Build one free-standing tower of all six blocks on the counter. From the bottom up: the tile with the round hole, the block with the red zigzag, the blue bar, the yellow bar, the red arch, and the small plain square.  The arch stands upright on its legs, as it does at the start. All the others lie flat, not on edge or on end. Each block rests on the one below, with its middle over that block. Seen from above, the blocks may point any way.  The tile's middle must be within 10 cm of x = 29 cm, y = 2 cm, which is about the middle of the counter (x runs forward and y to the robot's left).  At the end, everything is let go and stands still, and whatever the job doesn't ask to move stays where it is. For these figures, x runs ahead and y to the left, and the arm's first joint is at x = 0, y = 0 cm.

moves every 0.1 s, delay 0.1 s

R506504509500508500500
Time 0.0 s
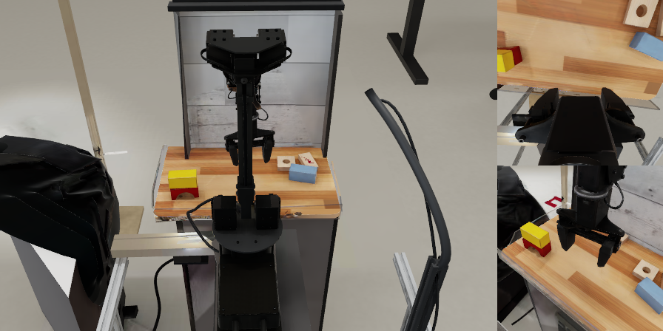C538 R501652450503600498401503485056

R511505523502517501500
R514509527502520501500
R517509530503521501500
R517510531503521501500
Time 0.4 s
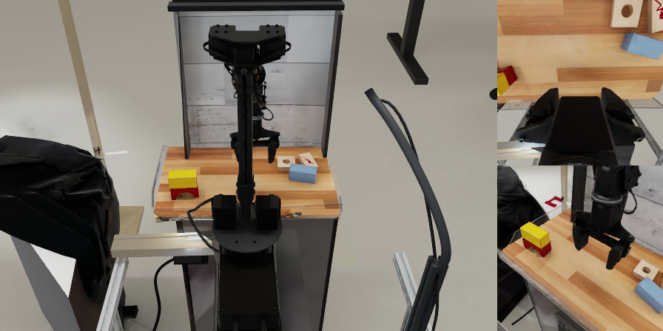C538 R506655457503600496400503507056

R517510531503521501500
R517511530502521501500
R518512530502521501500
R515511526502521501500
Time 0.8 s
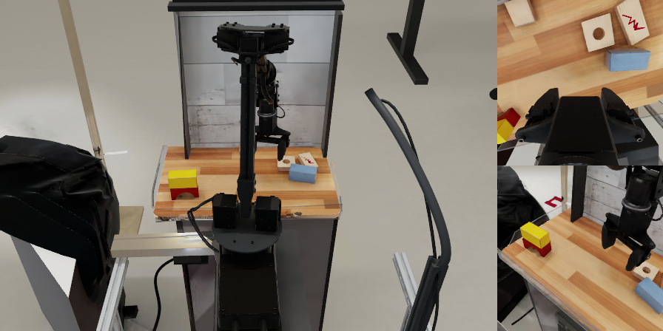C538 R512660468503600496406504535056

R512508521502521501500
R509506517503521501500
R507504515503521501500
R506503512502521501500
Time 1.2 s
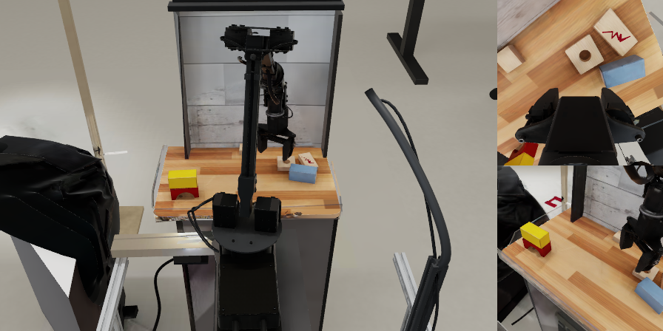C538 R515664473503600496421504561056

R505502511502521501500
R505503510502521501500
R505503510503520501500
R504503510503520501500
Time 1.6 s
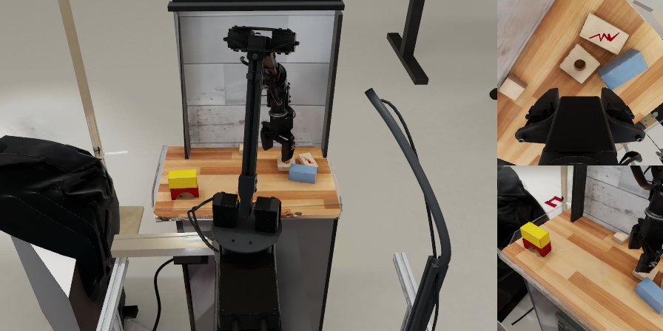C538 R517666475502600496441505581056

R504503510502521501500
R504503511502521501500
R505504511502520501500
R504503508502512501500
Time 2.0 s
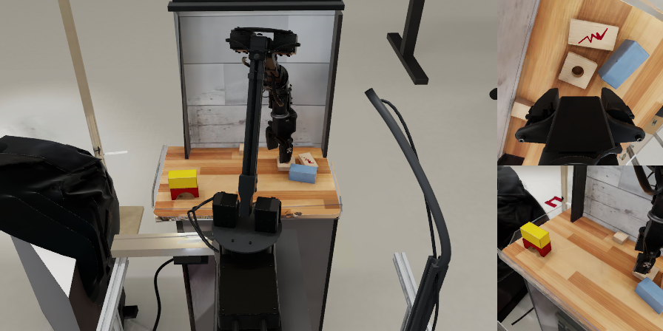C538 R518668478502600496466504594056

R503502508503512501500
R503503508503517501500
R503503508502513501500
R502504507503515501500
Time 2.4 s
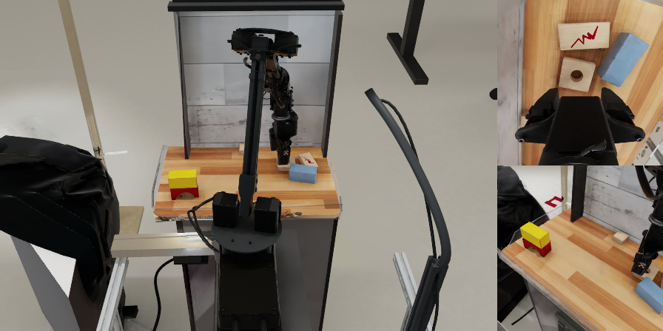C538 R518669478502600495481505598056

R502505506503520500500
R502503506503512500500
R502500505502503501500
R502499505
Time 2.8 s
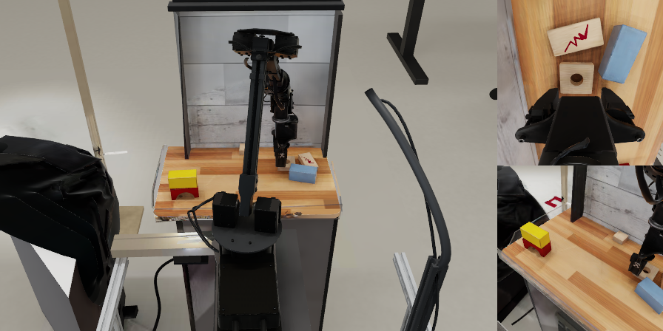C538 R518671479502600496497504600056

R502499505502502501500
R502499505503502501500
R502498505503502501500
R501498504
R501500503
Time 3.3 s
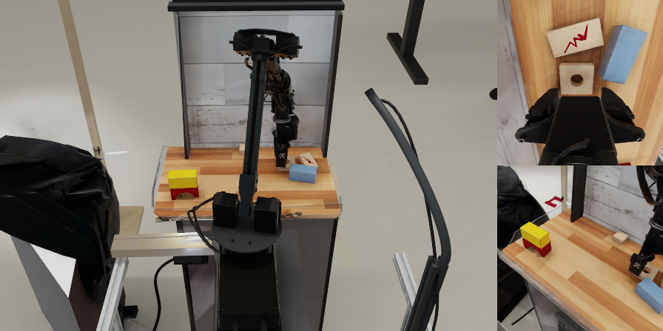C538 R518671479501600497499503600056

R501499503
hold
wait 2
R500504500500501499500
R501508501500503499500
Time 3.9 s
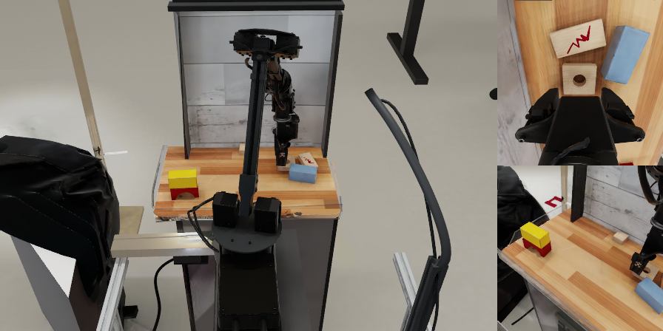C538 R518671480501600499499501600056

R500511497
R499513494
R499510495
R499508496
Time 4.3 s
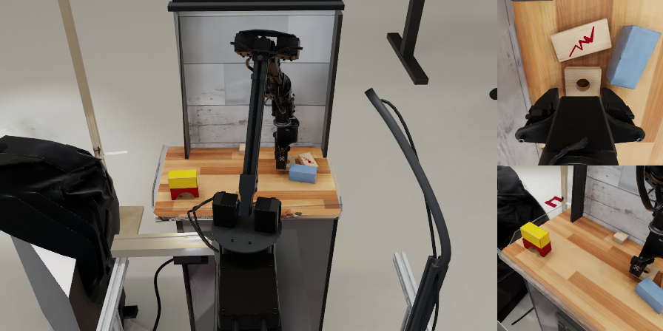C538 R519675480501600500501500600056

R500505498
R500503498
R500502498499500500460
R499501498499500500460
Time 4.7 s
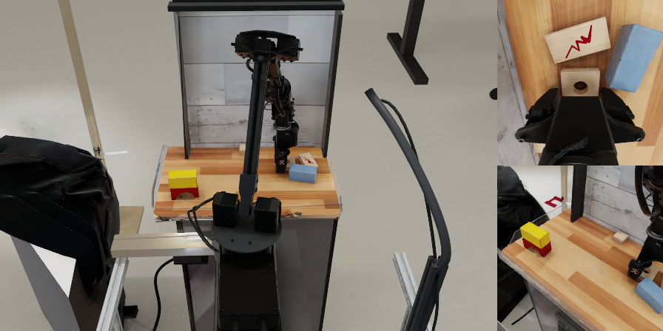C538 R519676480501600499501501600043

R500487498499500500460
R500473498499500500460
R487474497499492500460
R474478497501484500490
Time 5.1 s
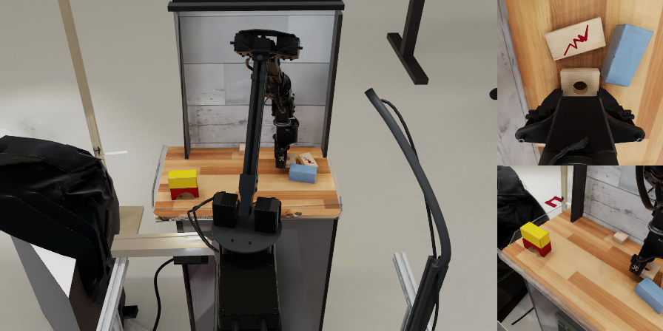C538 R518670480501600500501500600043

R466487494500482500490
R460493493499482499490
R470495495499486499490
R470497495499486500490
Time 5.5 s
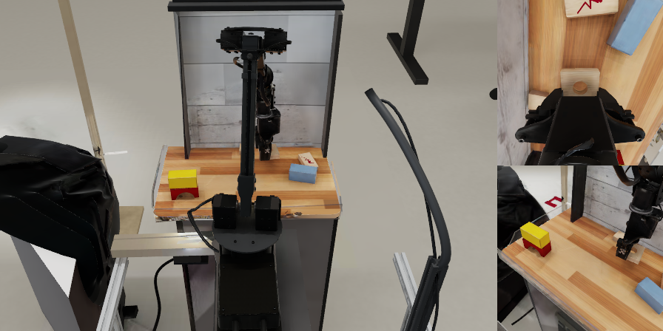C538 R505667479501600500479500598043

R466498494499484500490
R471498494499487500490
R469498494500486500490
R467500494500485500490
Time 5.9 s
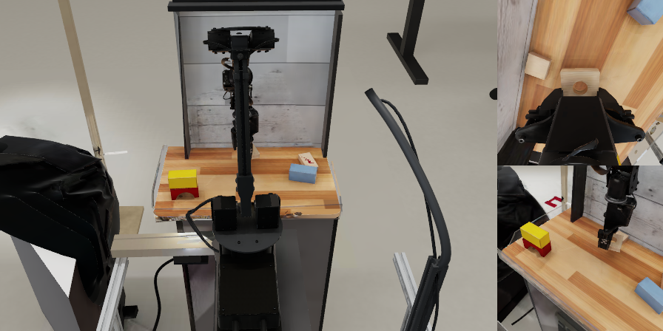C538 R494667477501600499462501592043

R472500494499487500490
R474501495499485500490
R477502495500484500490
R483502496500488500490
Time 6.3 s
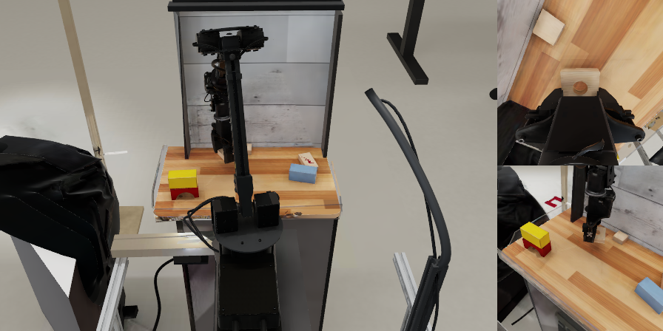C538 R484667475501600499444502583043

R486504498500488500490
R488506500500486500490
R489507500499488499490
R492506500499487499490
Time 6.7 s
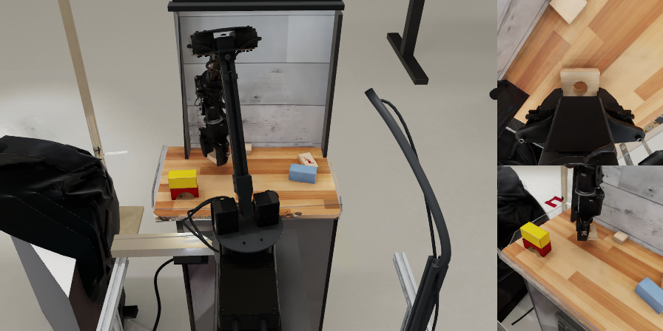C538 R480669475502600498432503573043

R495506502500485500490
R497505502500487500490
R497506501500487500490
R498506500500485500490
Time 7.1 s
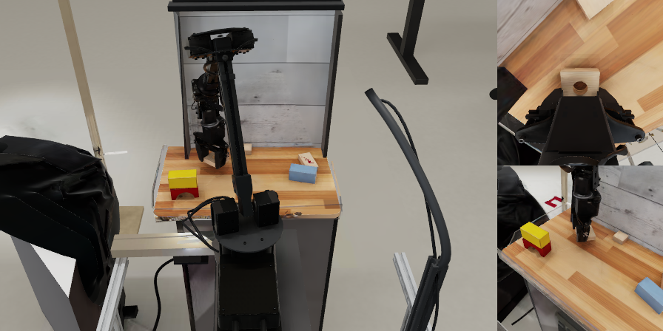C538 R479672475502600498418503558043

R498505499500488500490
R498502499500495500490
R498501499
R498501499
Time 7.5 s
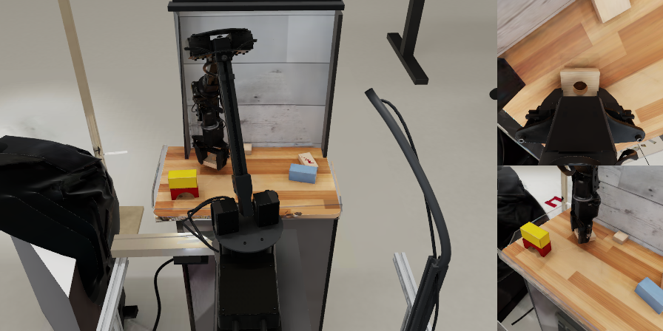C538 R479673476502600498413502550043

R498500499
R498500499
R498500499
hold
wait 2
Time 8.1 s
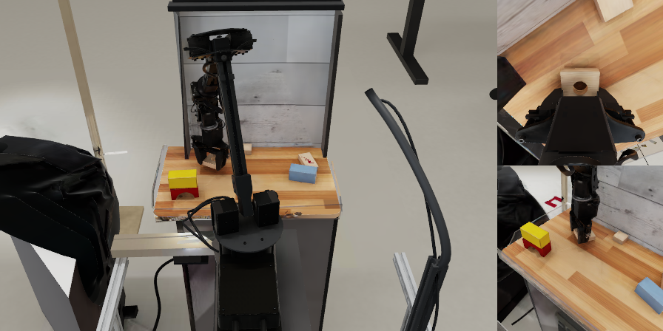C538 R479673475502600498413502549043

hold
R500503500
R500505500
R501507497
R502508495
R501506496
R501505497
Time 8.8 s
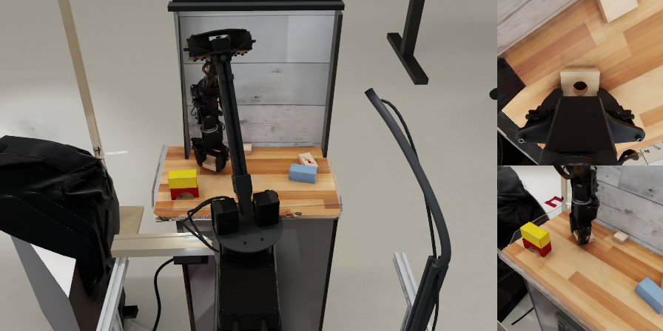C538 R479675475501600499413501549043

R500503499500499500514
R500501499500500500514
R500501499500500500511
hold
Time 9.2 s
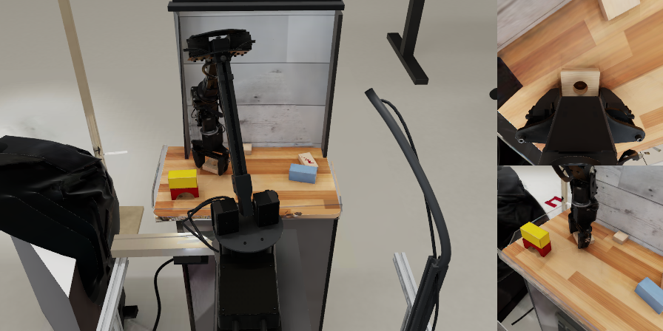C538 R479676475501600500413501548055

hold
hold
hold
R501482500500500500485
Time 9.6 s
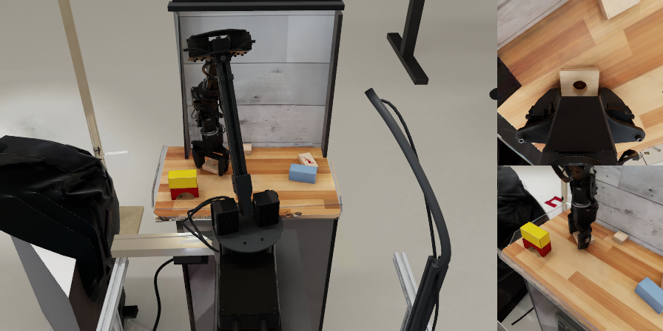C538 R479676475501600500413501548055

R500464500500500500485
R514468502500495500491
R528479505501490500500
R537486504500491500500
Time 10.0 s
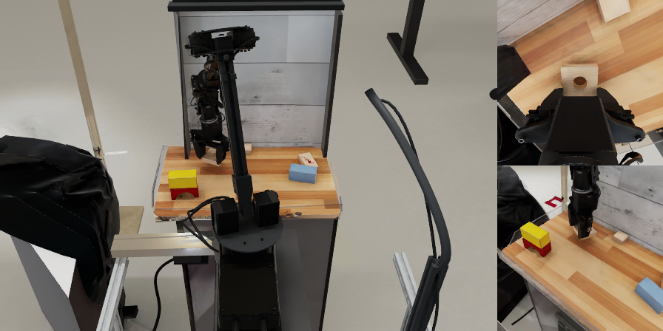C538 R482667475501600499408501539043

R527491503501497500500
R526494501500496499500
R532495502500490500500
R538495502500490500500
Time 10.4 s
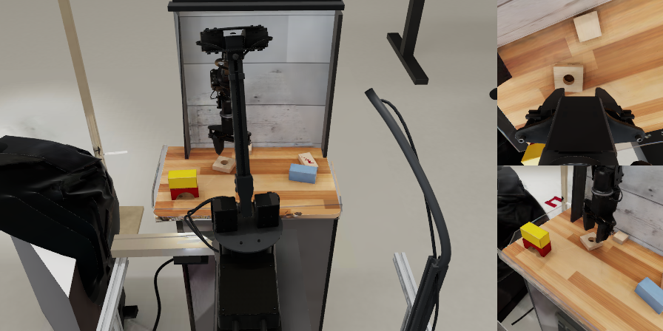C538 R493665476500600500404500527041

R529495501500496499500
R527496501500495499500
R533496502500490500500
R539497502499491500500
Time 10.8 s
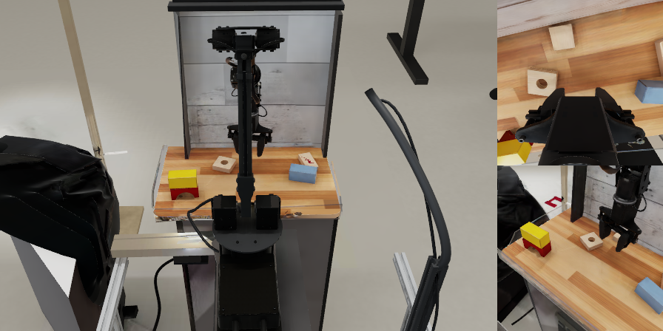C538 R504665476500600499401500514041

R530497501500496499500
R527498503500495499500
R534500503499491500500
R538500504499491500500
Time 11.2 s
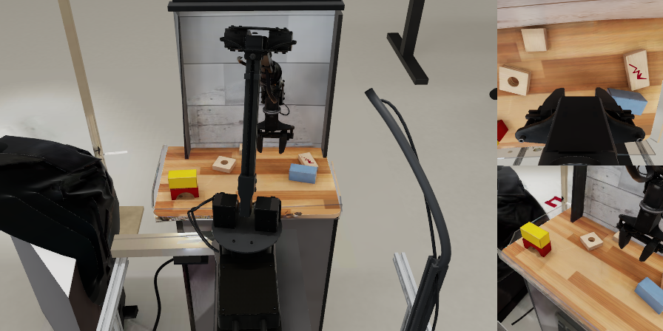C538 R516664478500600500400500502041

R531501502500495499500
R526503501500495499500
R526504502499493500500
R524504502499494500500
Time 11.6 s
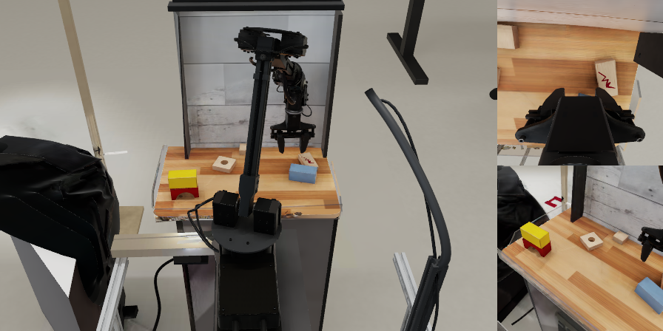C538 R527665479500600500400500491041

R522504500499497499500
R517503500499497499500
R514502501499497500500
R512501500499498500500
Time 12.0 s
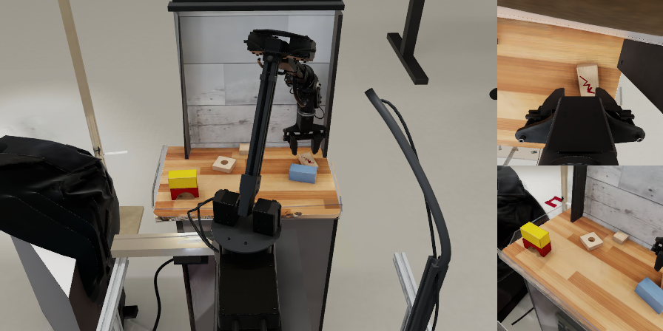C538 R533667480500600500401500486041

R509500499
R505502499500496500500
R504505499500492500500
R503507499499492500500
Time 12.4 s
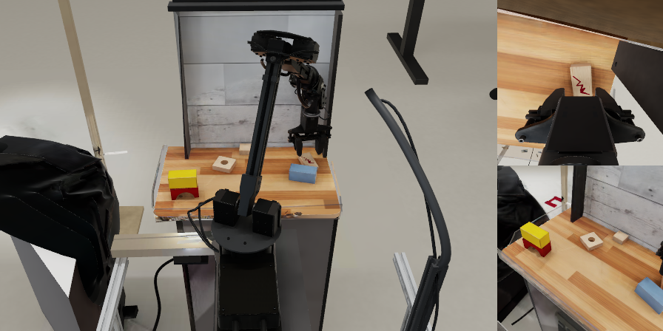C538 R535668479500600499402500479041

R502507498499492500500
R502504499500495499500
R502501500
R502500500
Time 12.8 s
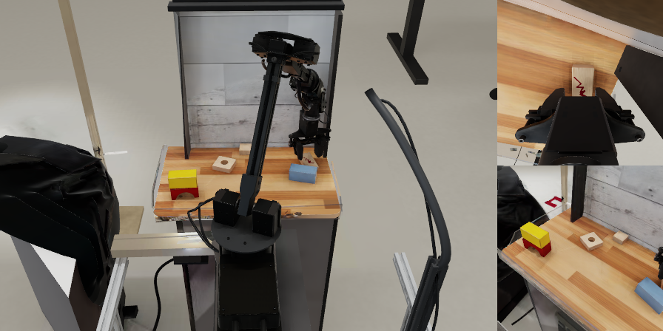C538 R535669479500600499404500472041

R502499500
R503499500
R502500500
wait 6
R500504498
R500509496
R500512496
R499515496
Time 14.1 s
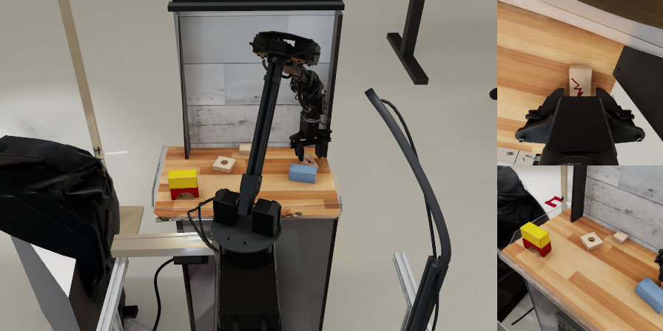C538 R536672479501600500404501473041

R499512497
R499509497
R499505499
R499503499
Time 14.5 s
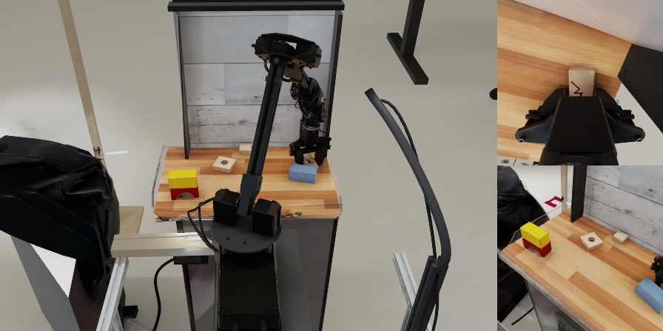C538 R536675479501600500404501472041

R499502499499500501460
R499501499499500501460
R499487499499500500473
R499473499499500500473
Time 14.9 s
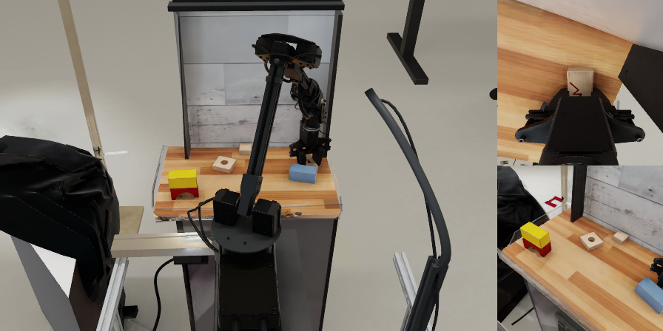C538 R536676478501600499404500472029

R491461500500508500473
R483452502502515500490
R474464502502515500490
R464479502500512500490
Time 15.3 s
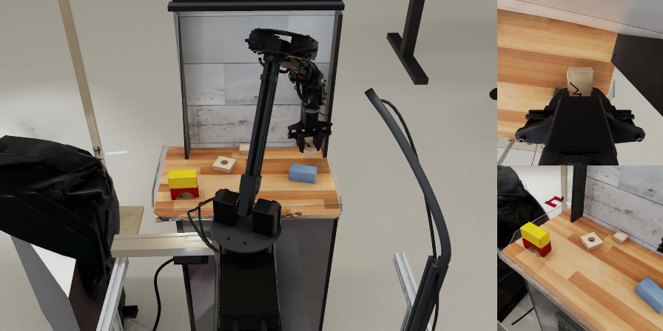C538 R532660479501600501400501491029

R463487500499509500490
R464491500500509500490
R462494500500511500490
R464497500500510500490
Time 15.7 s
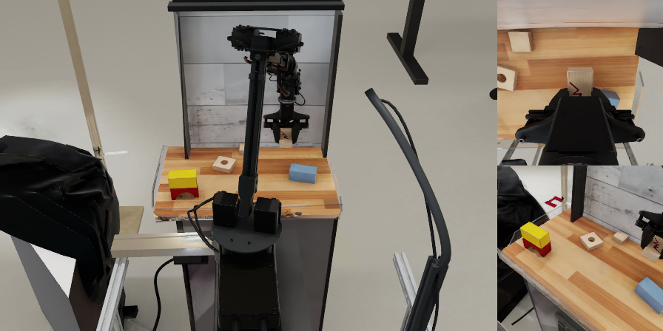C538 R518658478501600499400501508029

R463499500500510500490
R462501500500511500490
R464502499500510501490
R463504501501510501490
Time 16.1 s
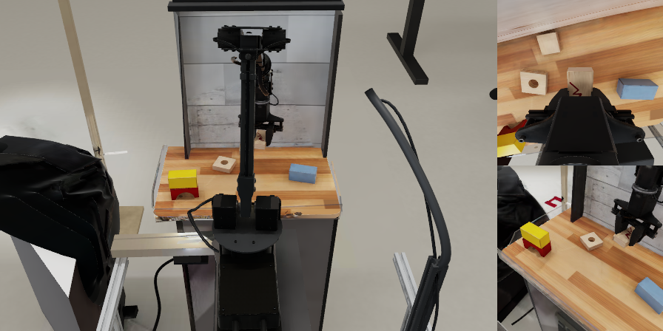C538 R504659478501600497403502524029

R463505502501510500490
R462507501500510500490
R466510502500509500490
R473512501500507500490
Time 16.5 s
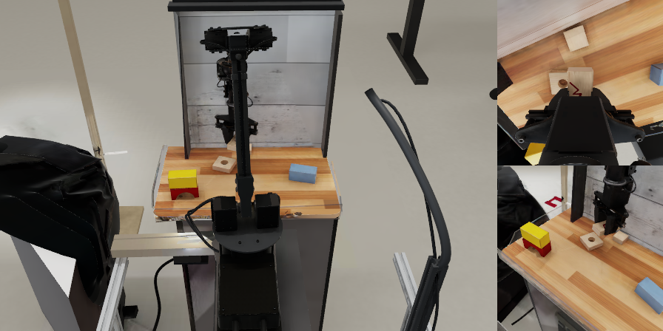C538 R491662478502600498408503539029

R479510501500506500490
R482506502501505501490
R484505502501505501490
R487504502500504500490
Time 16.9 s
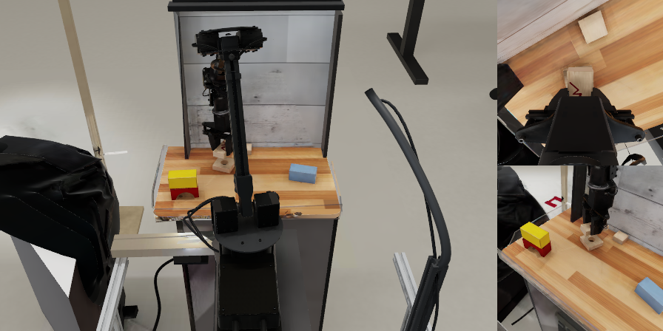C538 R485666478502600498411503546029

R490502502
R494503501
R497505501
R497507501
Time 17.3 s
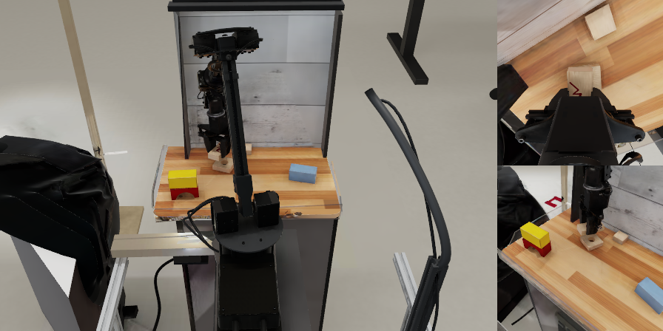C538 R483668479503600498412503547029

R497507500
R498505500
R497503500
R497500500
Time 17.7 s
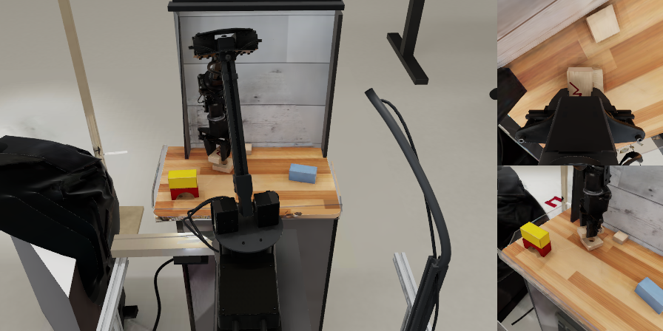C538 R483670479503600498412503547029

R497499500
R497499501
R497499500
R497500500
hold
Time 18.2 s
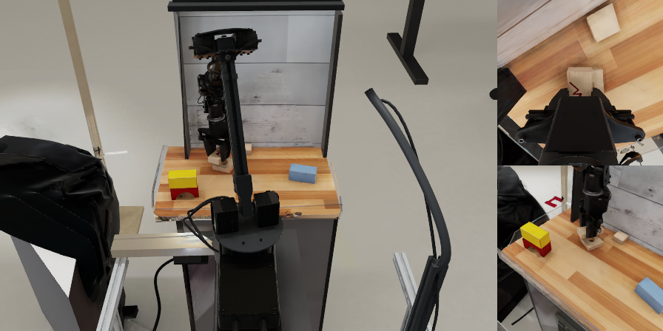C538 R482670479502600498412503547029

hold
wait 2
R500503499500501501490
R500505499
R501507497
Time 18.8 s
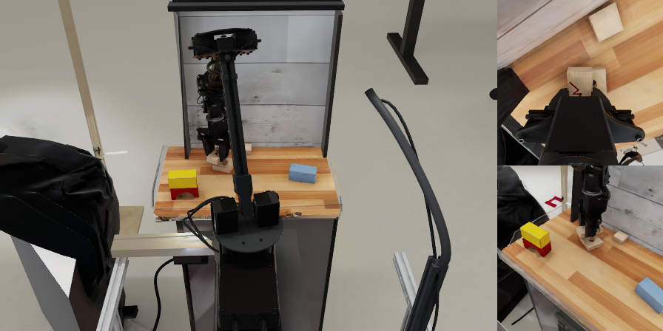C538 R482670479501600499412501548029

R501508497
R501506497
R501505497
R500503499500500500515
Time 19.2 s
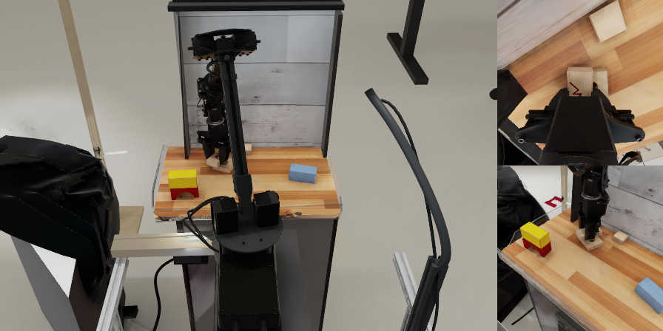C538 R482672479501600499412501548029

R501502498500500500515
R500482498500500500518
R500464498499500499509
R514467496500508500500
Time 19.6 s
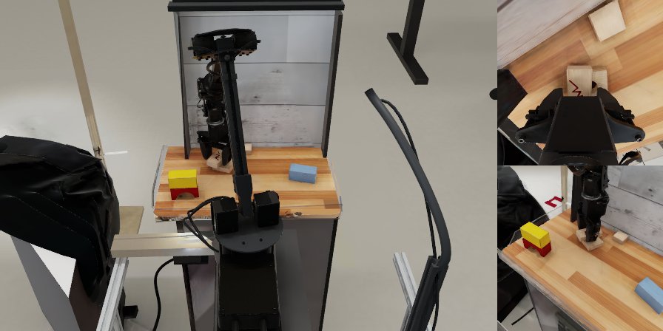C538 R482668478501600498413502549048

R527478493501516500500
R535488491500517499500
R540493489499517499500
R531495491499513500500
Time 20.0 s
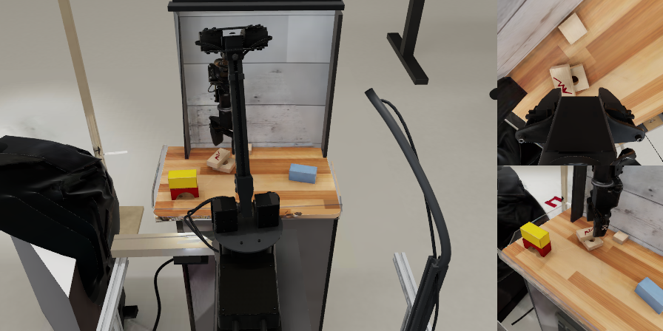C538 R492662476500600500426500567049

R531496492499512500500
R535497491499515500500
R530497492500513499500
R531498491500513499500
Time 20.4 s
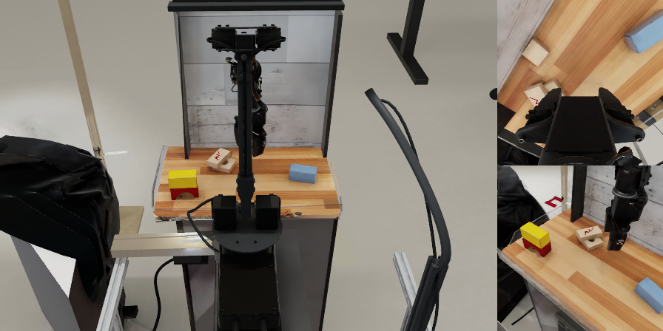C538 R504661473500600499440501580049

R534499490499514500500
R530498492500512500500
R532499492500514499500
R533500491500515499500
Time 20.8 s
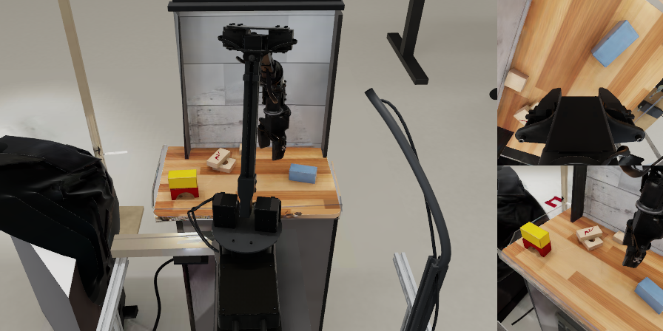C538 R514661470499600498455502589049

R529500491500512499500
R526501492500513499500
R522502493500514500500
R518503494499511500500
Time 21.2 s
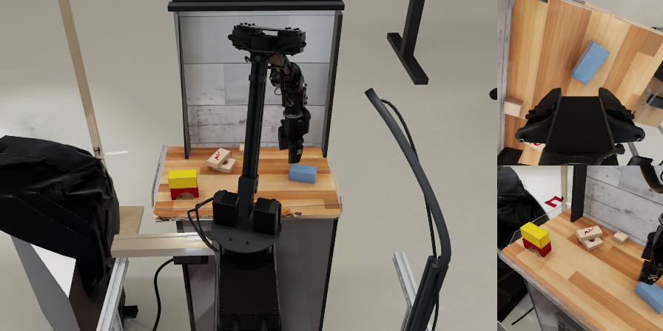C538 R524661468499600499473501596049

R515504496500512499500
R513505497500513499500
R511505496499511500500
R508504497499507500500
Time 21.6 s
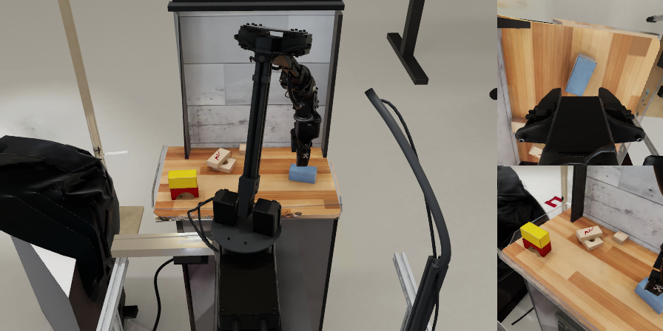C538 R529663466499600499490501600049

R505505498500510500500
R504507499500516499500
R503505499499511499500
R502505498499511500500
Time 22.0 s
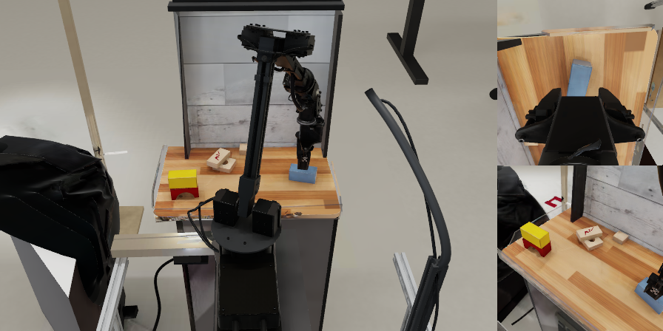C538 R530664467499600499507501600049

R503507498499516500500
R503505499499509500500
R502502499
R502500498
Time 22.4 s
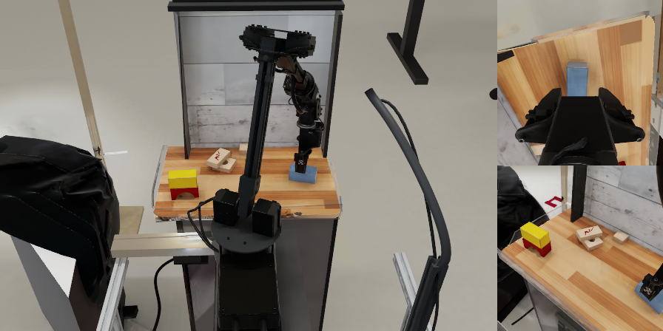C538 R530666467499600498521502598049

R502500498
R502500498
R502500498
R502501499
R501500499
hold
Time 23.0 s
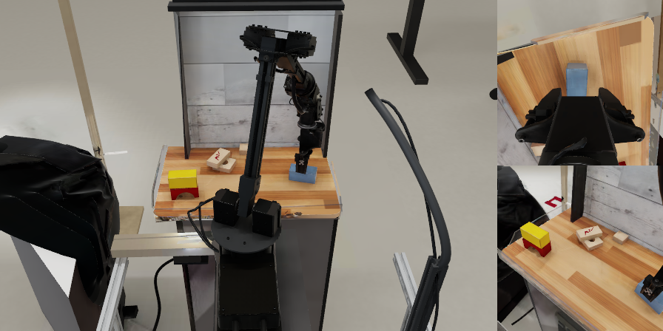C538 R530666466499600498521502598049

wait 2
R502506503
R503512506
R500517503
R498517499
R498513498
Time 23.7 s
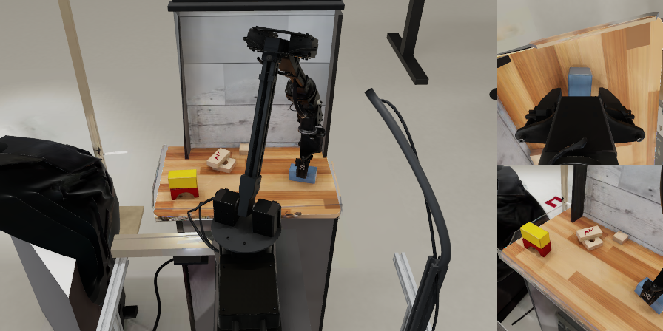C538 R531671468500600499521501598049

R498510499
R498508500
R498505500
R499503500501500500460
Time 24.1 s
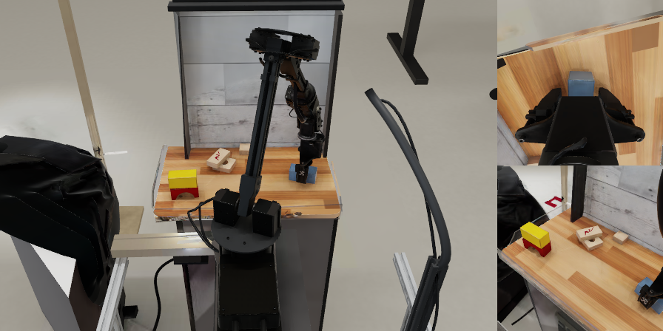C538 R531674467500600498521502598049

R498502499500500500460
R498487499500500500466
R499473500500500500473
R486472504500492500473
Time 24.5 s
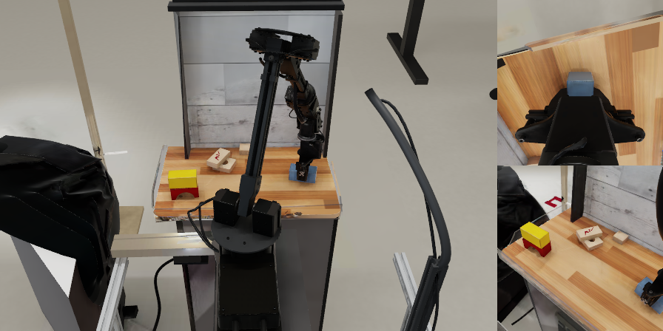C538 R530671467499600498521502598028

R474476509502484499473
R466484510501481500490
R462488511500481500490
R471491508500486500490
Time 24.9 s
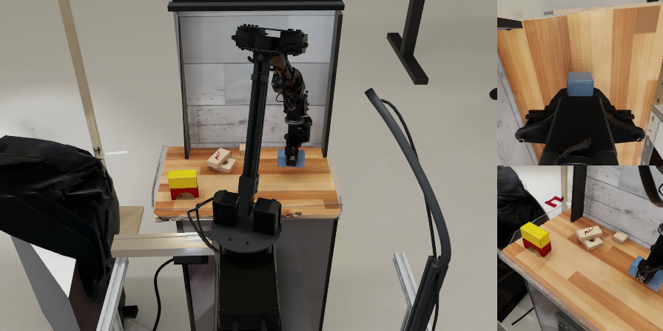C538 R520665470500600499502501600028

R471492508501486500490
R467492509501484500490
R471493507500487500490
R470493509501486500490
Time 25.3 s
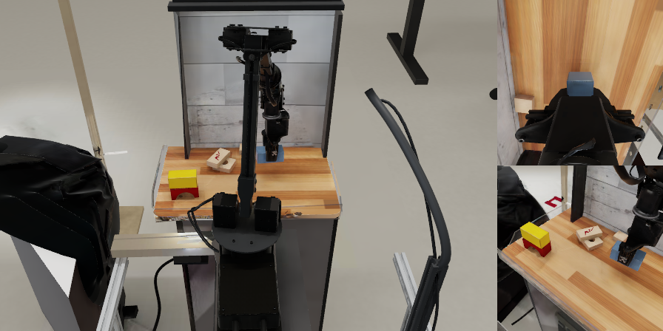C538 R509663472500600497483503598028

R466492510501484500490
R471493508501486500490
R469495509501485500490
R466497509500484500490
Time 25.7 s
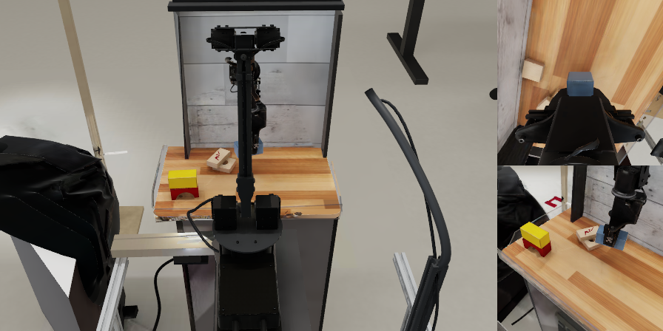C538 R498661476501600499465501594028

R471497508500487500490
R473500505499485500490
R477500505499484501490
R482500504500488501490
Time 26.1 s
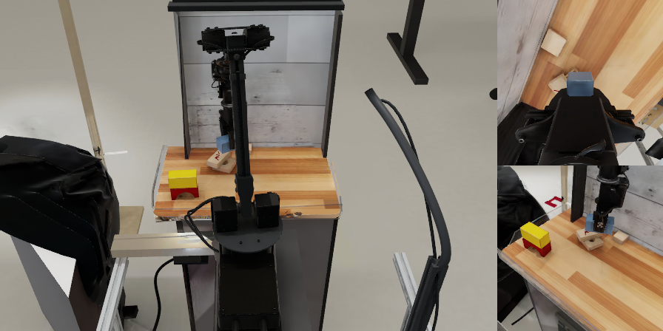C538 R488660479501600500446501584028

R485503503500487500490
R487504504500486500490
R488504504500488500490
R492502502500493500490
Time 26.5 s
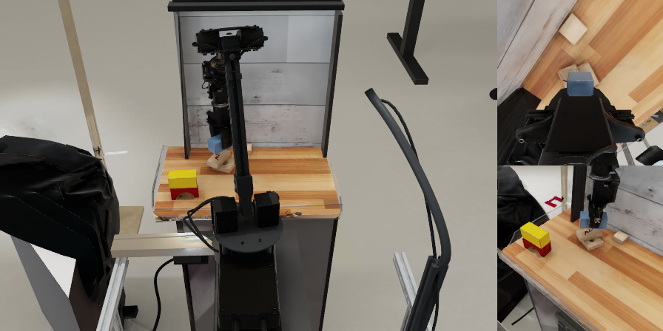C538 R484662480501600500433501574028

R494502502500491501490
R495504502500485501490
R496505502500487500490
R496505502500487500490
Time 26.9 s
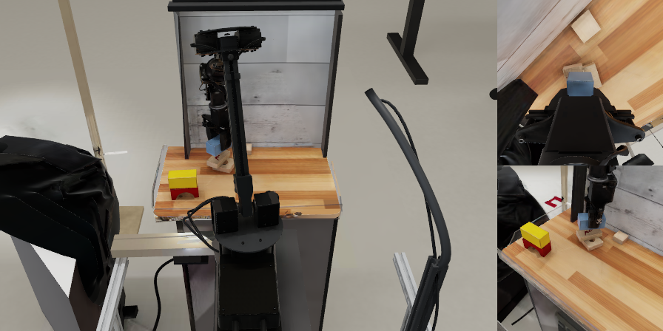C538 R484663480502600498422502563028

R497506501500484501490
R496505500500488501490
R497502501501496500490
R498500501
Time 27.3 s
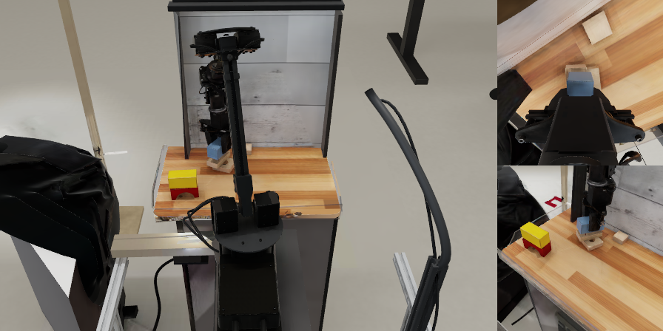C538 R483665480502600498414503550028

R497500501
R497500501
R497500501
R498500501
hold
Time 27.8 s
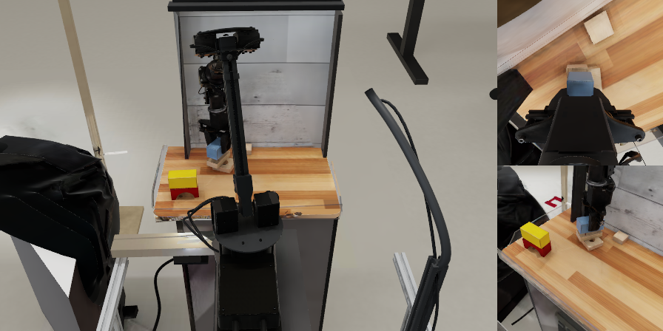C538 R483665480502600498413503550028

hold
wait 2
R500502499
R500505499
R500507498
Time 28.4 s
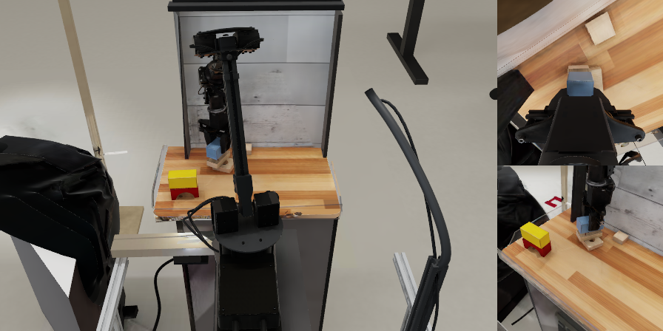C538 R483665481502600499413502550028

R500508497
R501507498
R500505498
R500503498499499500515
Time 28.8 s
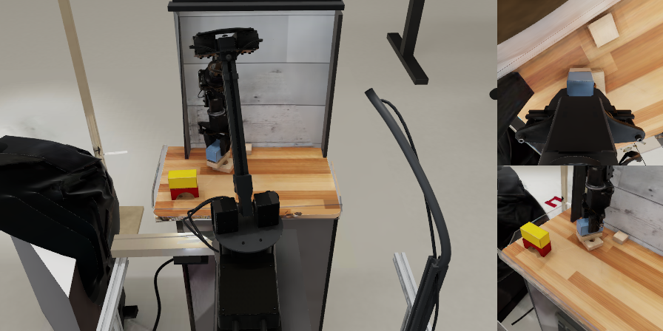C538 R483668481502600500413501550028

R500502498499499500515
R500478498500500500519
R500454498500500500510
R493458488500508500505
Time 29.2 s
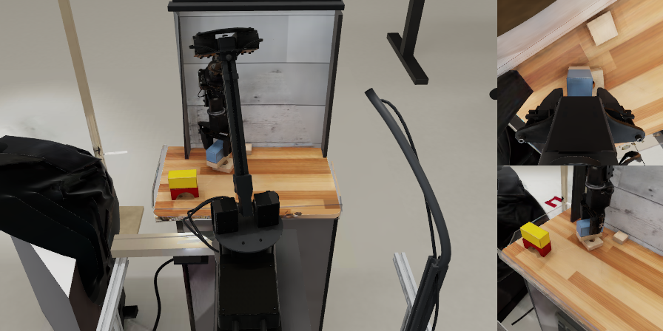C538 R483661480502600497413503549049

R486472478501516501500
R482486470500516500500
R482494466499514499500
R486496474499510500500
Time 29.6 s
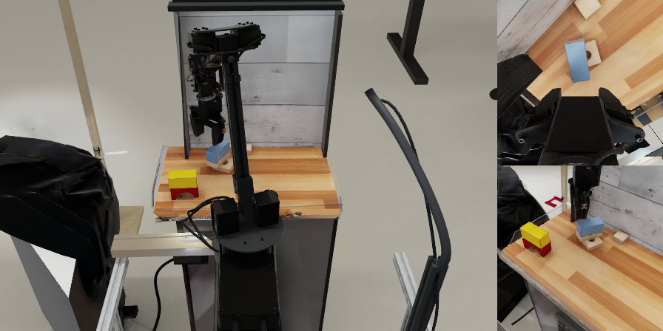C538 R476653470501600499427502568049

R486497474499511500500
R485498472500514500500
R486499475500510500500
R488501479500511500500
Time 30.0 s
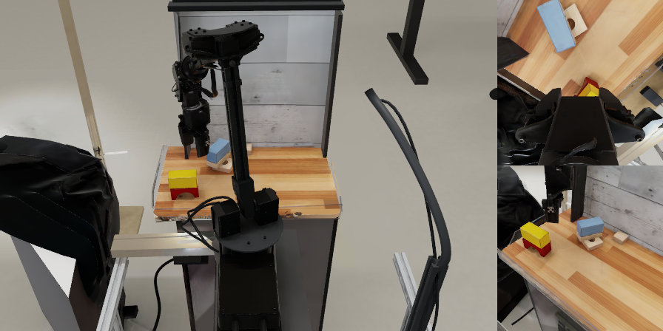C538 R470653460502600498439503579049

R490502482501513500500
R493502484500510500500
R494503488500511500500
R495504491500513500500
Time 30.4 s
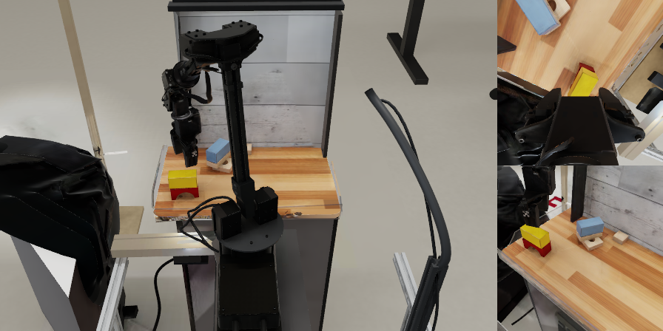C538 R466654455502600499455502589049

R496505492500510500500
R498503495500506500500
R499504497500510500500
R499506498500517500500
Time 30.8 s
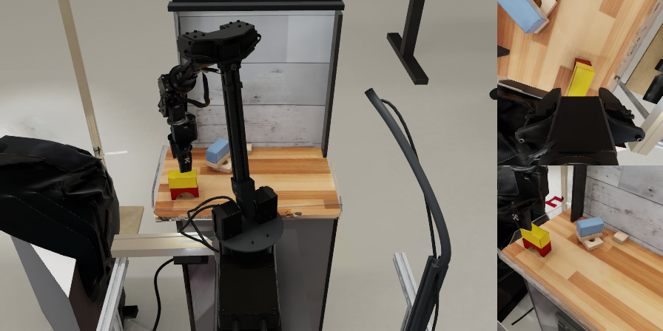C538 R465656453501600500467501595049

R500505498499511500500
R501505498499511500500
R501508497499517500500
R501506497499511500500
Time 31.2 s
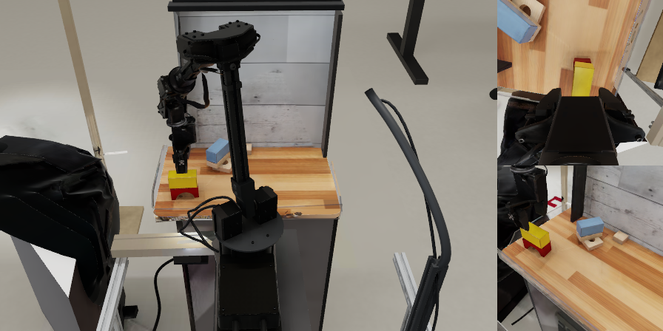C538 R464657454501600501487499599049

R502504498498503499500
R501502498
R501502498
R501501498
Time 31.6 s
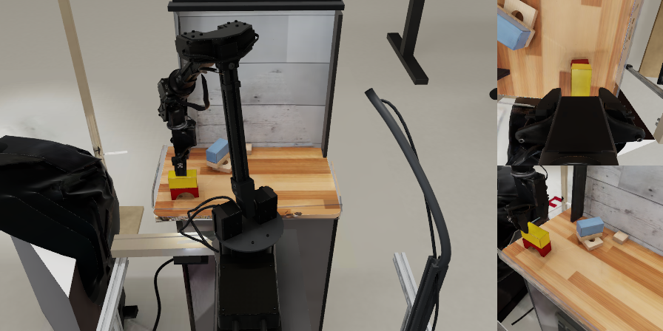C538 R465658454501600500489500599049

R501501498
hold
R500507499
R500514499
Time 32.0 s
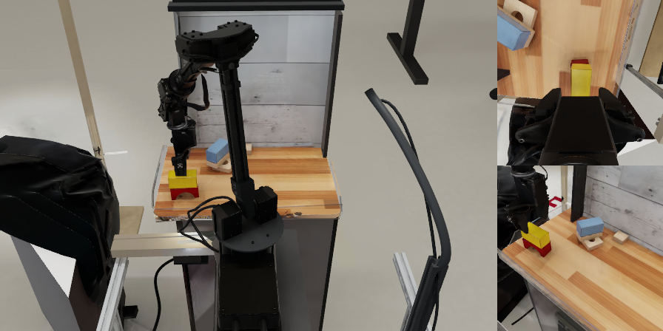C538 R465658453501600500490500599049

R500517499
R500517499
R501514499
R501511499
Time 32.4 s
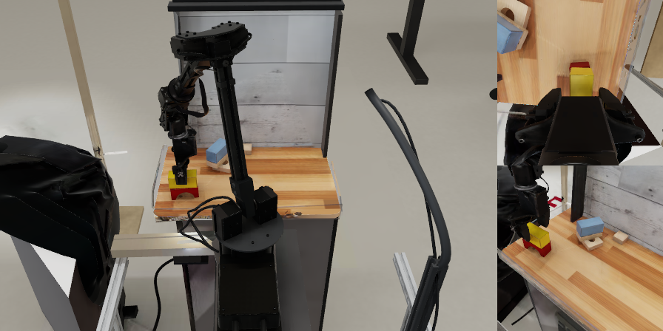C538 R465665453501600500490501600049

R500508499
R500506499
R500503500500499500460
R500501499500499500460
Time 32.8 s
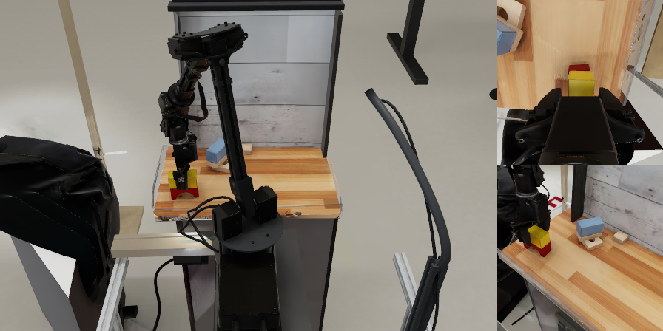C538 R465667453502600499490501600035

R500486499500499500465
R500472499500499500473
R507470512501491501473
R513474523502483501473
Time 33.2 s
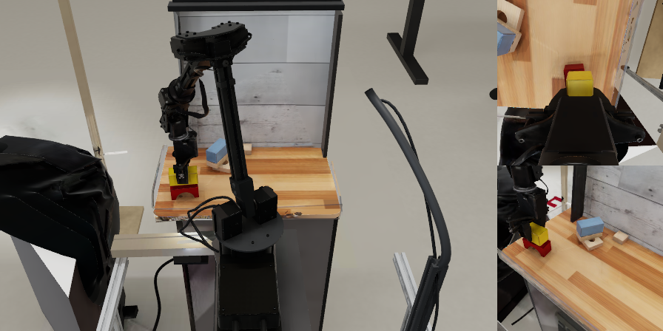C538 R465661453502600497483503599029

R518480530502484501490
R521485532502487501490
R518489526501490500490
R518492525500489500490
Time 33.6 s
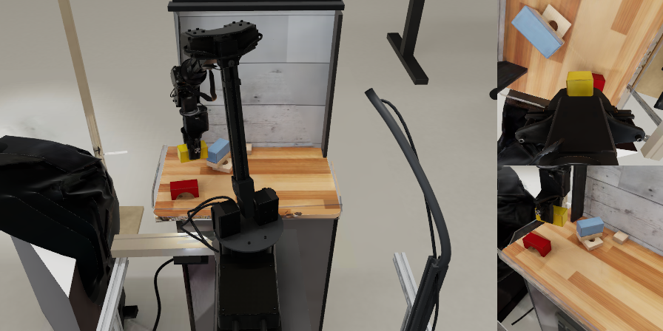C538 R471654464500600500464500593029

R520495528500486500490
R518495526501490500490
R516497521500489499490
R514499518500485499490
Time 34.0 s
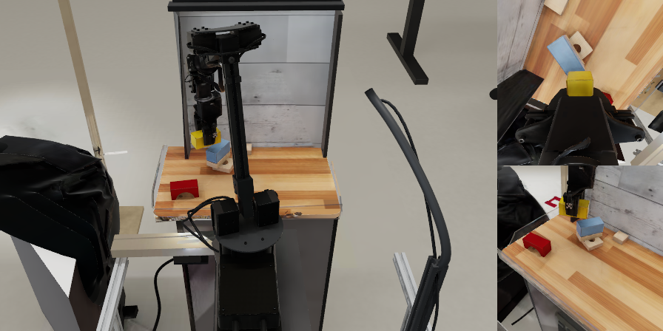C538 R477653474500600500447500585029

R512500515500489499490
R511502512500489499490
R509503510500487500490
R508503508500489500490
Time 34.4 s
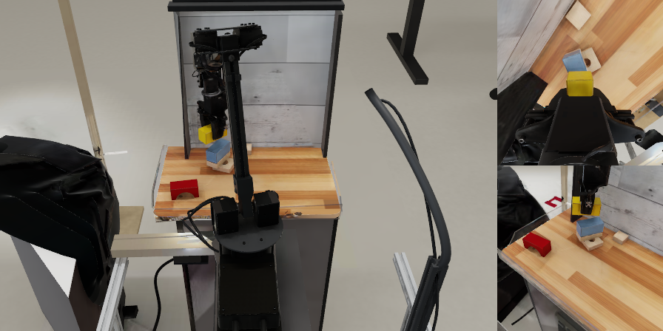C538 R481654479500600500432500574029

R506502505500494499490
R504503503500491499490
R504505502500485500490
R504504502500488500490
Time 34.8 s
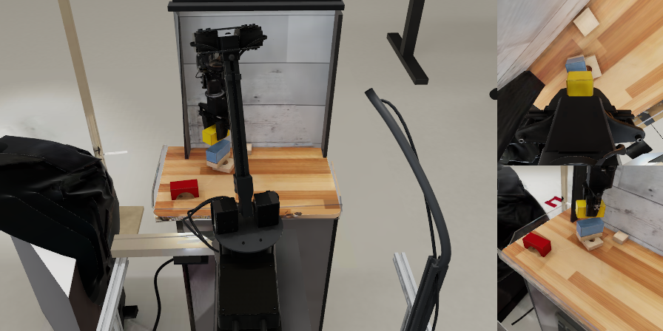C538 R482656479500600498422501562029

R503504502500489499490
R503505502501485499490
R502504502501488500490
R502502501501495500490
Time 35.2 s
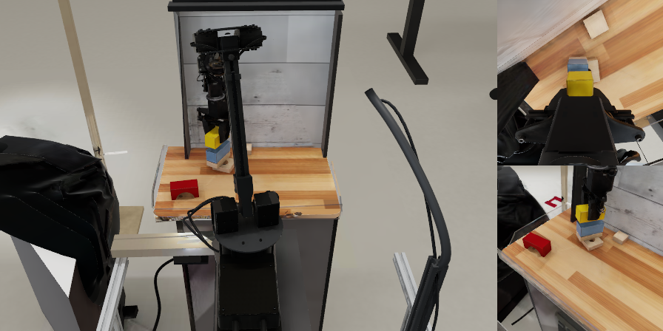C538 R482658480501600498413502549029

R502500501
R501499501
R502499502
R502500502
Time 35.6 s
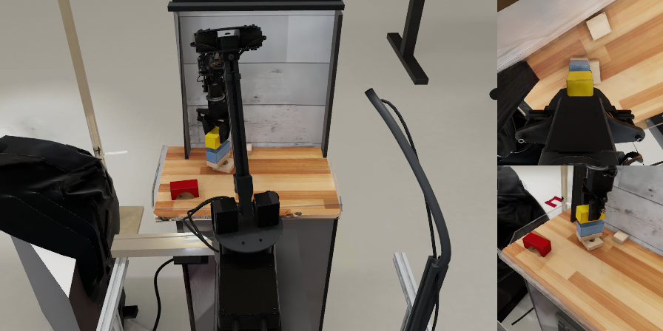C538 R482658480501600498412501548029

R502499501
hold
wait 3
R500503502
R500505504
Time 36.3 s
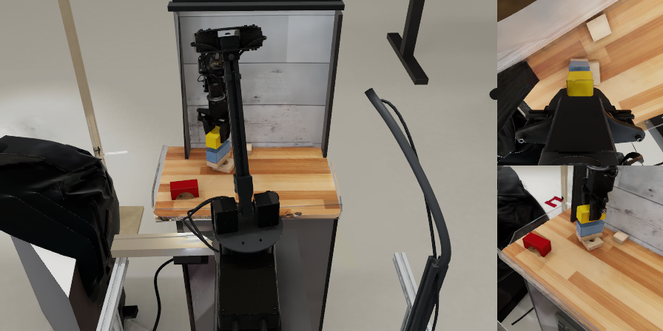C538 R483658480500600499412501547029

R501508500
R500508498
R500506498
R500504499
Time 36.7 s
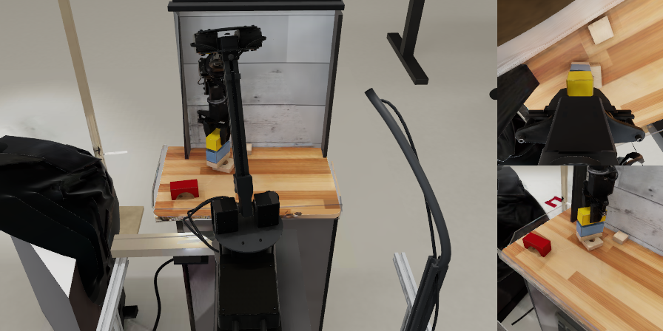C538 R483660481500600500412500547029

R500503499499500500515
R500502499499500500515
R500478498499500500519
R500454498499500500510
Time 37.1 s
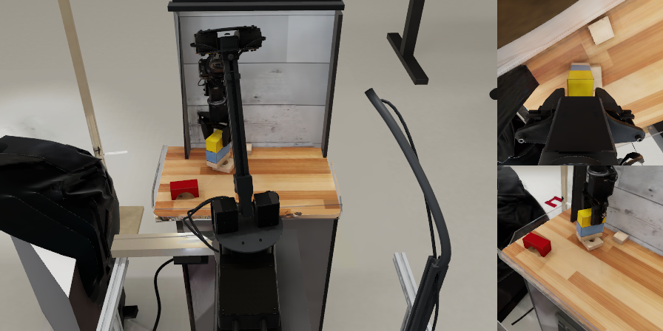C538 R483660480501600498412502547045

R493463488500508500505
R485481480502515500500
R483500470499516499500
R479507467499514499500
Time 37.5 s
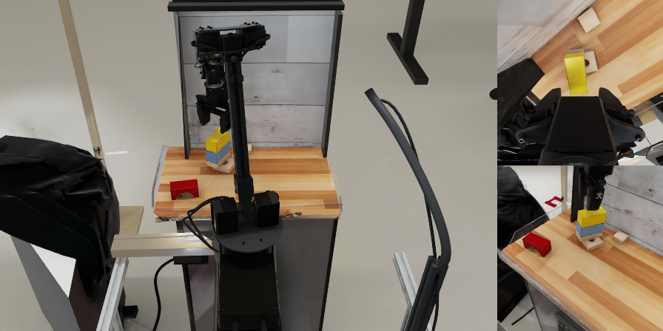C538 R480649474501600498422502563050

R484504477500509500500
R485507477500509500500
R483511473500513500500
R485509476499509500500
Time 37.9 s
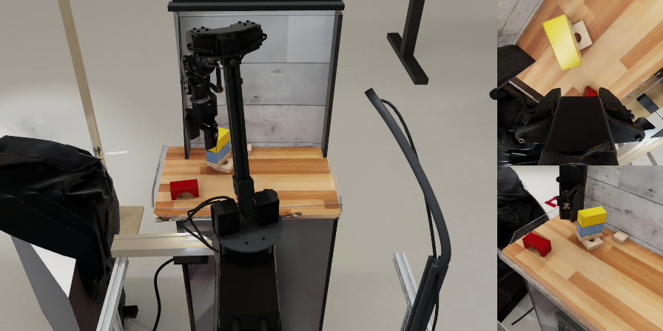C538 R473653464501600498435502576050

R485510479500509500500
R486513479500512500500
R487513479499509500500
R492508487500505500500
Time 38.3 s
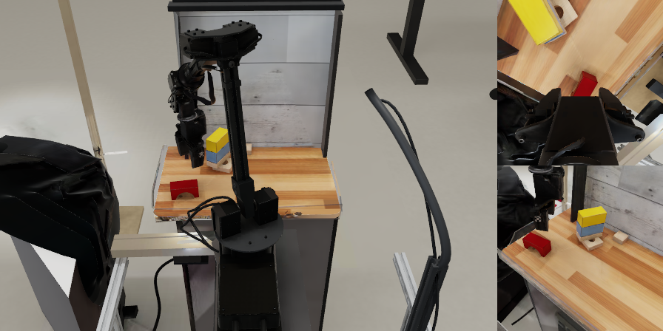C538 R468658457502600499446502584050

R494508491500507500500
R495510492499510500500
R495510492499508500500
R496509493500506500500
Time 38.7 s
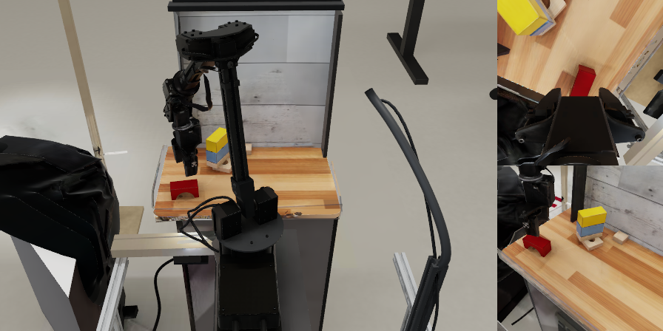C538 R466660455501600501455500589050

R497508493499505499500
R498508495498510499500
R497508497499515500500
R498506497499510500500
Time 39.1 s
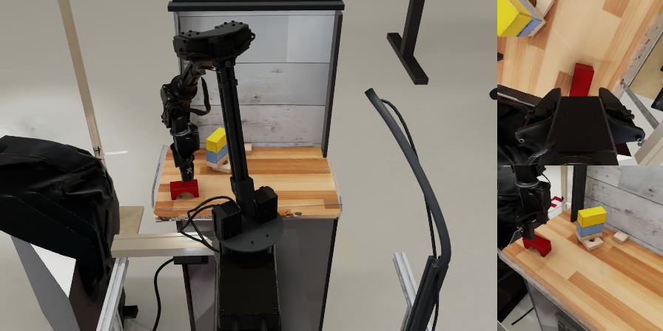C538 R466663454501600501469500595050

R499507497499510500500
R499509497499516500500
R500506497498511499500
R499503497498503499500
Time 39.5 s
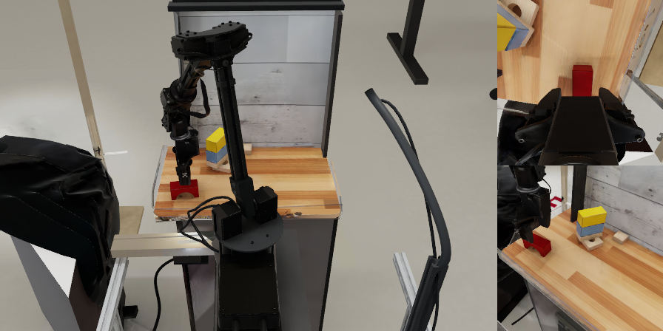C538 R465665454501600501483500599050

R499502496
R499502497
R499501497
R499501497
hold
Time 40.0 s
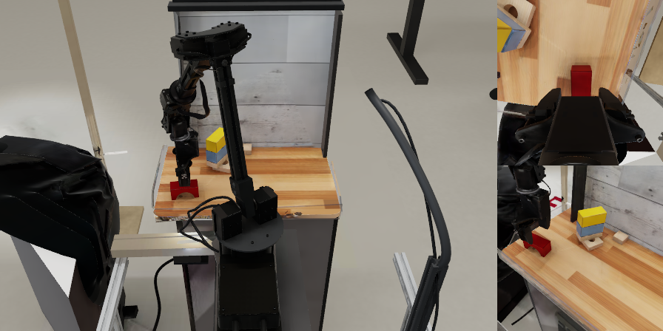C538 R465665454501600500483500599050

hold
hold
R499507500
R498514500500499501500
R499517500
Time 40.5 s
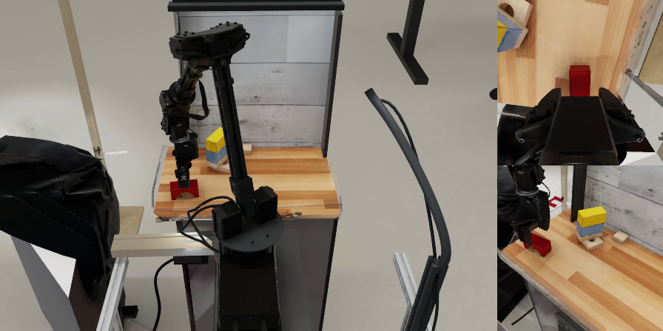C538 R465668454501600499484501599050

R500517499
R500514499
R501512499
R501508499
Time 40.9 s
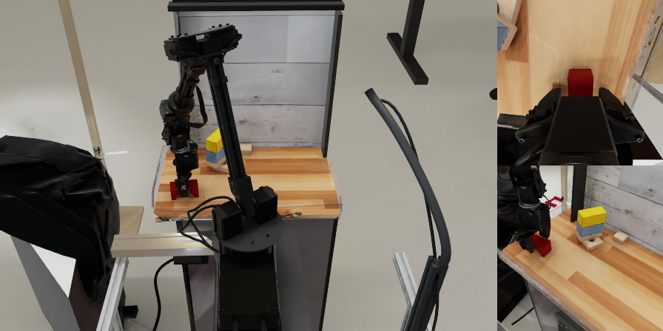C538 R465673454501600499485501599050

R501505499
R500502500501499500460
R500501500501499500460
R500501500500499500465
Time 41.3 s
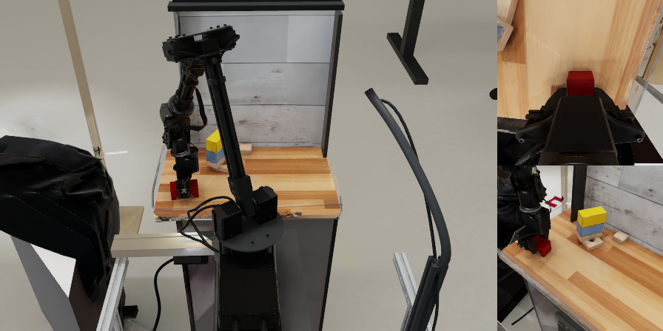C538 R465674453501600500485501599029

R500501500500499500472
R501500499500499500472
R501500499500499500472
R500486500
R500472500
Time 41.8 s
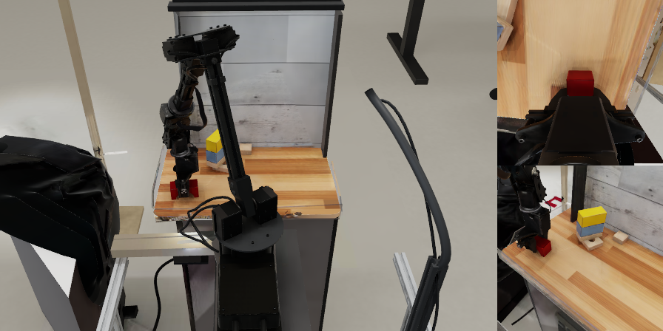C538 R465674453501600499485501599029

R503462505500492500490
R505457511501485501490
R511457521502484501490
R517457530503484501490
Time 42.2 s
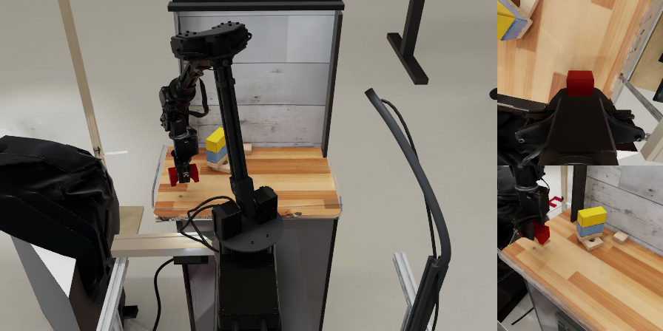C538 R466660455501600497465504594029

R523463536502485500490
R525467539502485500490
R524478537501488500490
R522486532501491500490
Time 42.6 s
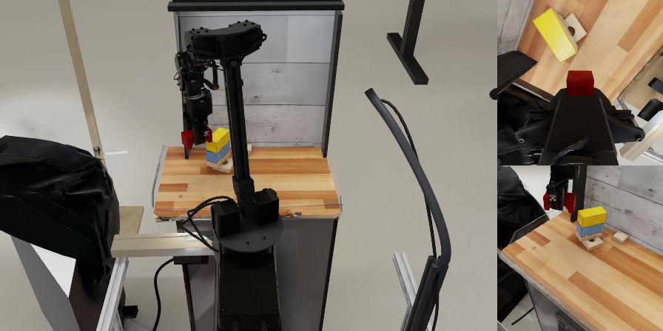C538 R474646470500600500444500583029

R519492525500492500490
R513494516500495500490
R511499513500494499490
R510504511500491499490
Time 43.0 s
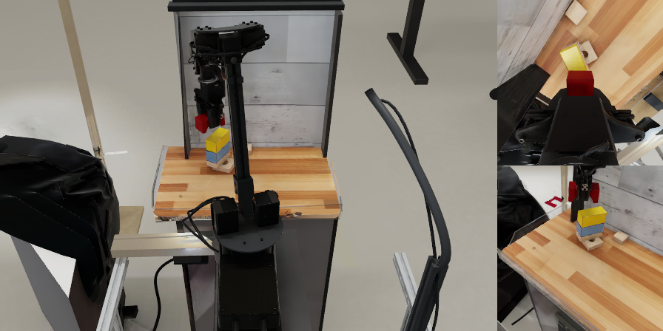C538 R479645477500600500434500576029

R510505511500492500490
R509504510500494500490
R506501507
R505502504500493500490
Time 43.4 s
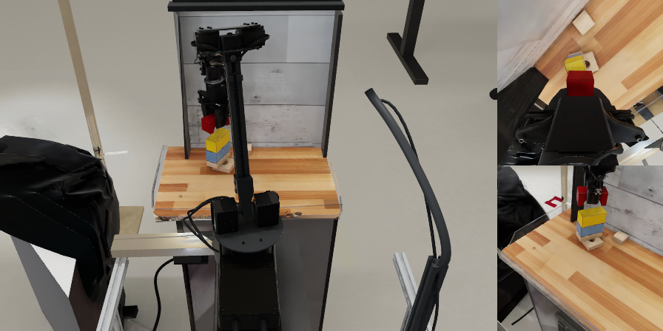C538 R482648480501600499428501569029

R504503503500488500490
R504503502500491500490
R503504502501490500490
R502504502501487500490
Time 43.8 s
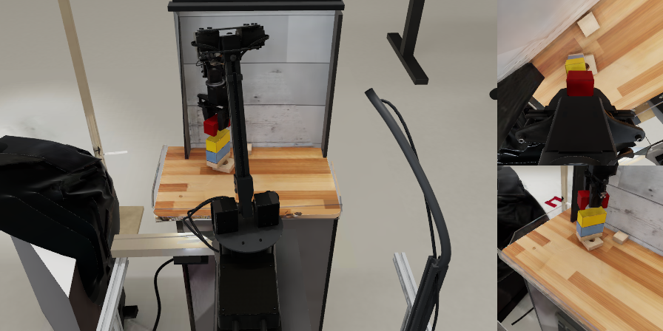C538 R483649480501600499417501555029

R503504501500491500490
R502501502
R502499501
R503498502
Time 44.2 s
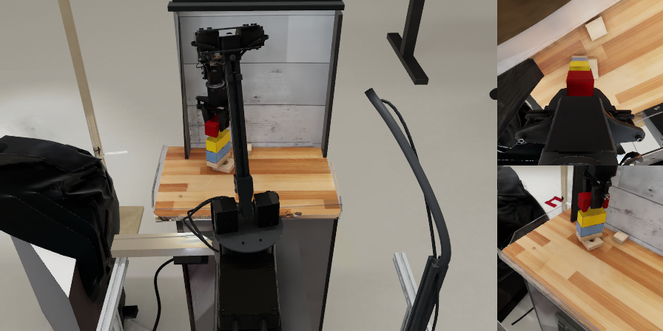C538 R483650481501600498412501548029

R502499501
R502499501
R501499501
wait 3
R500502501
R499506501
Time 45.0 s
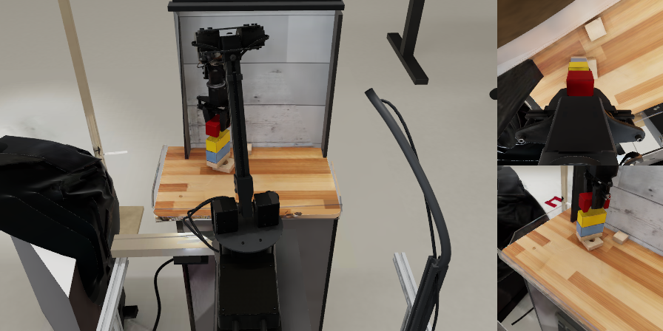C538 R483650481501600499412501548029

R498508500
R497508499
R497506498
R498505498
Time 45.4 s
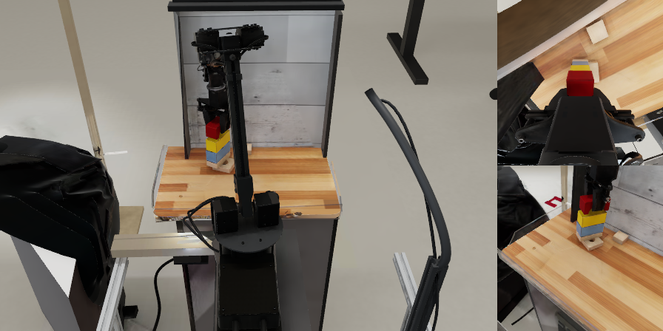C538 R483652482501600500412501548029

R499503499500500499515
R499502499500500499515
R499502499499500500512
R500502499
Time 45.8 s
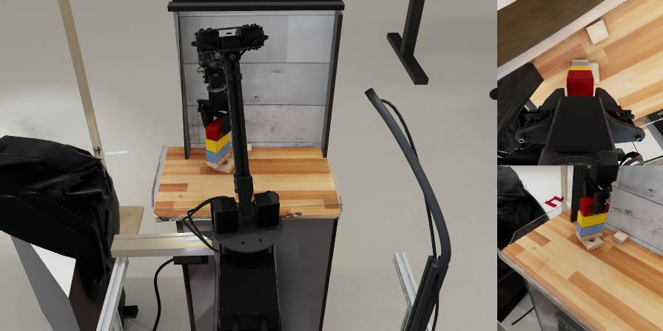C538 R483653482501600500412501548042

R499501498
R499501499
hold
R500477499500500500514
R500452499500500500514
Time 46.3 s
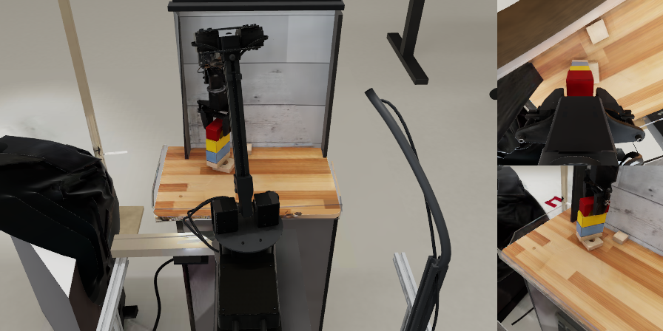C538 R483653480501600497413503548049

R500442500501496500507
R501440502504492501500
R504447494502489500500
R507450488502489500500
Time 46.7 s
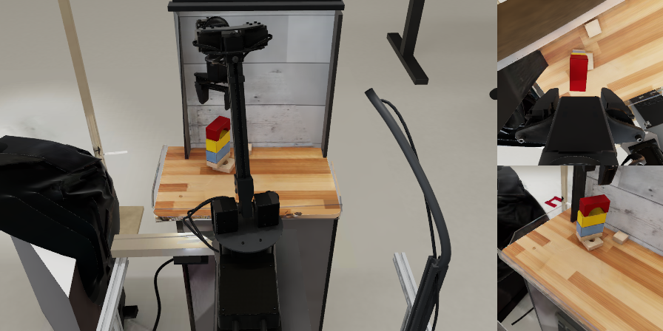C538 R483631479501600497408502540055

R512475481502491500500
R515501475502492500500
R514510478500494500500
R510517485501495500500
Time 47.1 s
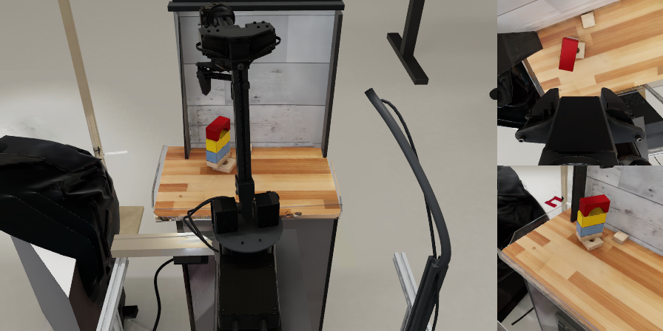C538 R487627471501600497404502528055

R508525488502494500500
R508527487500493500500
R507528489500493500500
R507531491500494500500
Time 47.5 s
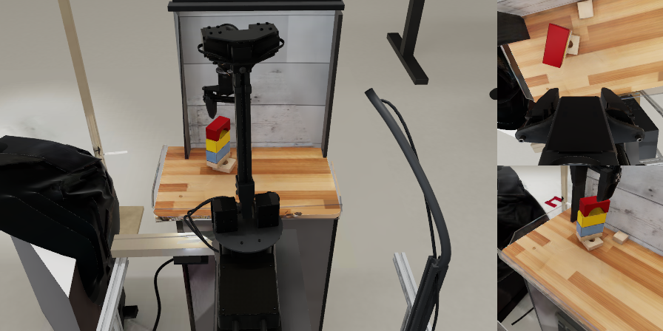C538 R490638466501600499402501518055

R505529492500494500500
R504530494500494500500
R504534495500493500500
R504533495499494500500
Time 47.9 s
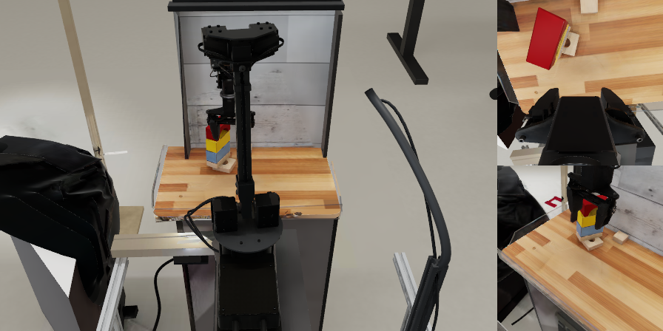C538 R492651464501600501400501507055

R503530496498495500500
R501525498499495500500
R501521498499496500500
R501516499500497500500
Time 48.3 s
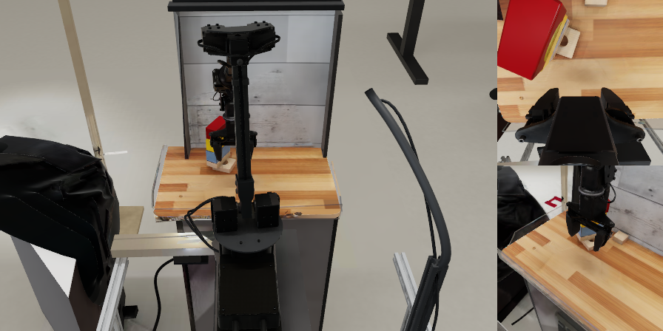C538 R493661463502600500400502500055

R501513500500498500500
R501510500500498501500
R501508499
R500507500
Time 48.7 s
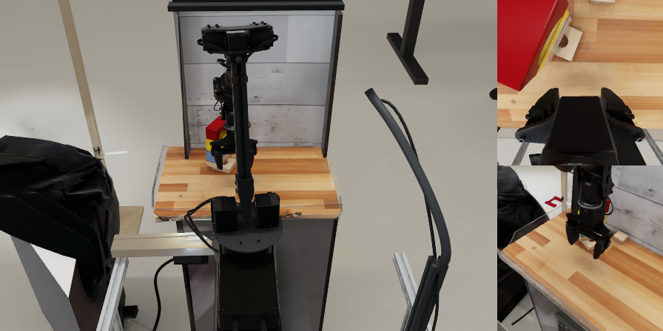C538 R493665463502600500400502497055

R500507500
R500508500
R500508499
R500505499
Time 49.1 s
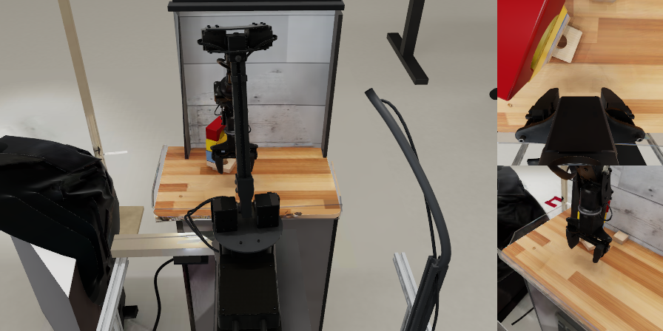C538 R493668463501600500400501497055

hold
hold
hold
hold
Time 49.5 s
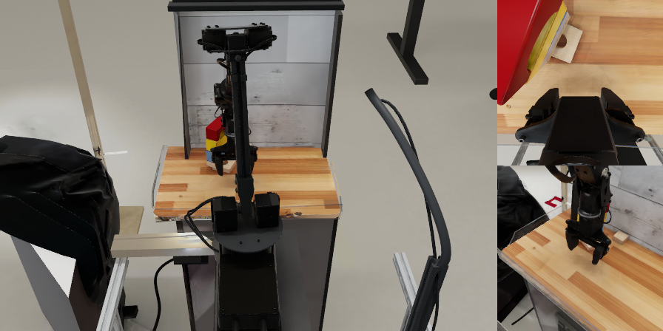C538 R493669463501600500400501497055

hold
R496505500500499500500
R491509499500498500500
R493512499
R496512499
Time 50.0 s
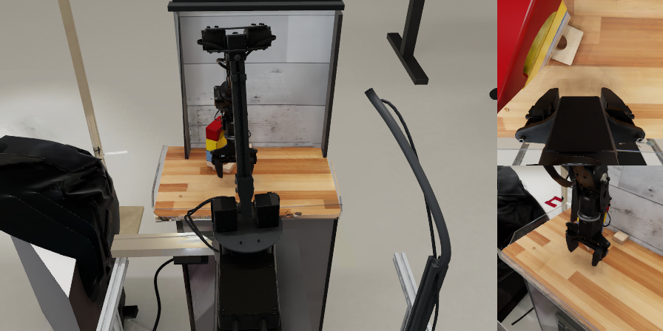C538 R492672463501600500400501496055

R498510499
R498507499
R498505499
R498503499
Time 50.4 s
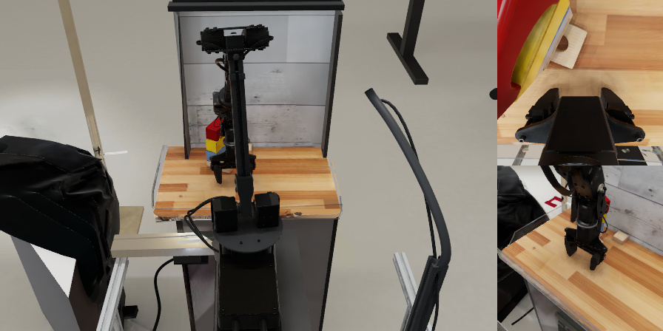C538 R492675463501600500400501496055

R498501500499500500460
R498501500499500500460
R499500500500499500460
R499499500500499500478
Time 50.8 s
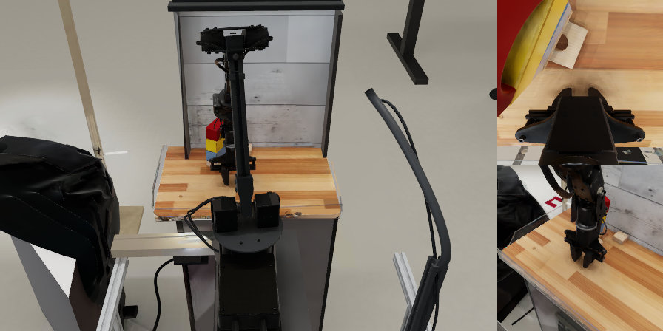C538 R492676463501600499400501497006

R498499500500500500494
hold
hold
hold
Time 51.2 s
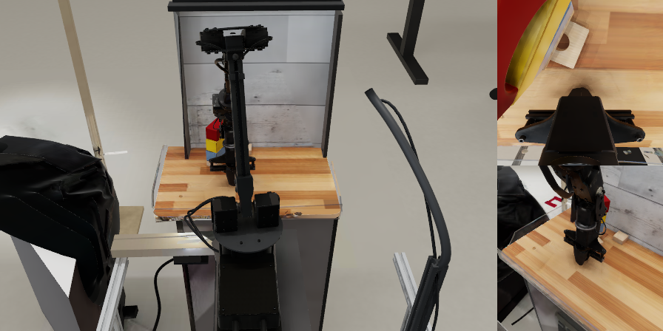C538 R492676463501600499400501496000

R500486501
R500472500
R499457502501504500500
R499449504502509500500
R498446508503510500500
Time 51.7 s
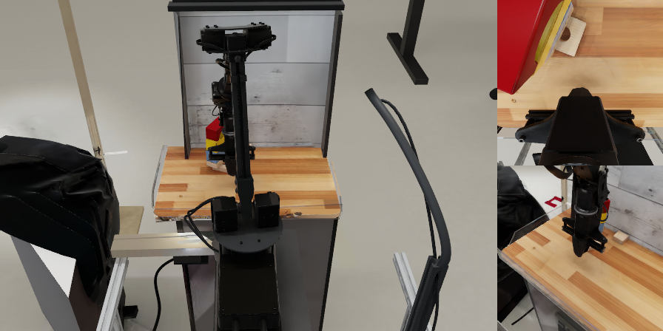C538 R491662462500600497400500503000

R498446509502510499500
R497447511502510499500
R496448513503510500500
R495449515503510499500
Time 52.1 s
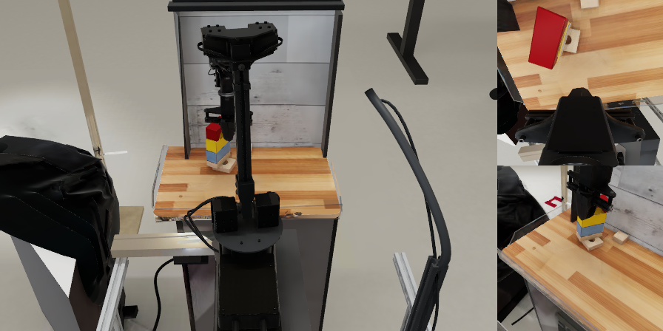C538 R490642466500600497402501519000

R495449517502510499500
R492455524501510499500
R489462530501511499500
R490495526501510499500
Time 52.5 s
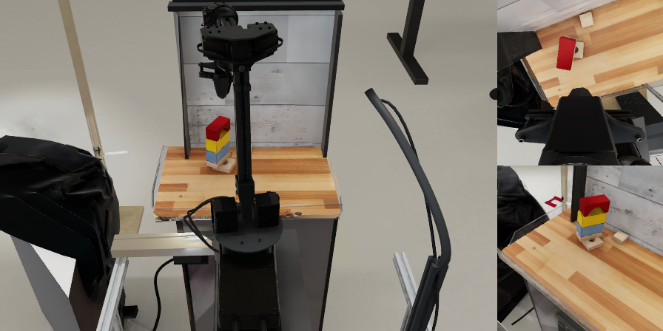C538 R486622475500600500406500534000

R493524519500508499500
R495530513499507499500
R498529507499506499500
R499526503500505499500
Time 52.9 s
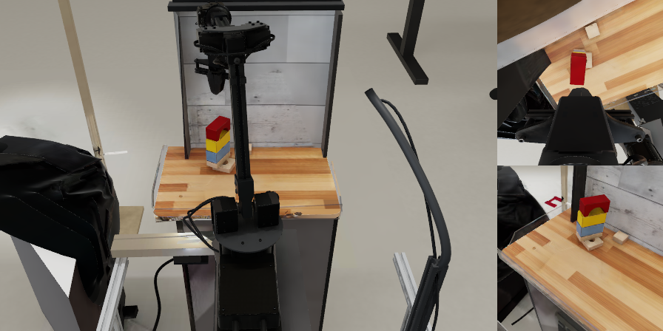C538 R483630481500600500410500543000

R500523501499505499500
R500519500499504499500
R500515500500503500500
R500513500
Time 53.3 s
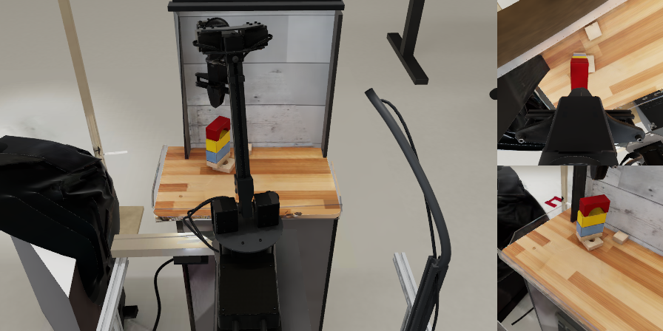C538 R483638481500600500412501548000

R501508501500502499500
R501507500
R500508500
R501509500
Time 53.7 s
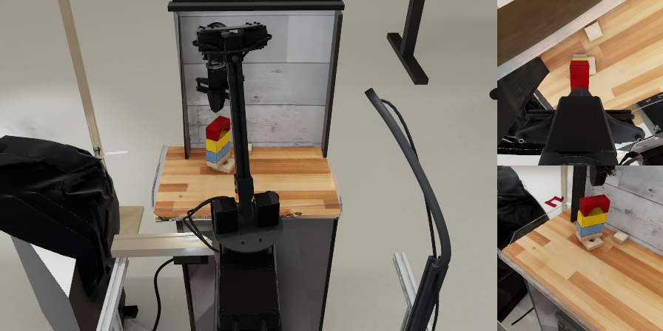C538 R483640481501600500413501549000

R501510500
R501509500
R501506500
R501503500
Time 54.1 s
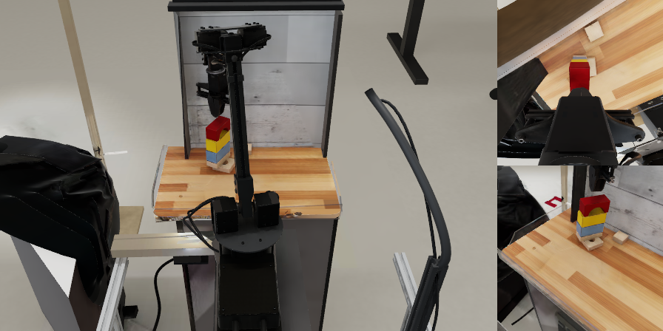C538 R483643482501600500413501549000

hold
R501502500
R501502500
hold
hold
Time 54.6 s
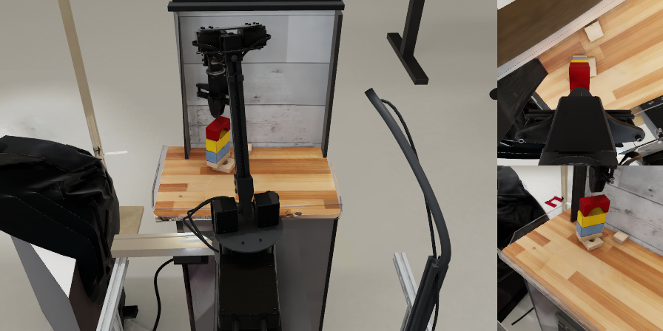C538 R483643481501600500413501549000

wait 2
R514496502505495497540
R529493503510490495540
R534495503510489495540
R539496506511492496526
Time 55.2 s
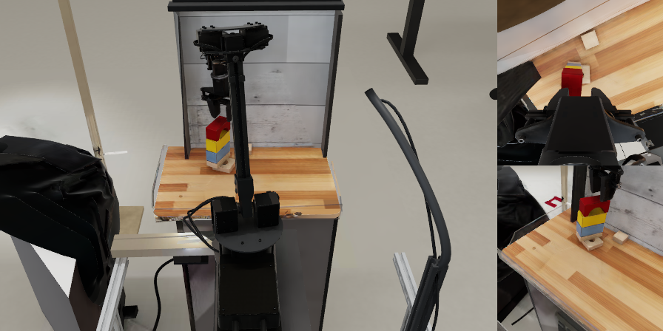C538 R490643482506599509408501539044

R537501505509492497512
R532509506509492497500
R530517508510492497500
R524518506507493497500
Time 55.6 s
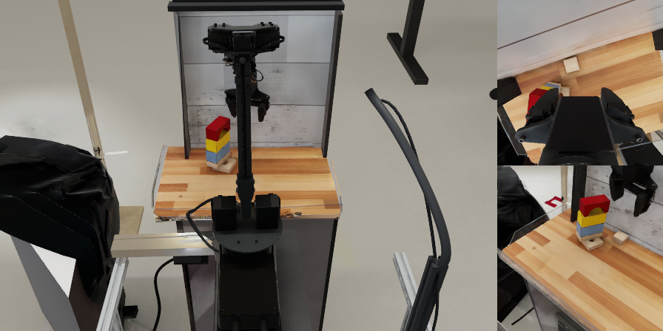C538 R503647486507596526404500526055

R516523507508492497500
R508531509509490498500
R505527504505493499500
R503522505506494499500
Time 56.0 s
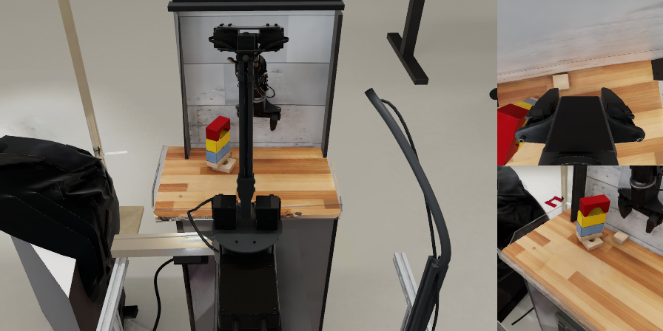C538 R507658489506593537401501515055

R501519508508493499500
R500518506506494499500
R501514504504496499500
R501510504
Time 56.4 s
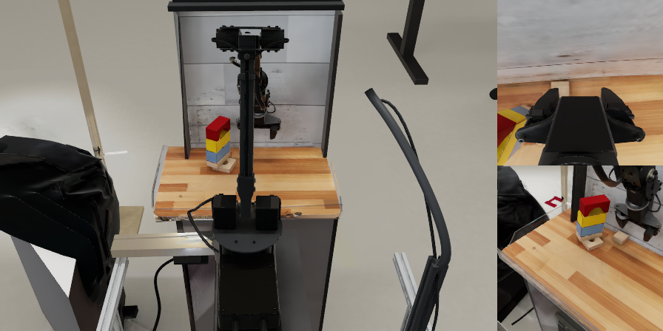C538 R507664493504588547400501505055

R501509504
R500507505
R500506504
R500504506
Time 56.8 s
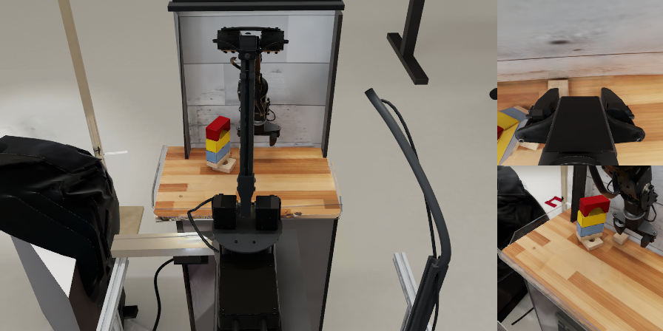C538 R507668493504589546400501505055

R500504505
R501505505
R500503503
R500499503
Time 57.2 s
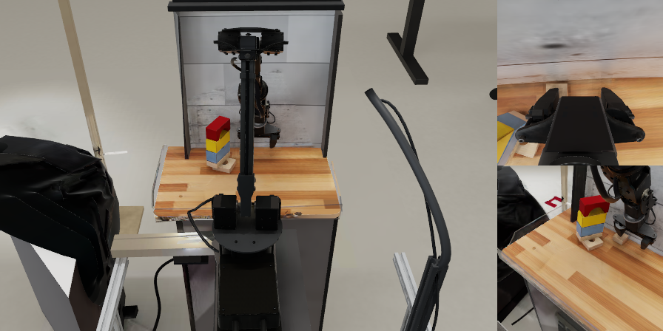C538 R507671494504589546400502505055

R501498502
R501498502
R501498502
R501498502
R500498502
R500499502
hold
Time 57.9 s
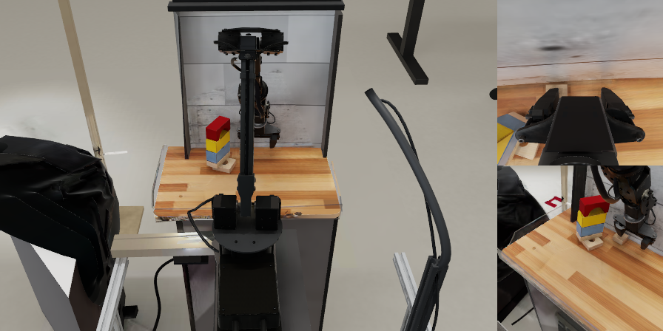C538 R507670494504589546400501506055

hold
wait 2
R500502501
R501504501499499500500
R501506500
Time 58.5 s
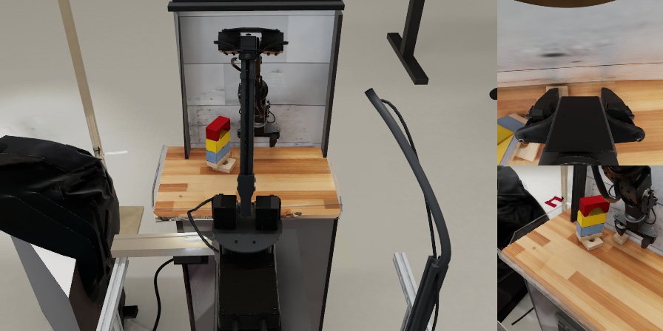C538 R507671495503589546400501504055

R501506499
R501506499
R501505499
R501506499
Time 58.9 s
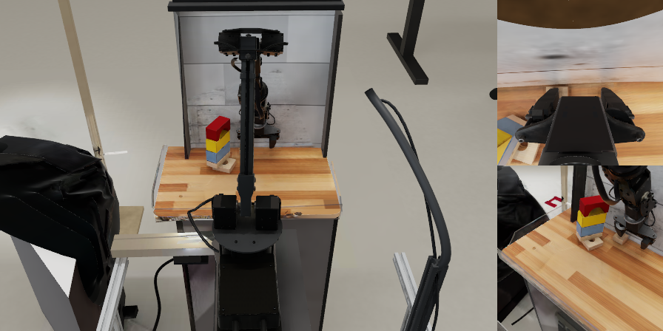C538 R507672495503588547400501504055

R501507498
R501506498
R500500500
R500500500500500500500
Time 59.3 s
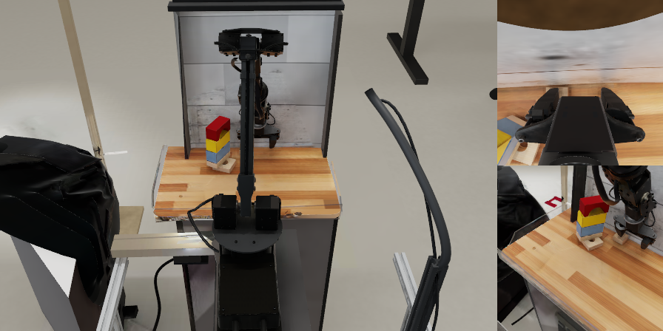C538 R506672495503588547400501504055

R500502499
R501502499
R501503498
R500504497
R502504496
R504504495
R509504494
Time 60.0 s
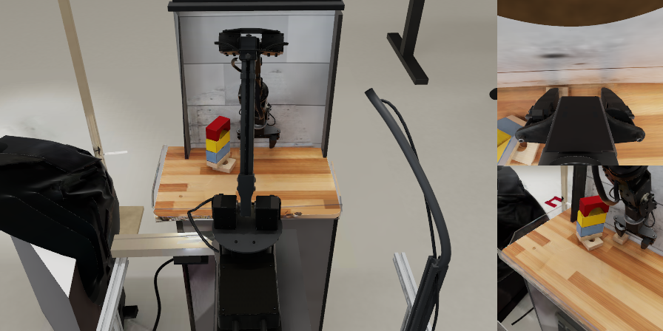C538 R506672495502588548400501503055

R513503493
R516503490
R517503487
R515504486
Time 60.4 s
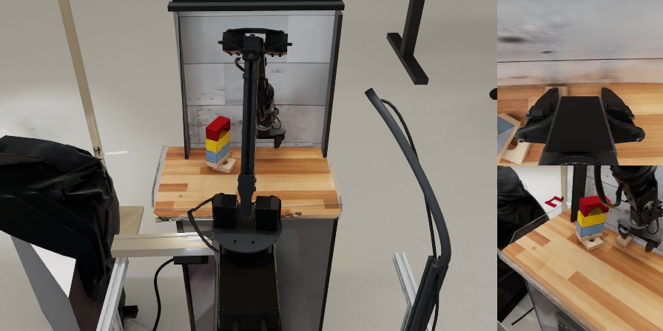C538 R511671494502587549400501503056

R514505487
R514505486
R514505486
R510505489
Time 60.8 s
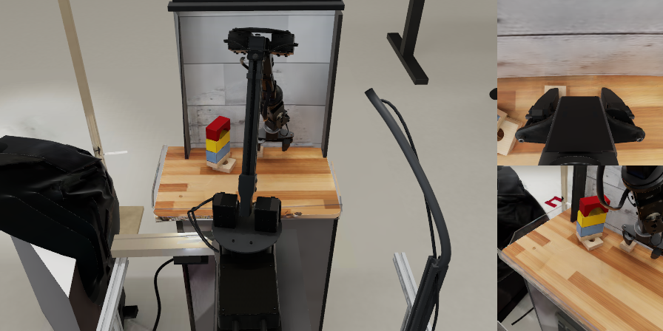C538 R515671491502587550400501502056

R509506490
R508506490
R509506489
R508506489
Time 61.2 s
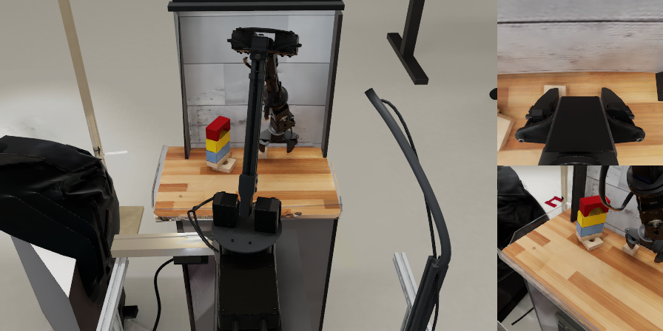C538 R517671490502586550400501503056

R508506489
R509507488
R509507488
R506507489497501501500
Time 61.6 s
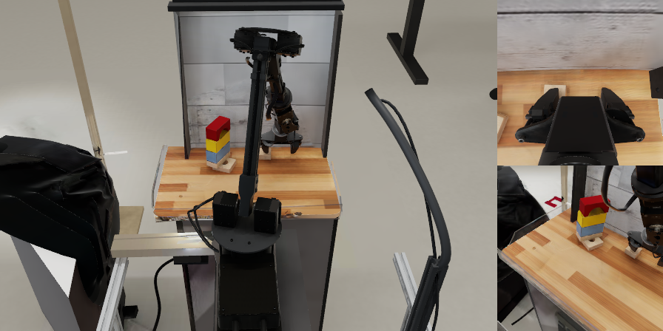C538 R520671489502586551400501503056

R503508491497501501500
R502507492497500501500
R502508492497500501500
R500500500500500500500
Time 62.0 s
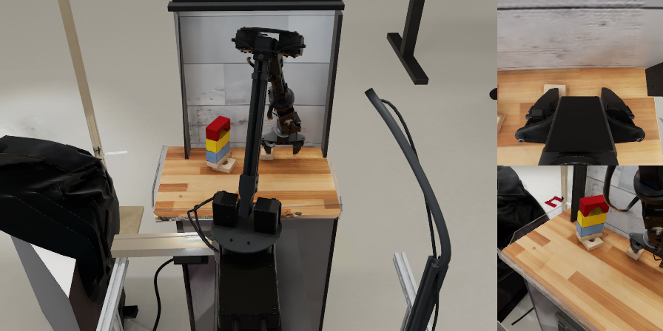C538 R520671489503586551400501503056

hold
R500503498
R500503497
R500503497
R500503497
R500503497
R500502498
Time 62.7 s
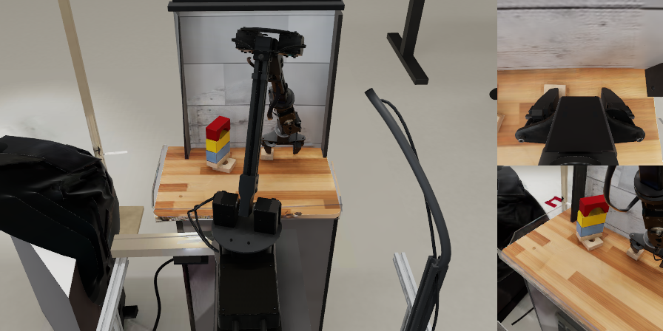C538 R520671489503586551400501503056

R500502499
R501502499
hold
R500494498496501500500
R500487497492502501500
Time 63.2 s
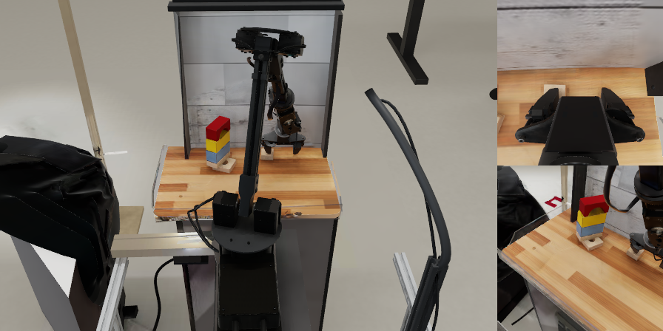C538 R521671488504587549400501506056

R492485502490501500500
R486485509491502500500
R489487511497499500500
R487492510500499500500
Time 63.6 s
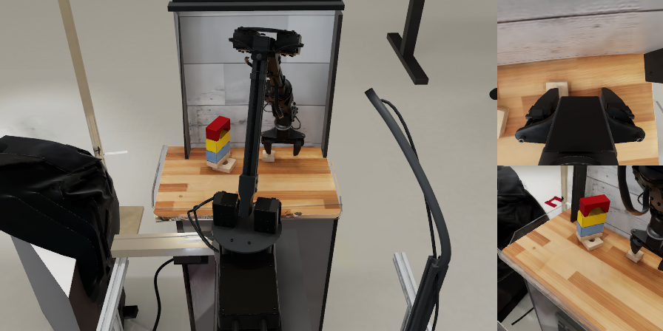C538 R519670487504594534400501509056

R487495509499500500500
R486494510499499500500
R486496509
R489498507499499500500
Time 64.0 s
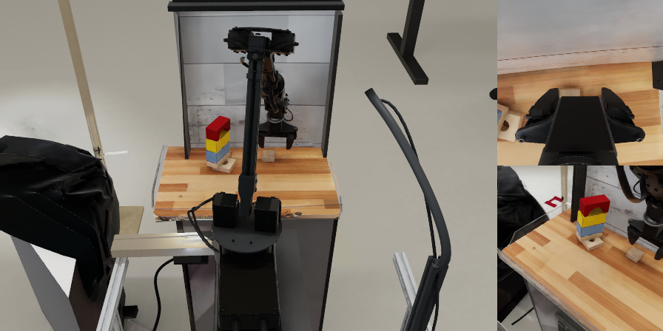C538 R515668490504594533400501510056

R492497505
R493498504
R492501503
R492502503
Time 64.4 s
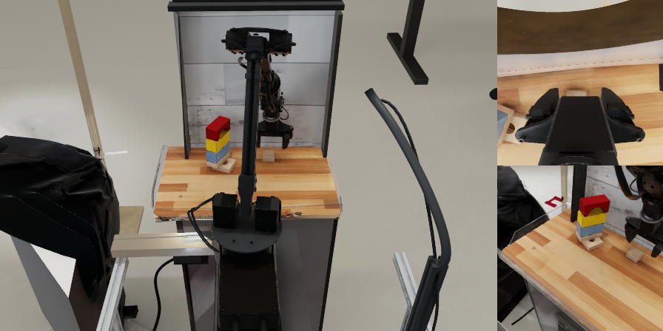C538 R514670490504595531400501510056

R493500503
R495497503
R496497503
R497496503
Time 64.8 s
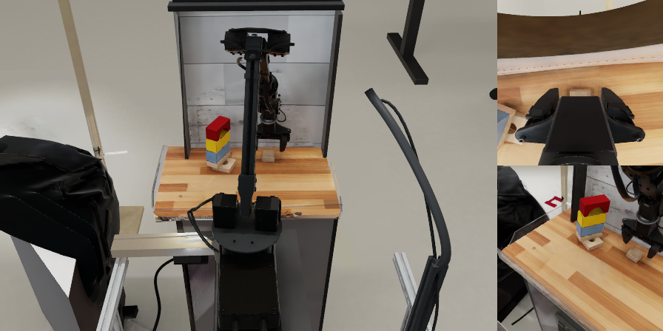C538 R513671490504595530400501509056

R498496503
R497497503
R498497502
R499497502
R499498502
R500498501
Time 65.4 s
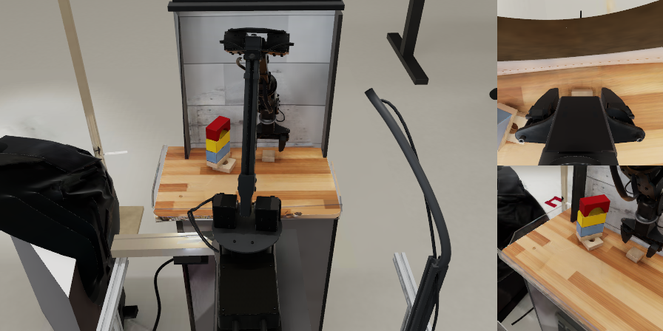C538 R512670490504595530400501509056

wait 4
R503504495
R506507490500498500500
R504511493
R501513495
R502509498
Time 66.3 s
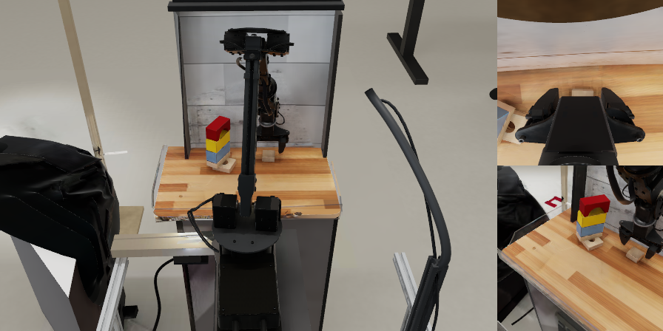C538 R512672490504594533400502506056

R501510497
R502508497
R501506497
R502504497499500501460
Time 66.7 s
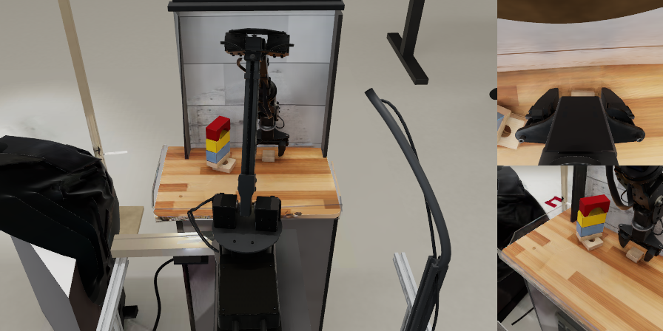C538 R512674490504595532400502506056

R502503497499500501460
R502489497499501500460
R501475497499501500473
R499461497499505501473
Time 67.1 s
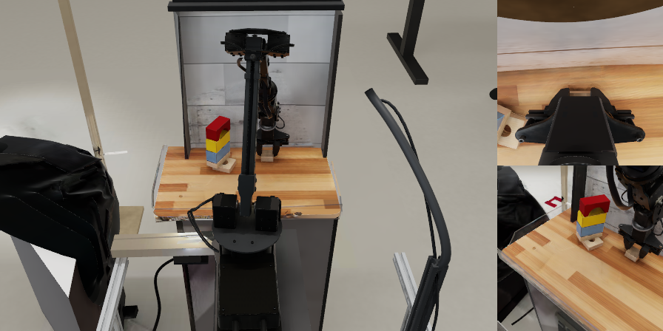C538 R512671489503595532400501506029

R497453498500510501473
R491452498501511500490
R485454496501511500490
R474456495501510500490
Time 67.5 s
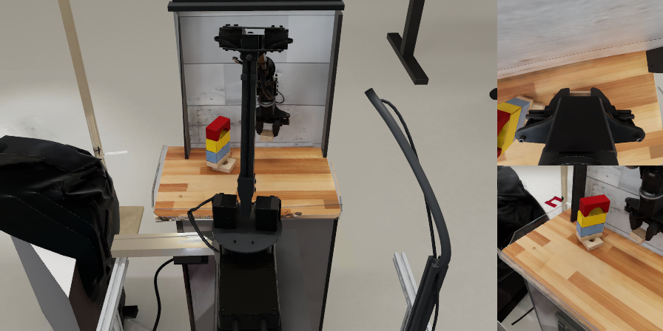C538 R510653487508595529403501524029

R468461493501509500490
R466472493501508500490
R466480493500507500490
R471487493499505500490
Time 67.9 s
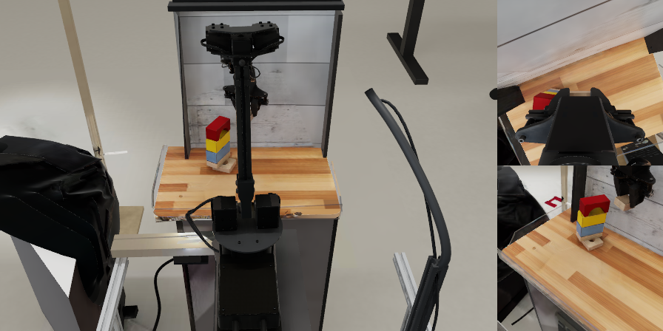C538 R497642485513595528408501538029

R474494494500504500490
R478499495500505500490
R481502495499504499490
R485502495499503499490
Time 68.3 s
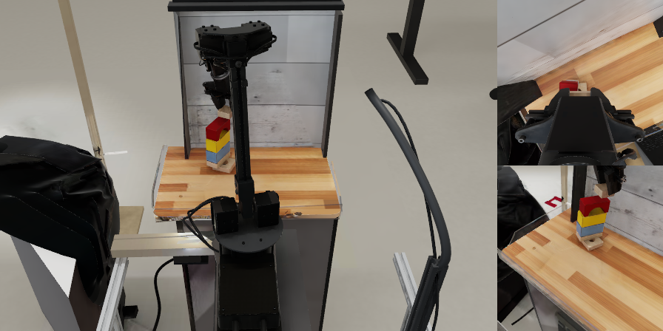C538 R488640483515595529411500545029

R488502496499502500490
R491502496499502500490
R497504497
R500507498
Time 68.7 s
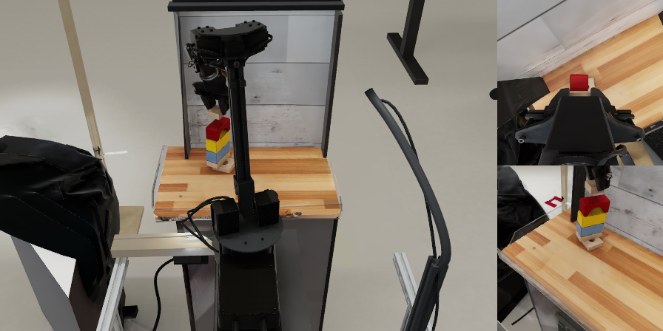C538 R484640482515594529412500547029

R501509499
R501510499
R501509499
R501506499
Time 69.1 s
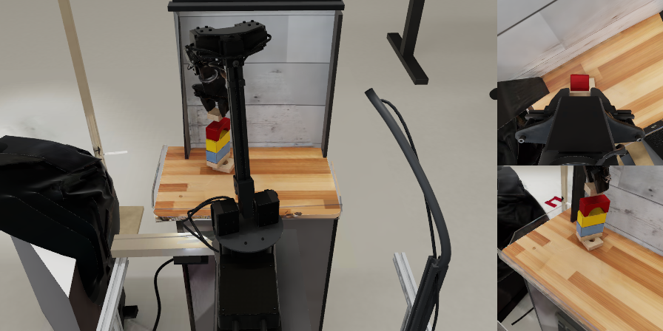C538 R484642483516595529412500548029

R501504499
R501503499
R501503499
R501503498
R501503499
R501502499
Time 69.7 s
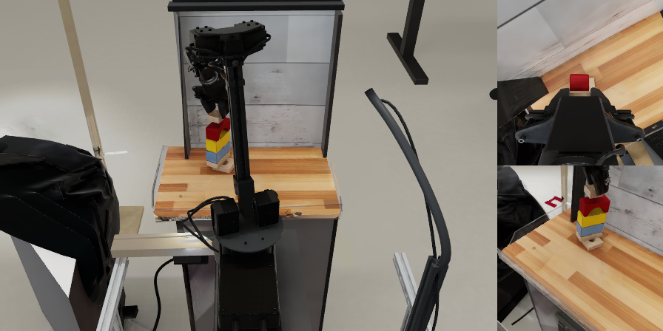C538 R484642482516595528412501548029

hold
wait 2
R502502502
R504503504
R505503505
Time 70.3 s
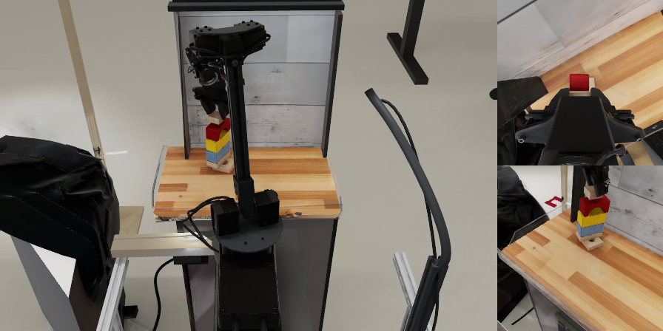C538 R484644483516595527412501547029

R503501504
R503503502
R501505501
R501504500
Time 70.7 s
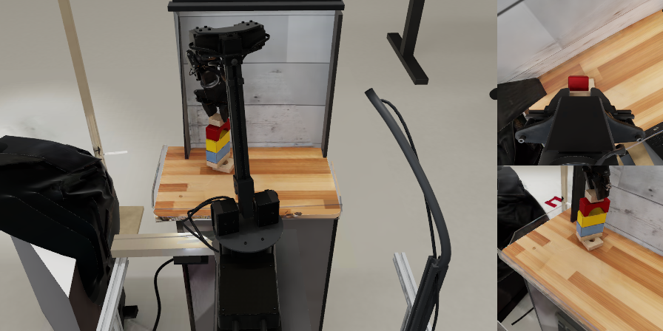C538 R484645483516595528412501548029

R501503500
R501505500
R501506500
R501506500
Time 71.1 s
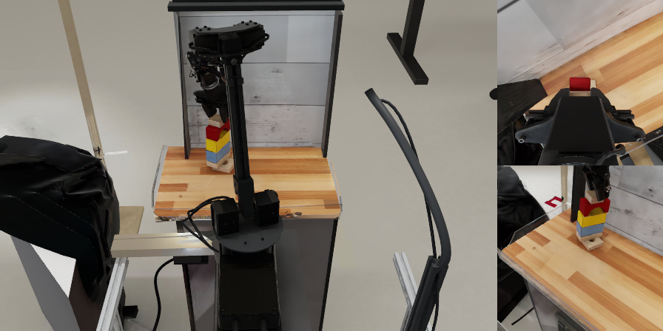C538 R484646484515595529412500547029

R501507499
R501508499
R500500500500500500490
R500500500
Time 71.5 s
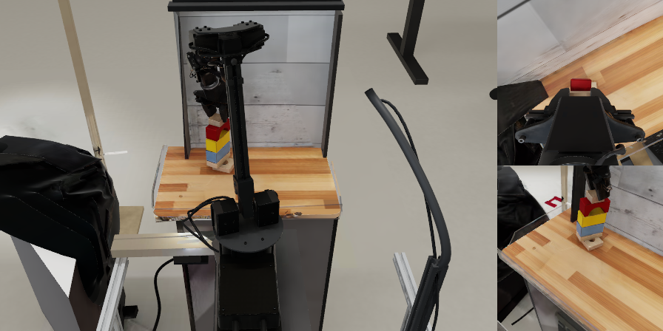C538 R484646484515594530411500546029

R501502500
R501503499
R500502499499500500515
R501503499499500500515
R501503499499500500512
hold
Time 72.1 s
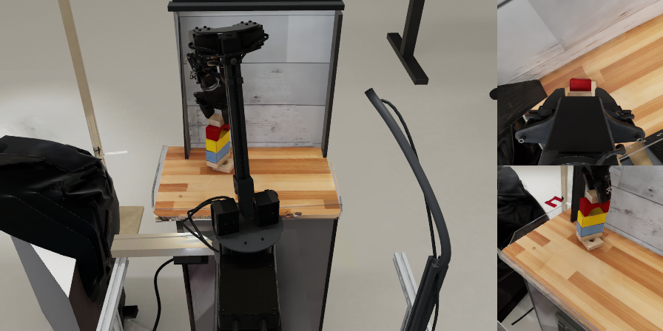C538 R484647484516594529411500546042

hold
hold
hold
R500481500500500500514
R500462500500500499514
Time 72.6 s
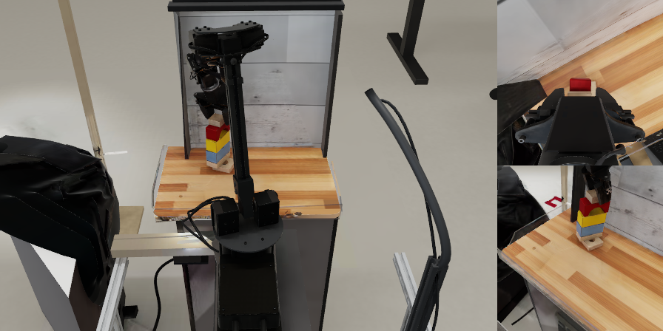C538 R485647483516595528411502546048

R502460491501500499508
R501463483
R500480487
R499493495
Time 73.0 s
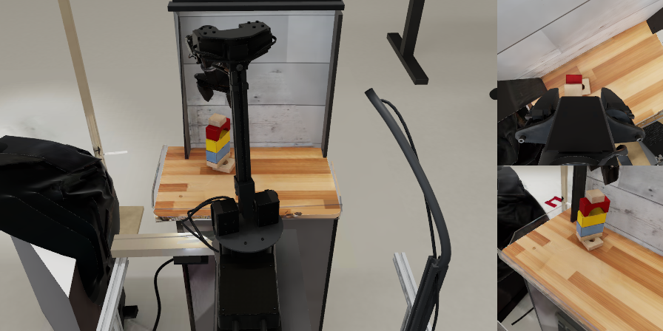C538 R486632481517593531412500548055

R499499498
R499500497
R499500498
hold
hold
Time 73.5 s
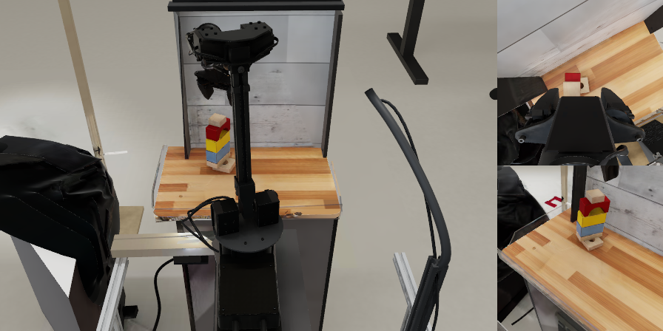C538 R486632480517594530412501548055

hold
hold
hold
hold
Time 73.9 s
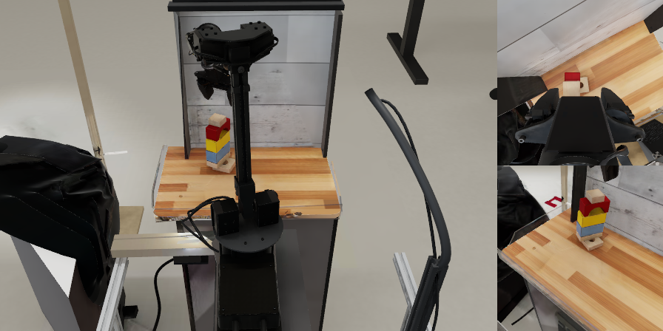C538 R486632480517594530412501548055

hold
hold
hold
hold
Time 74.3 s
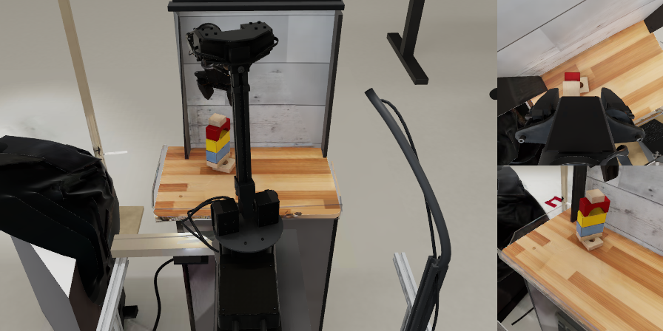C538 R486632480517594530412501548055

hold
hold
hold
hold
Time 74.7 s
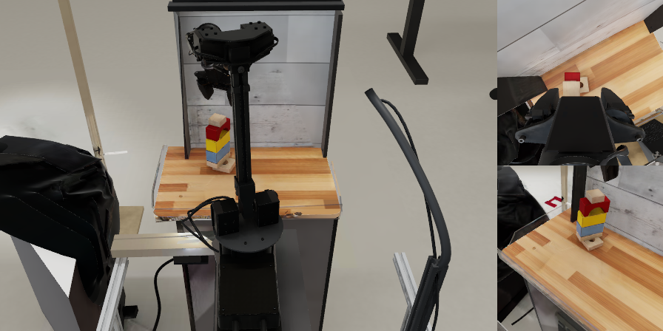C538 R486632480517594530412501548055

done
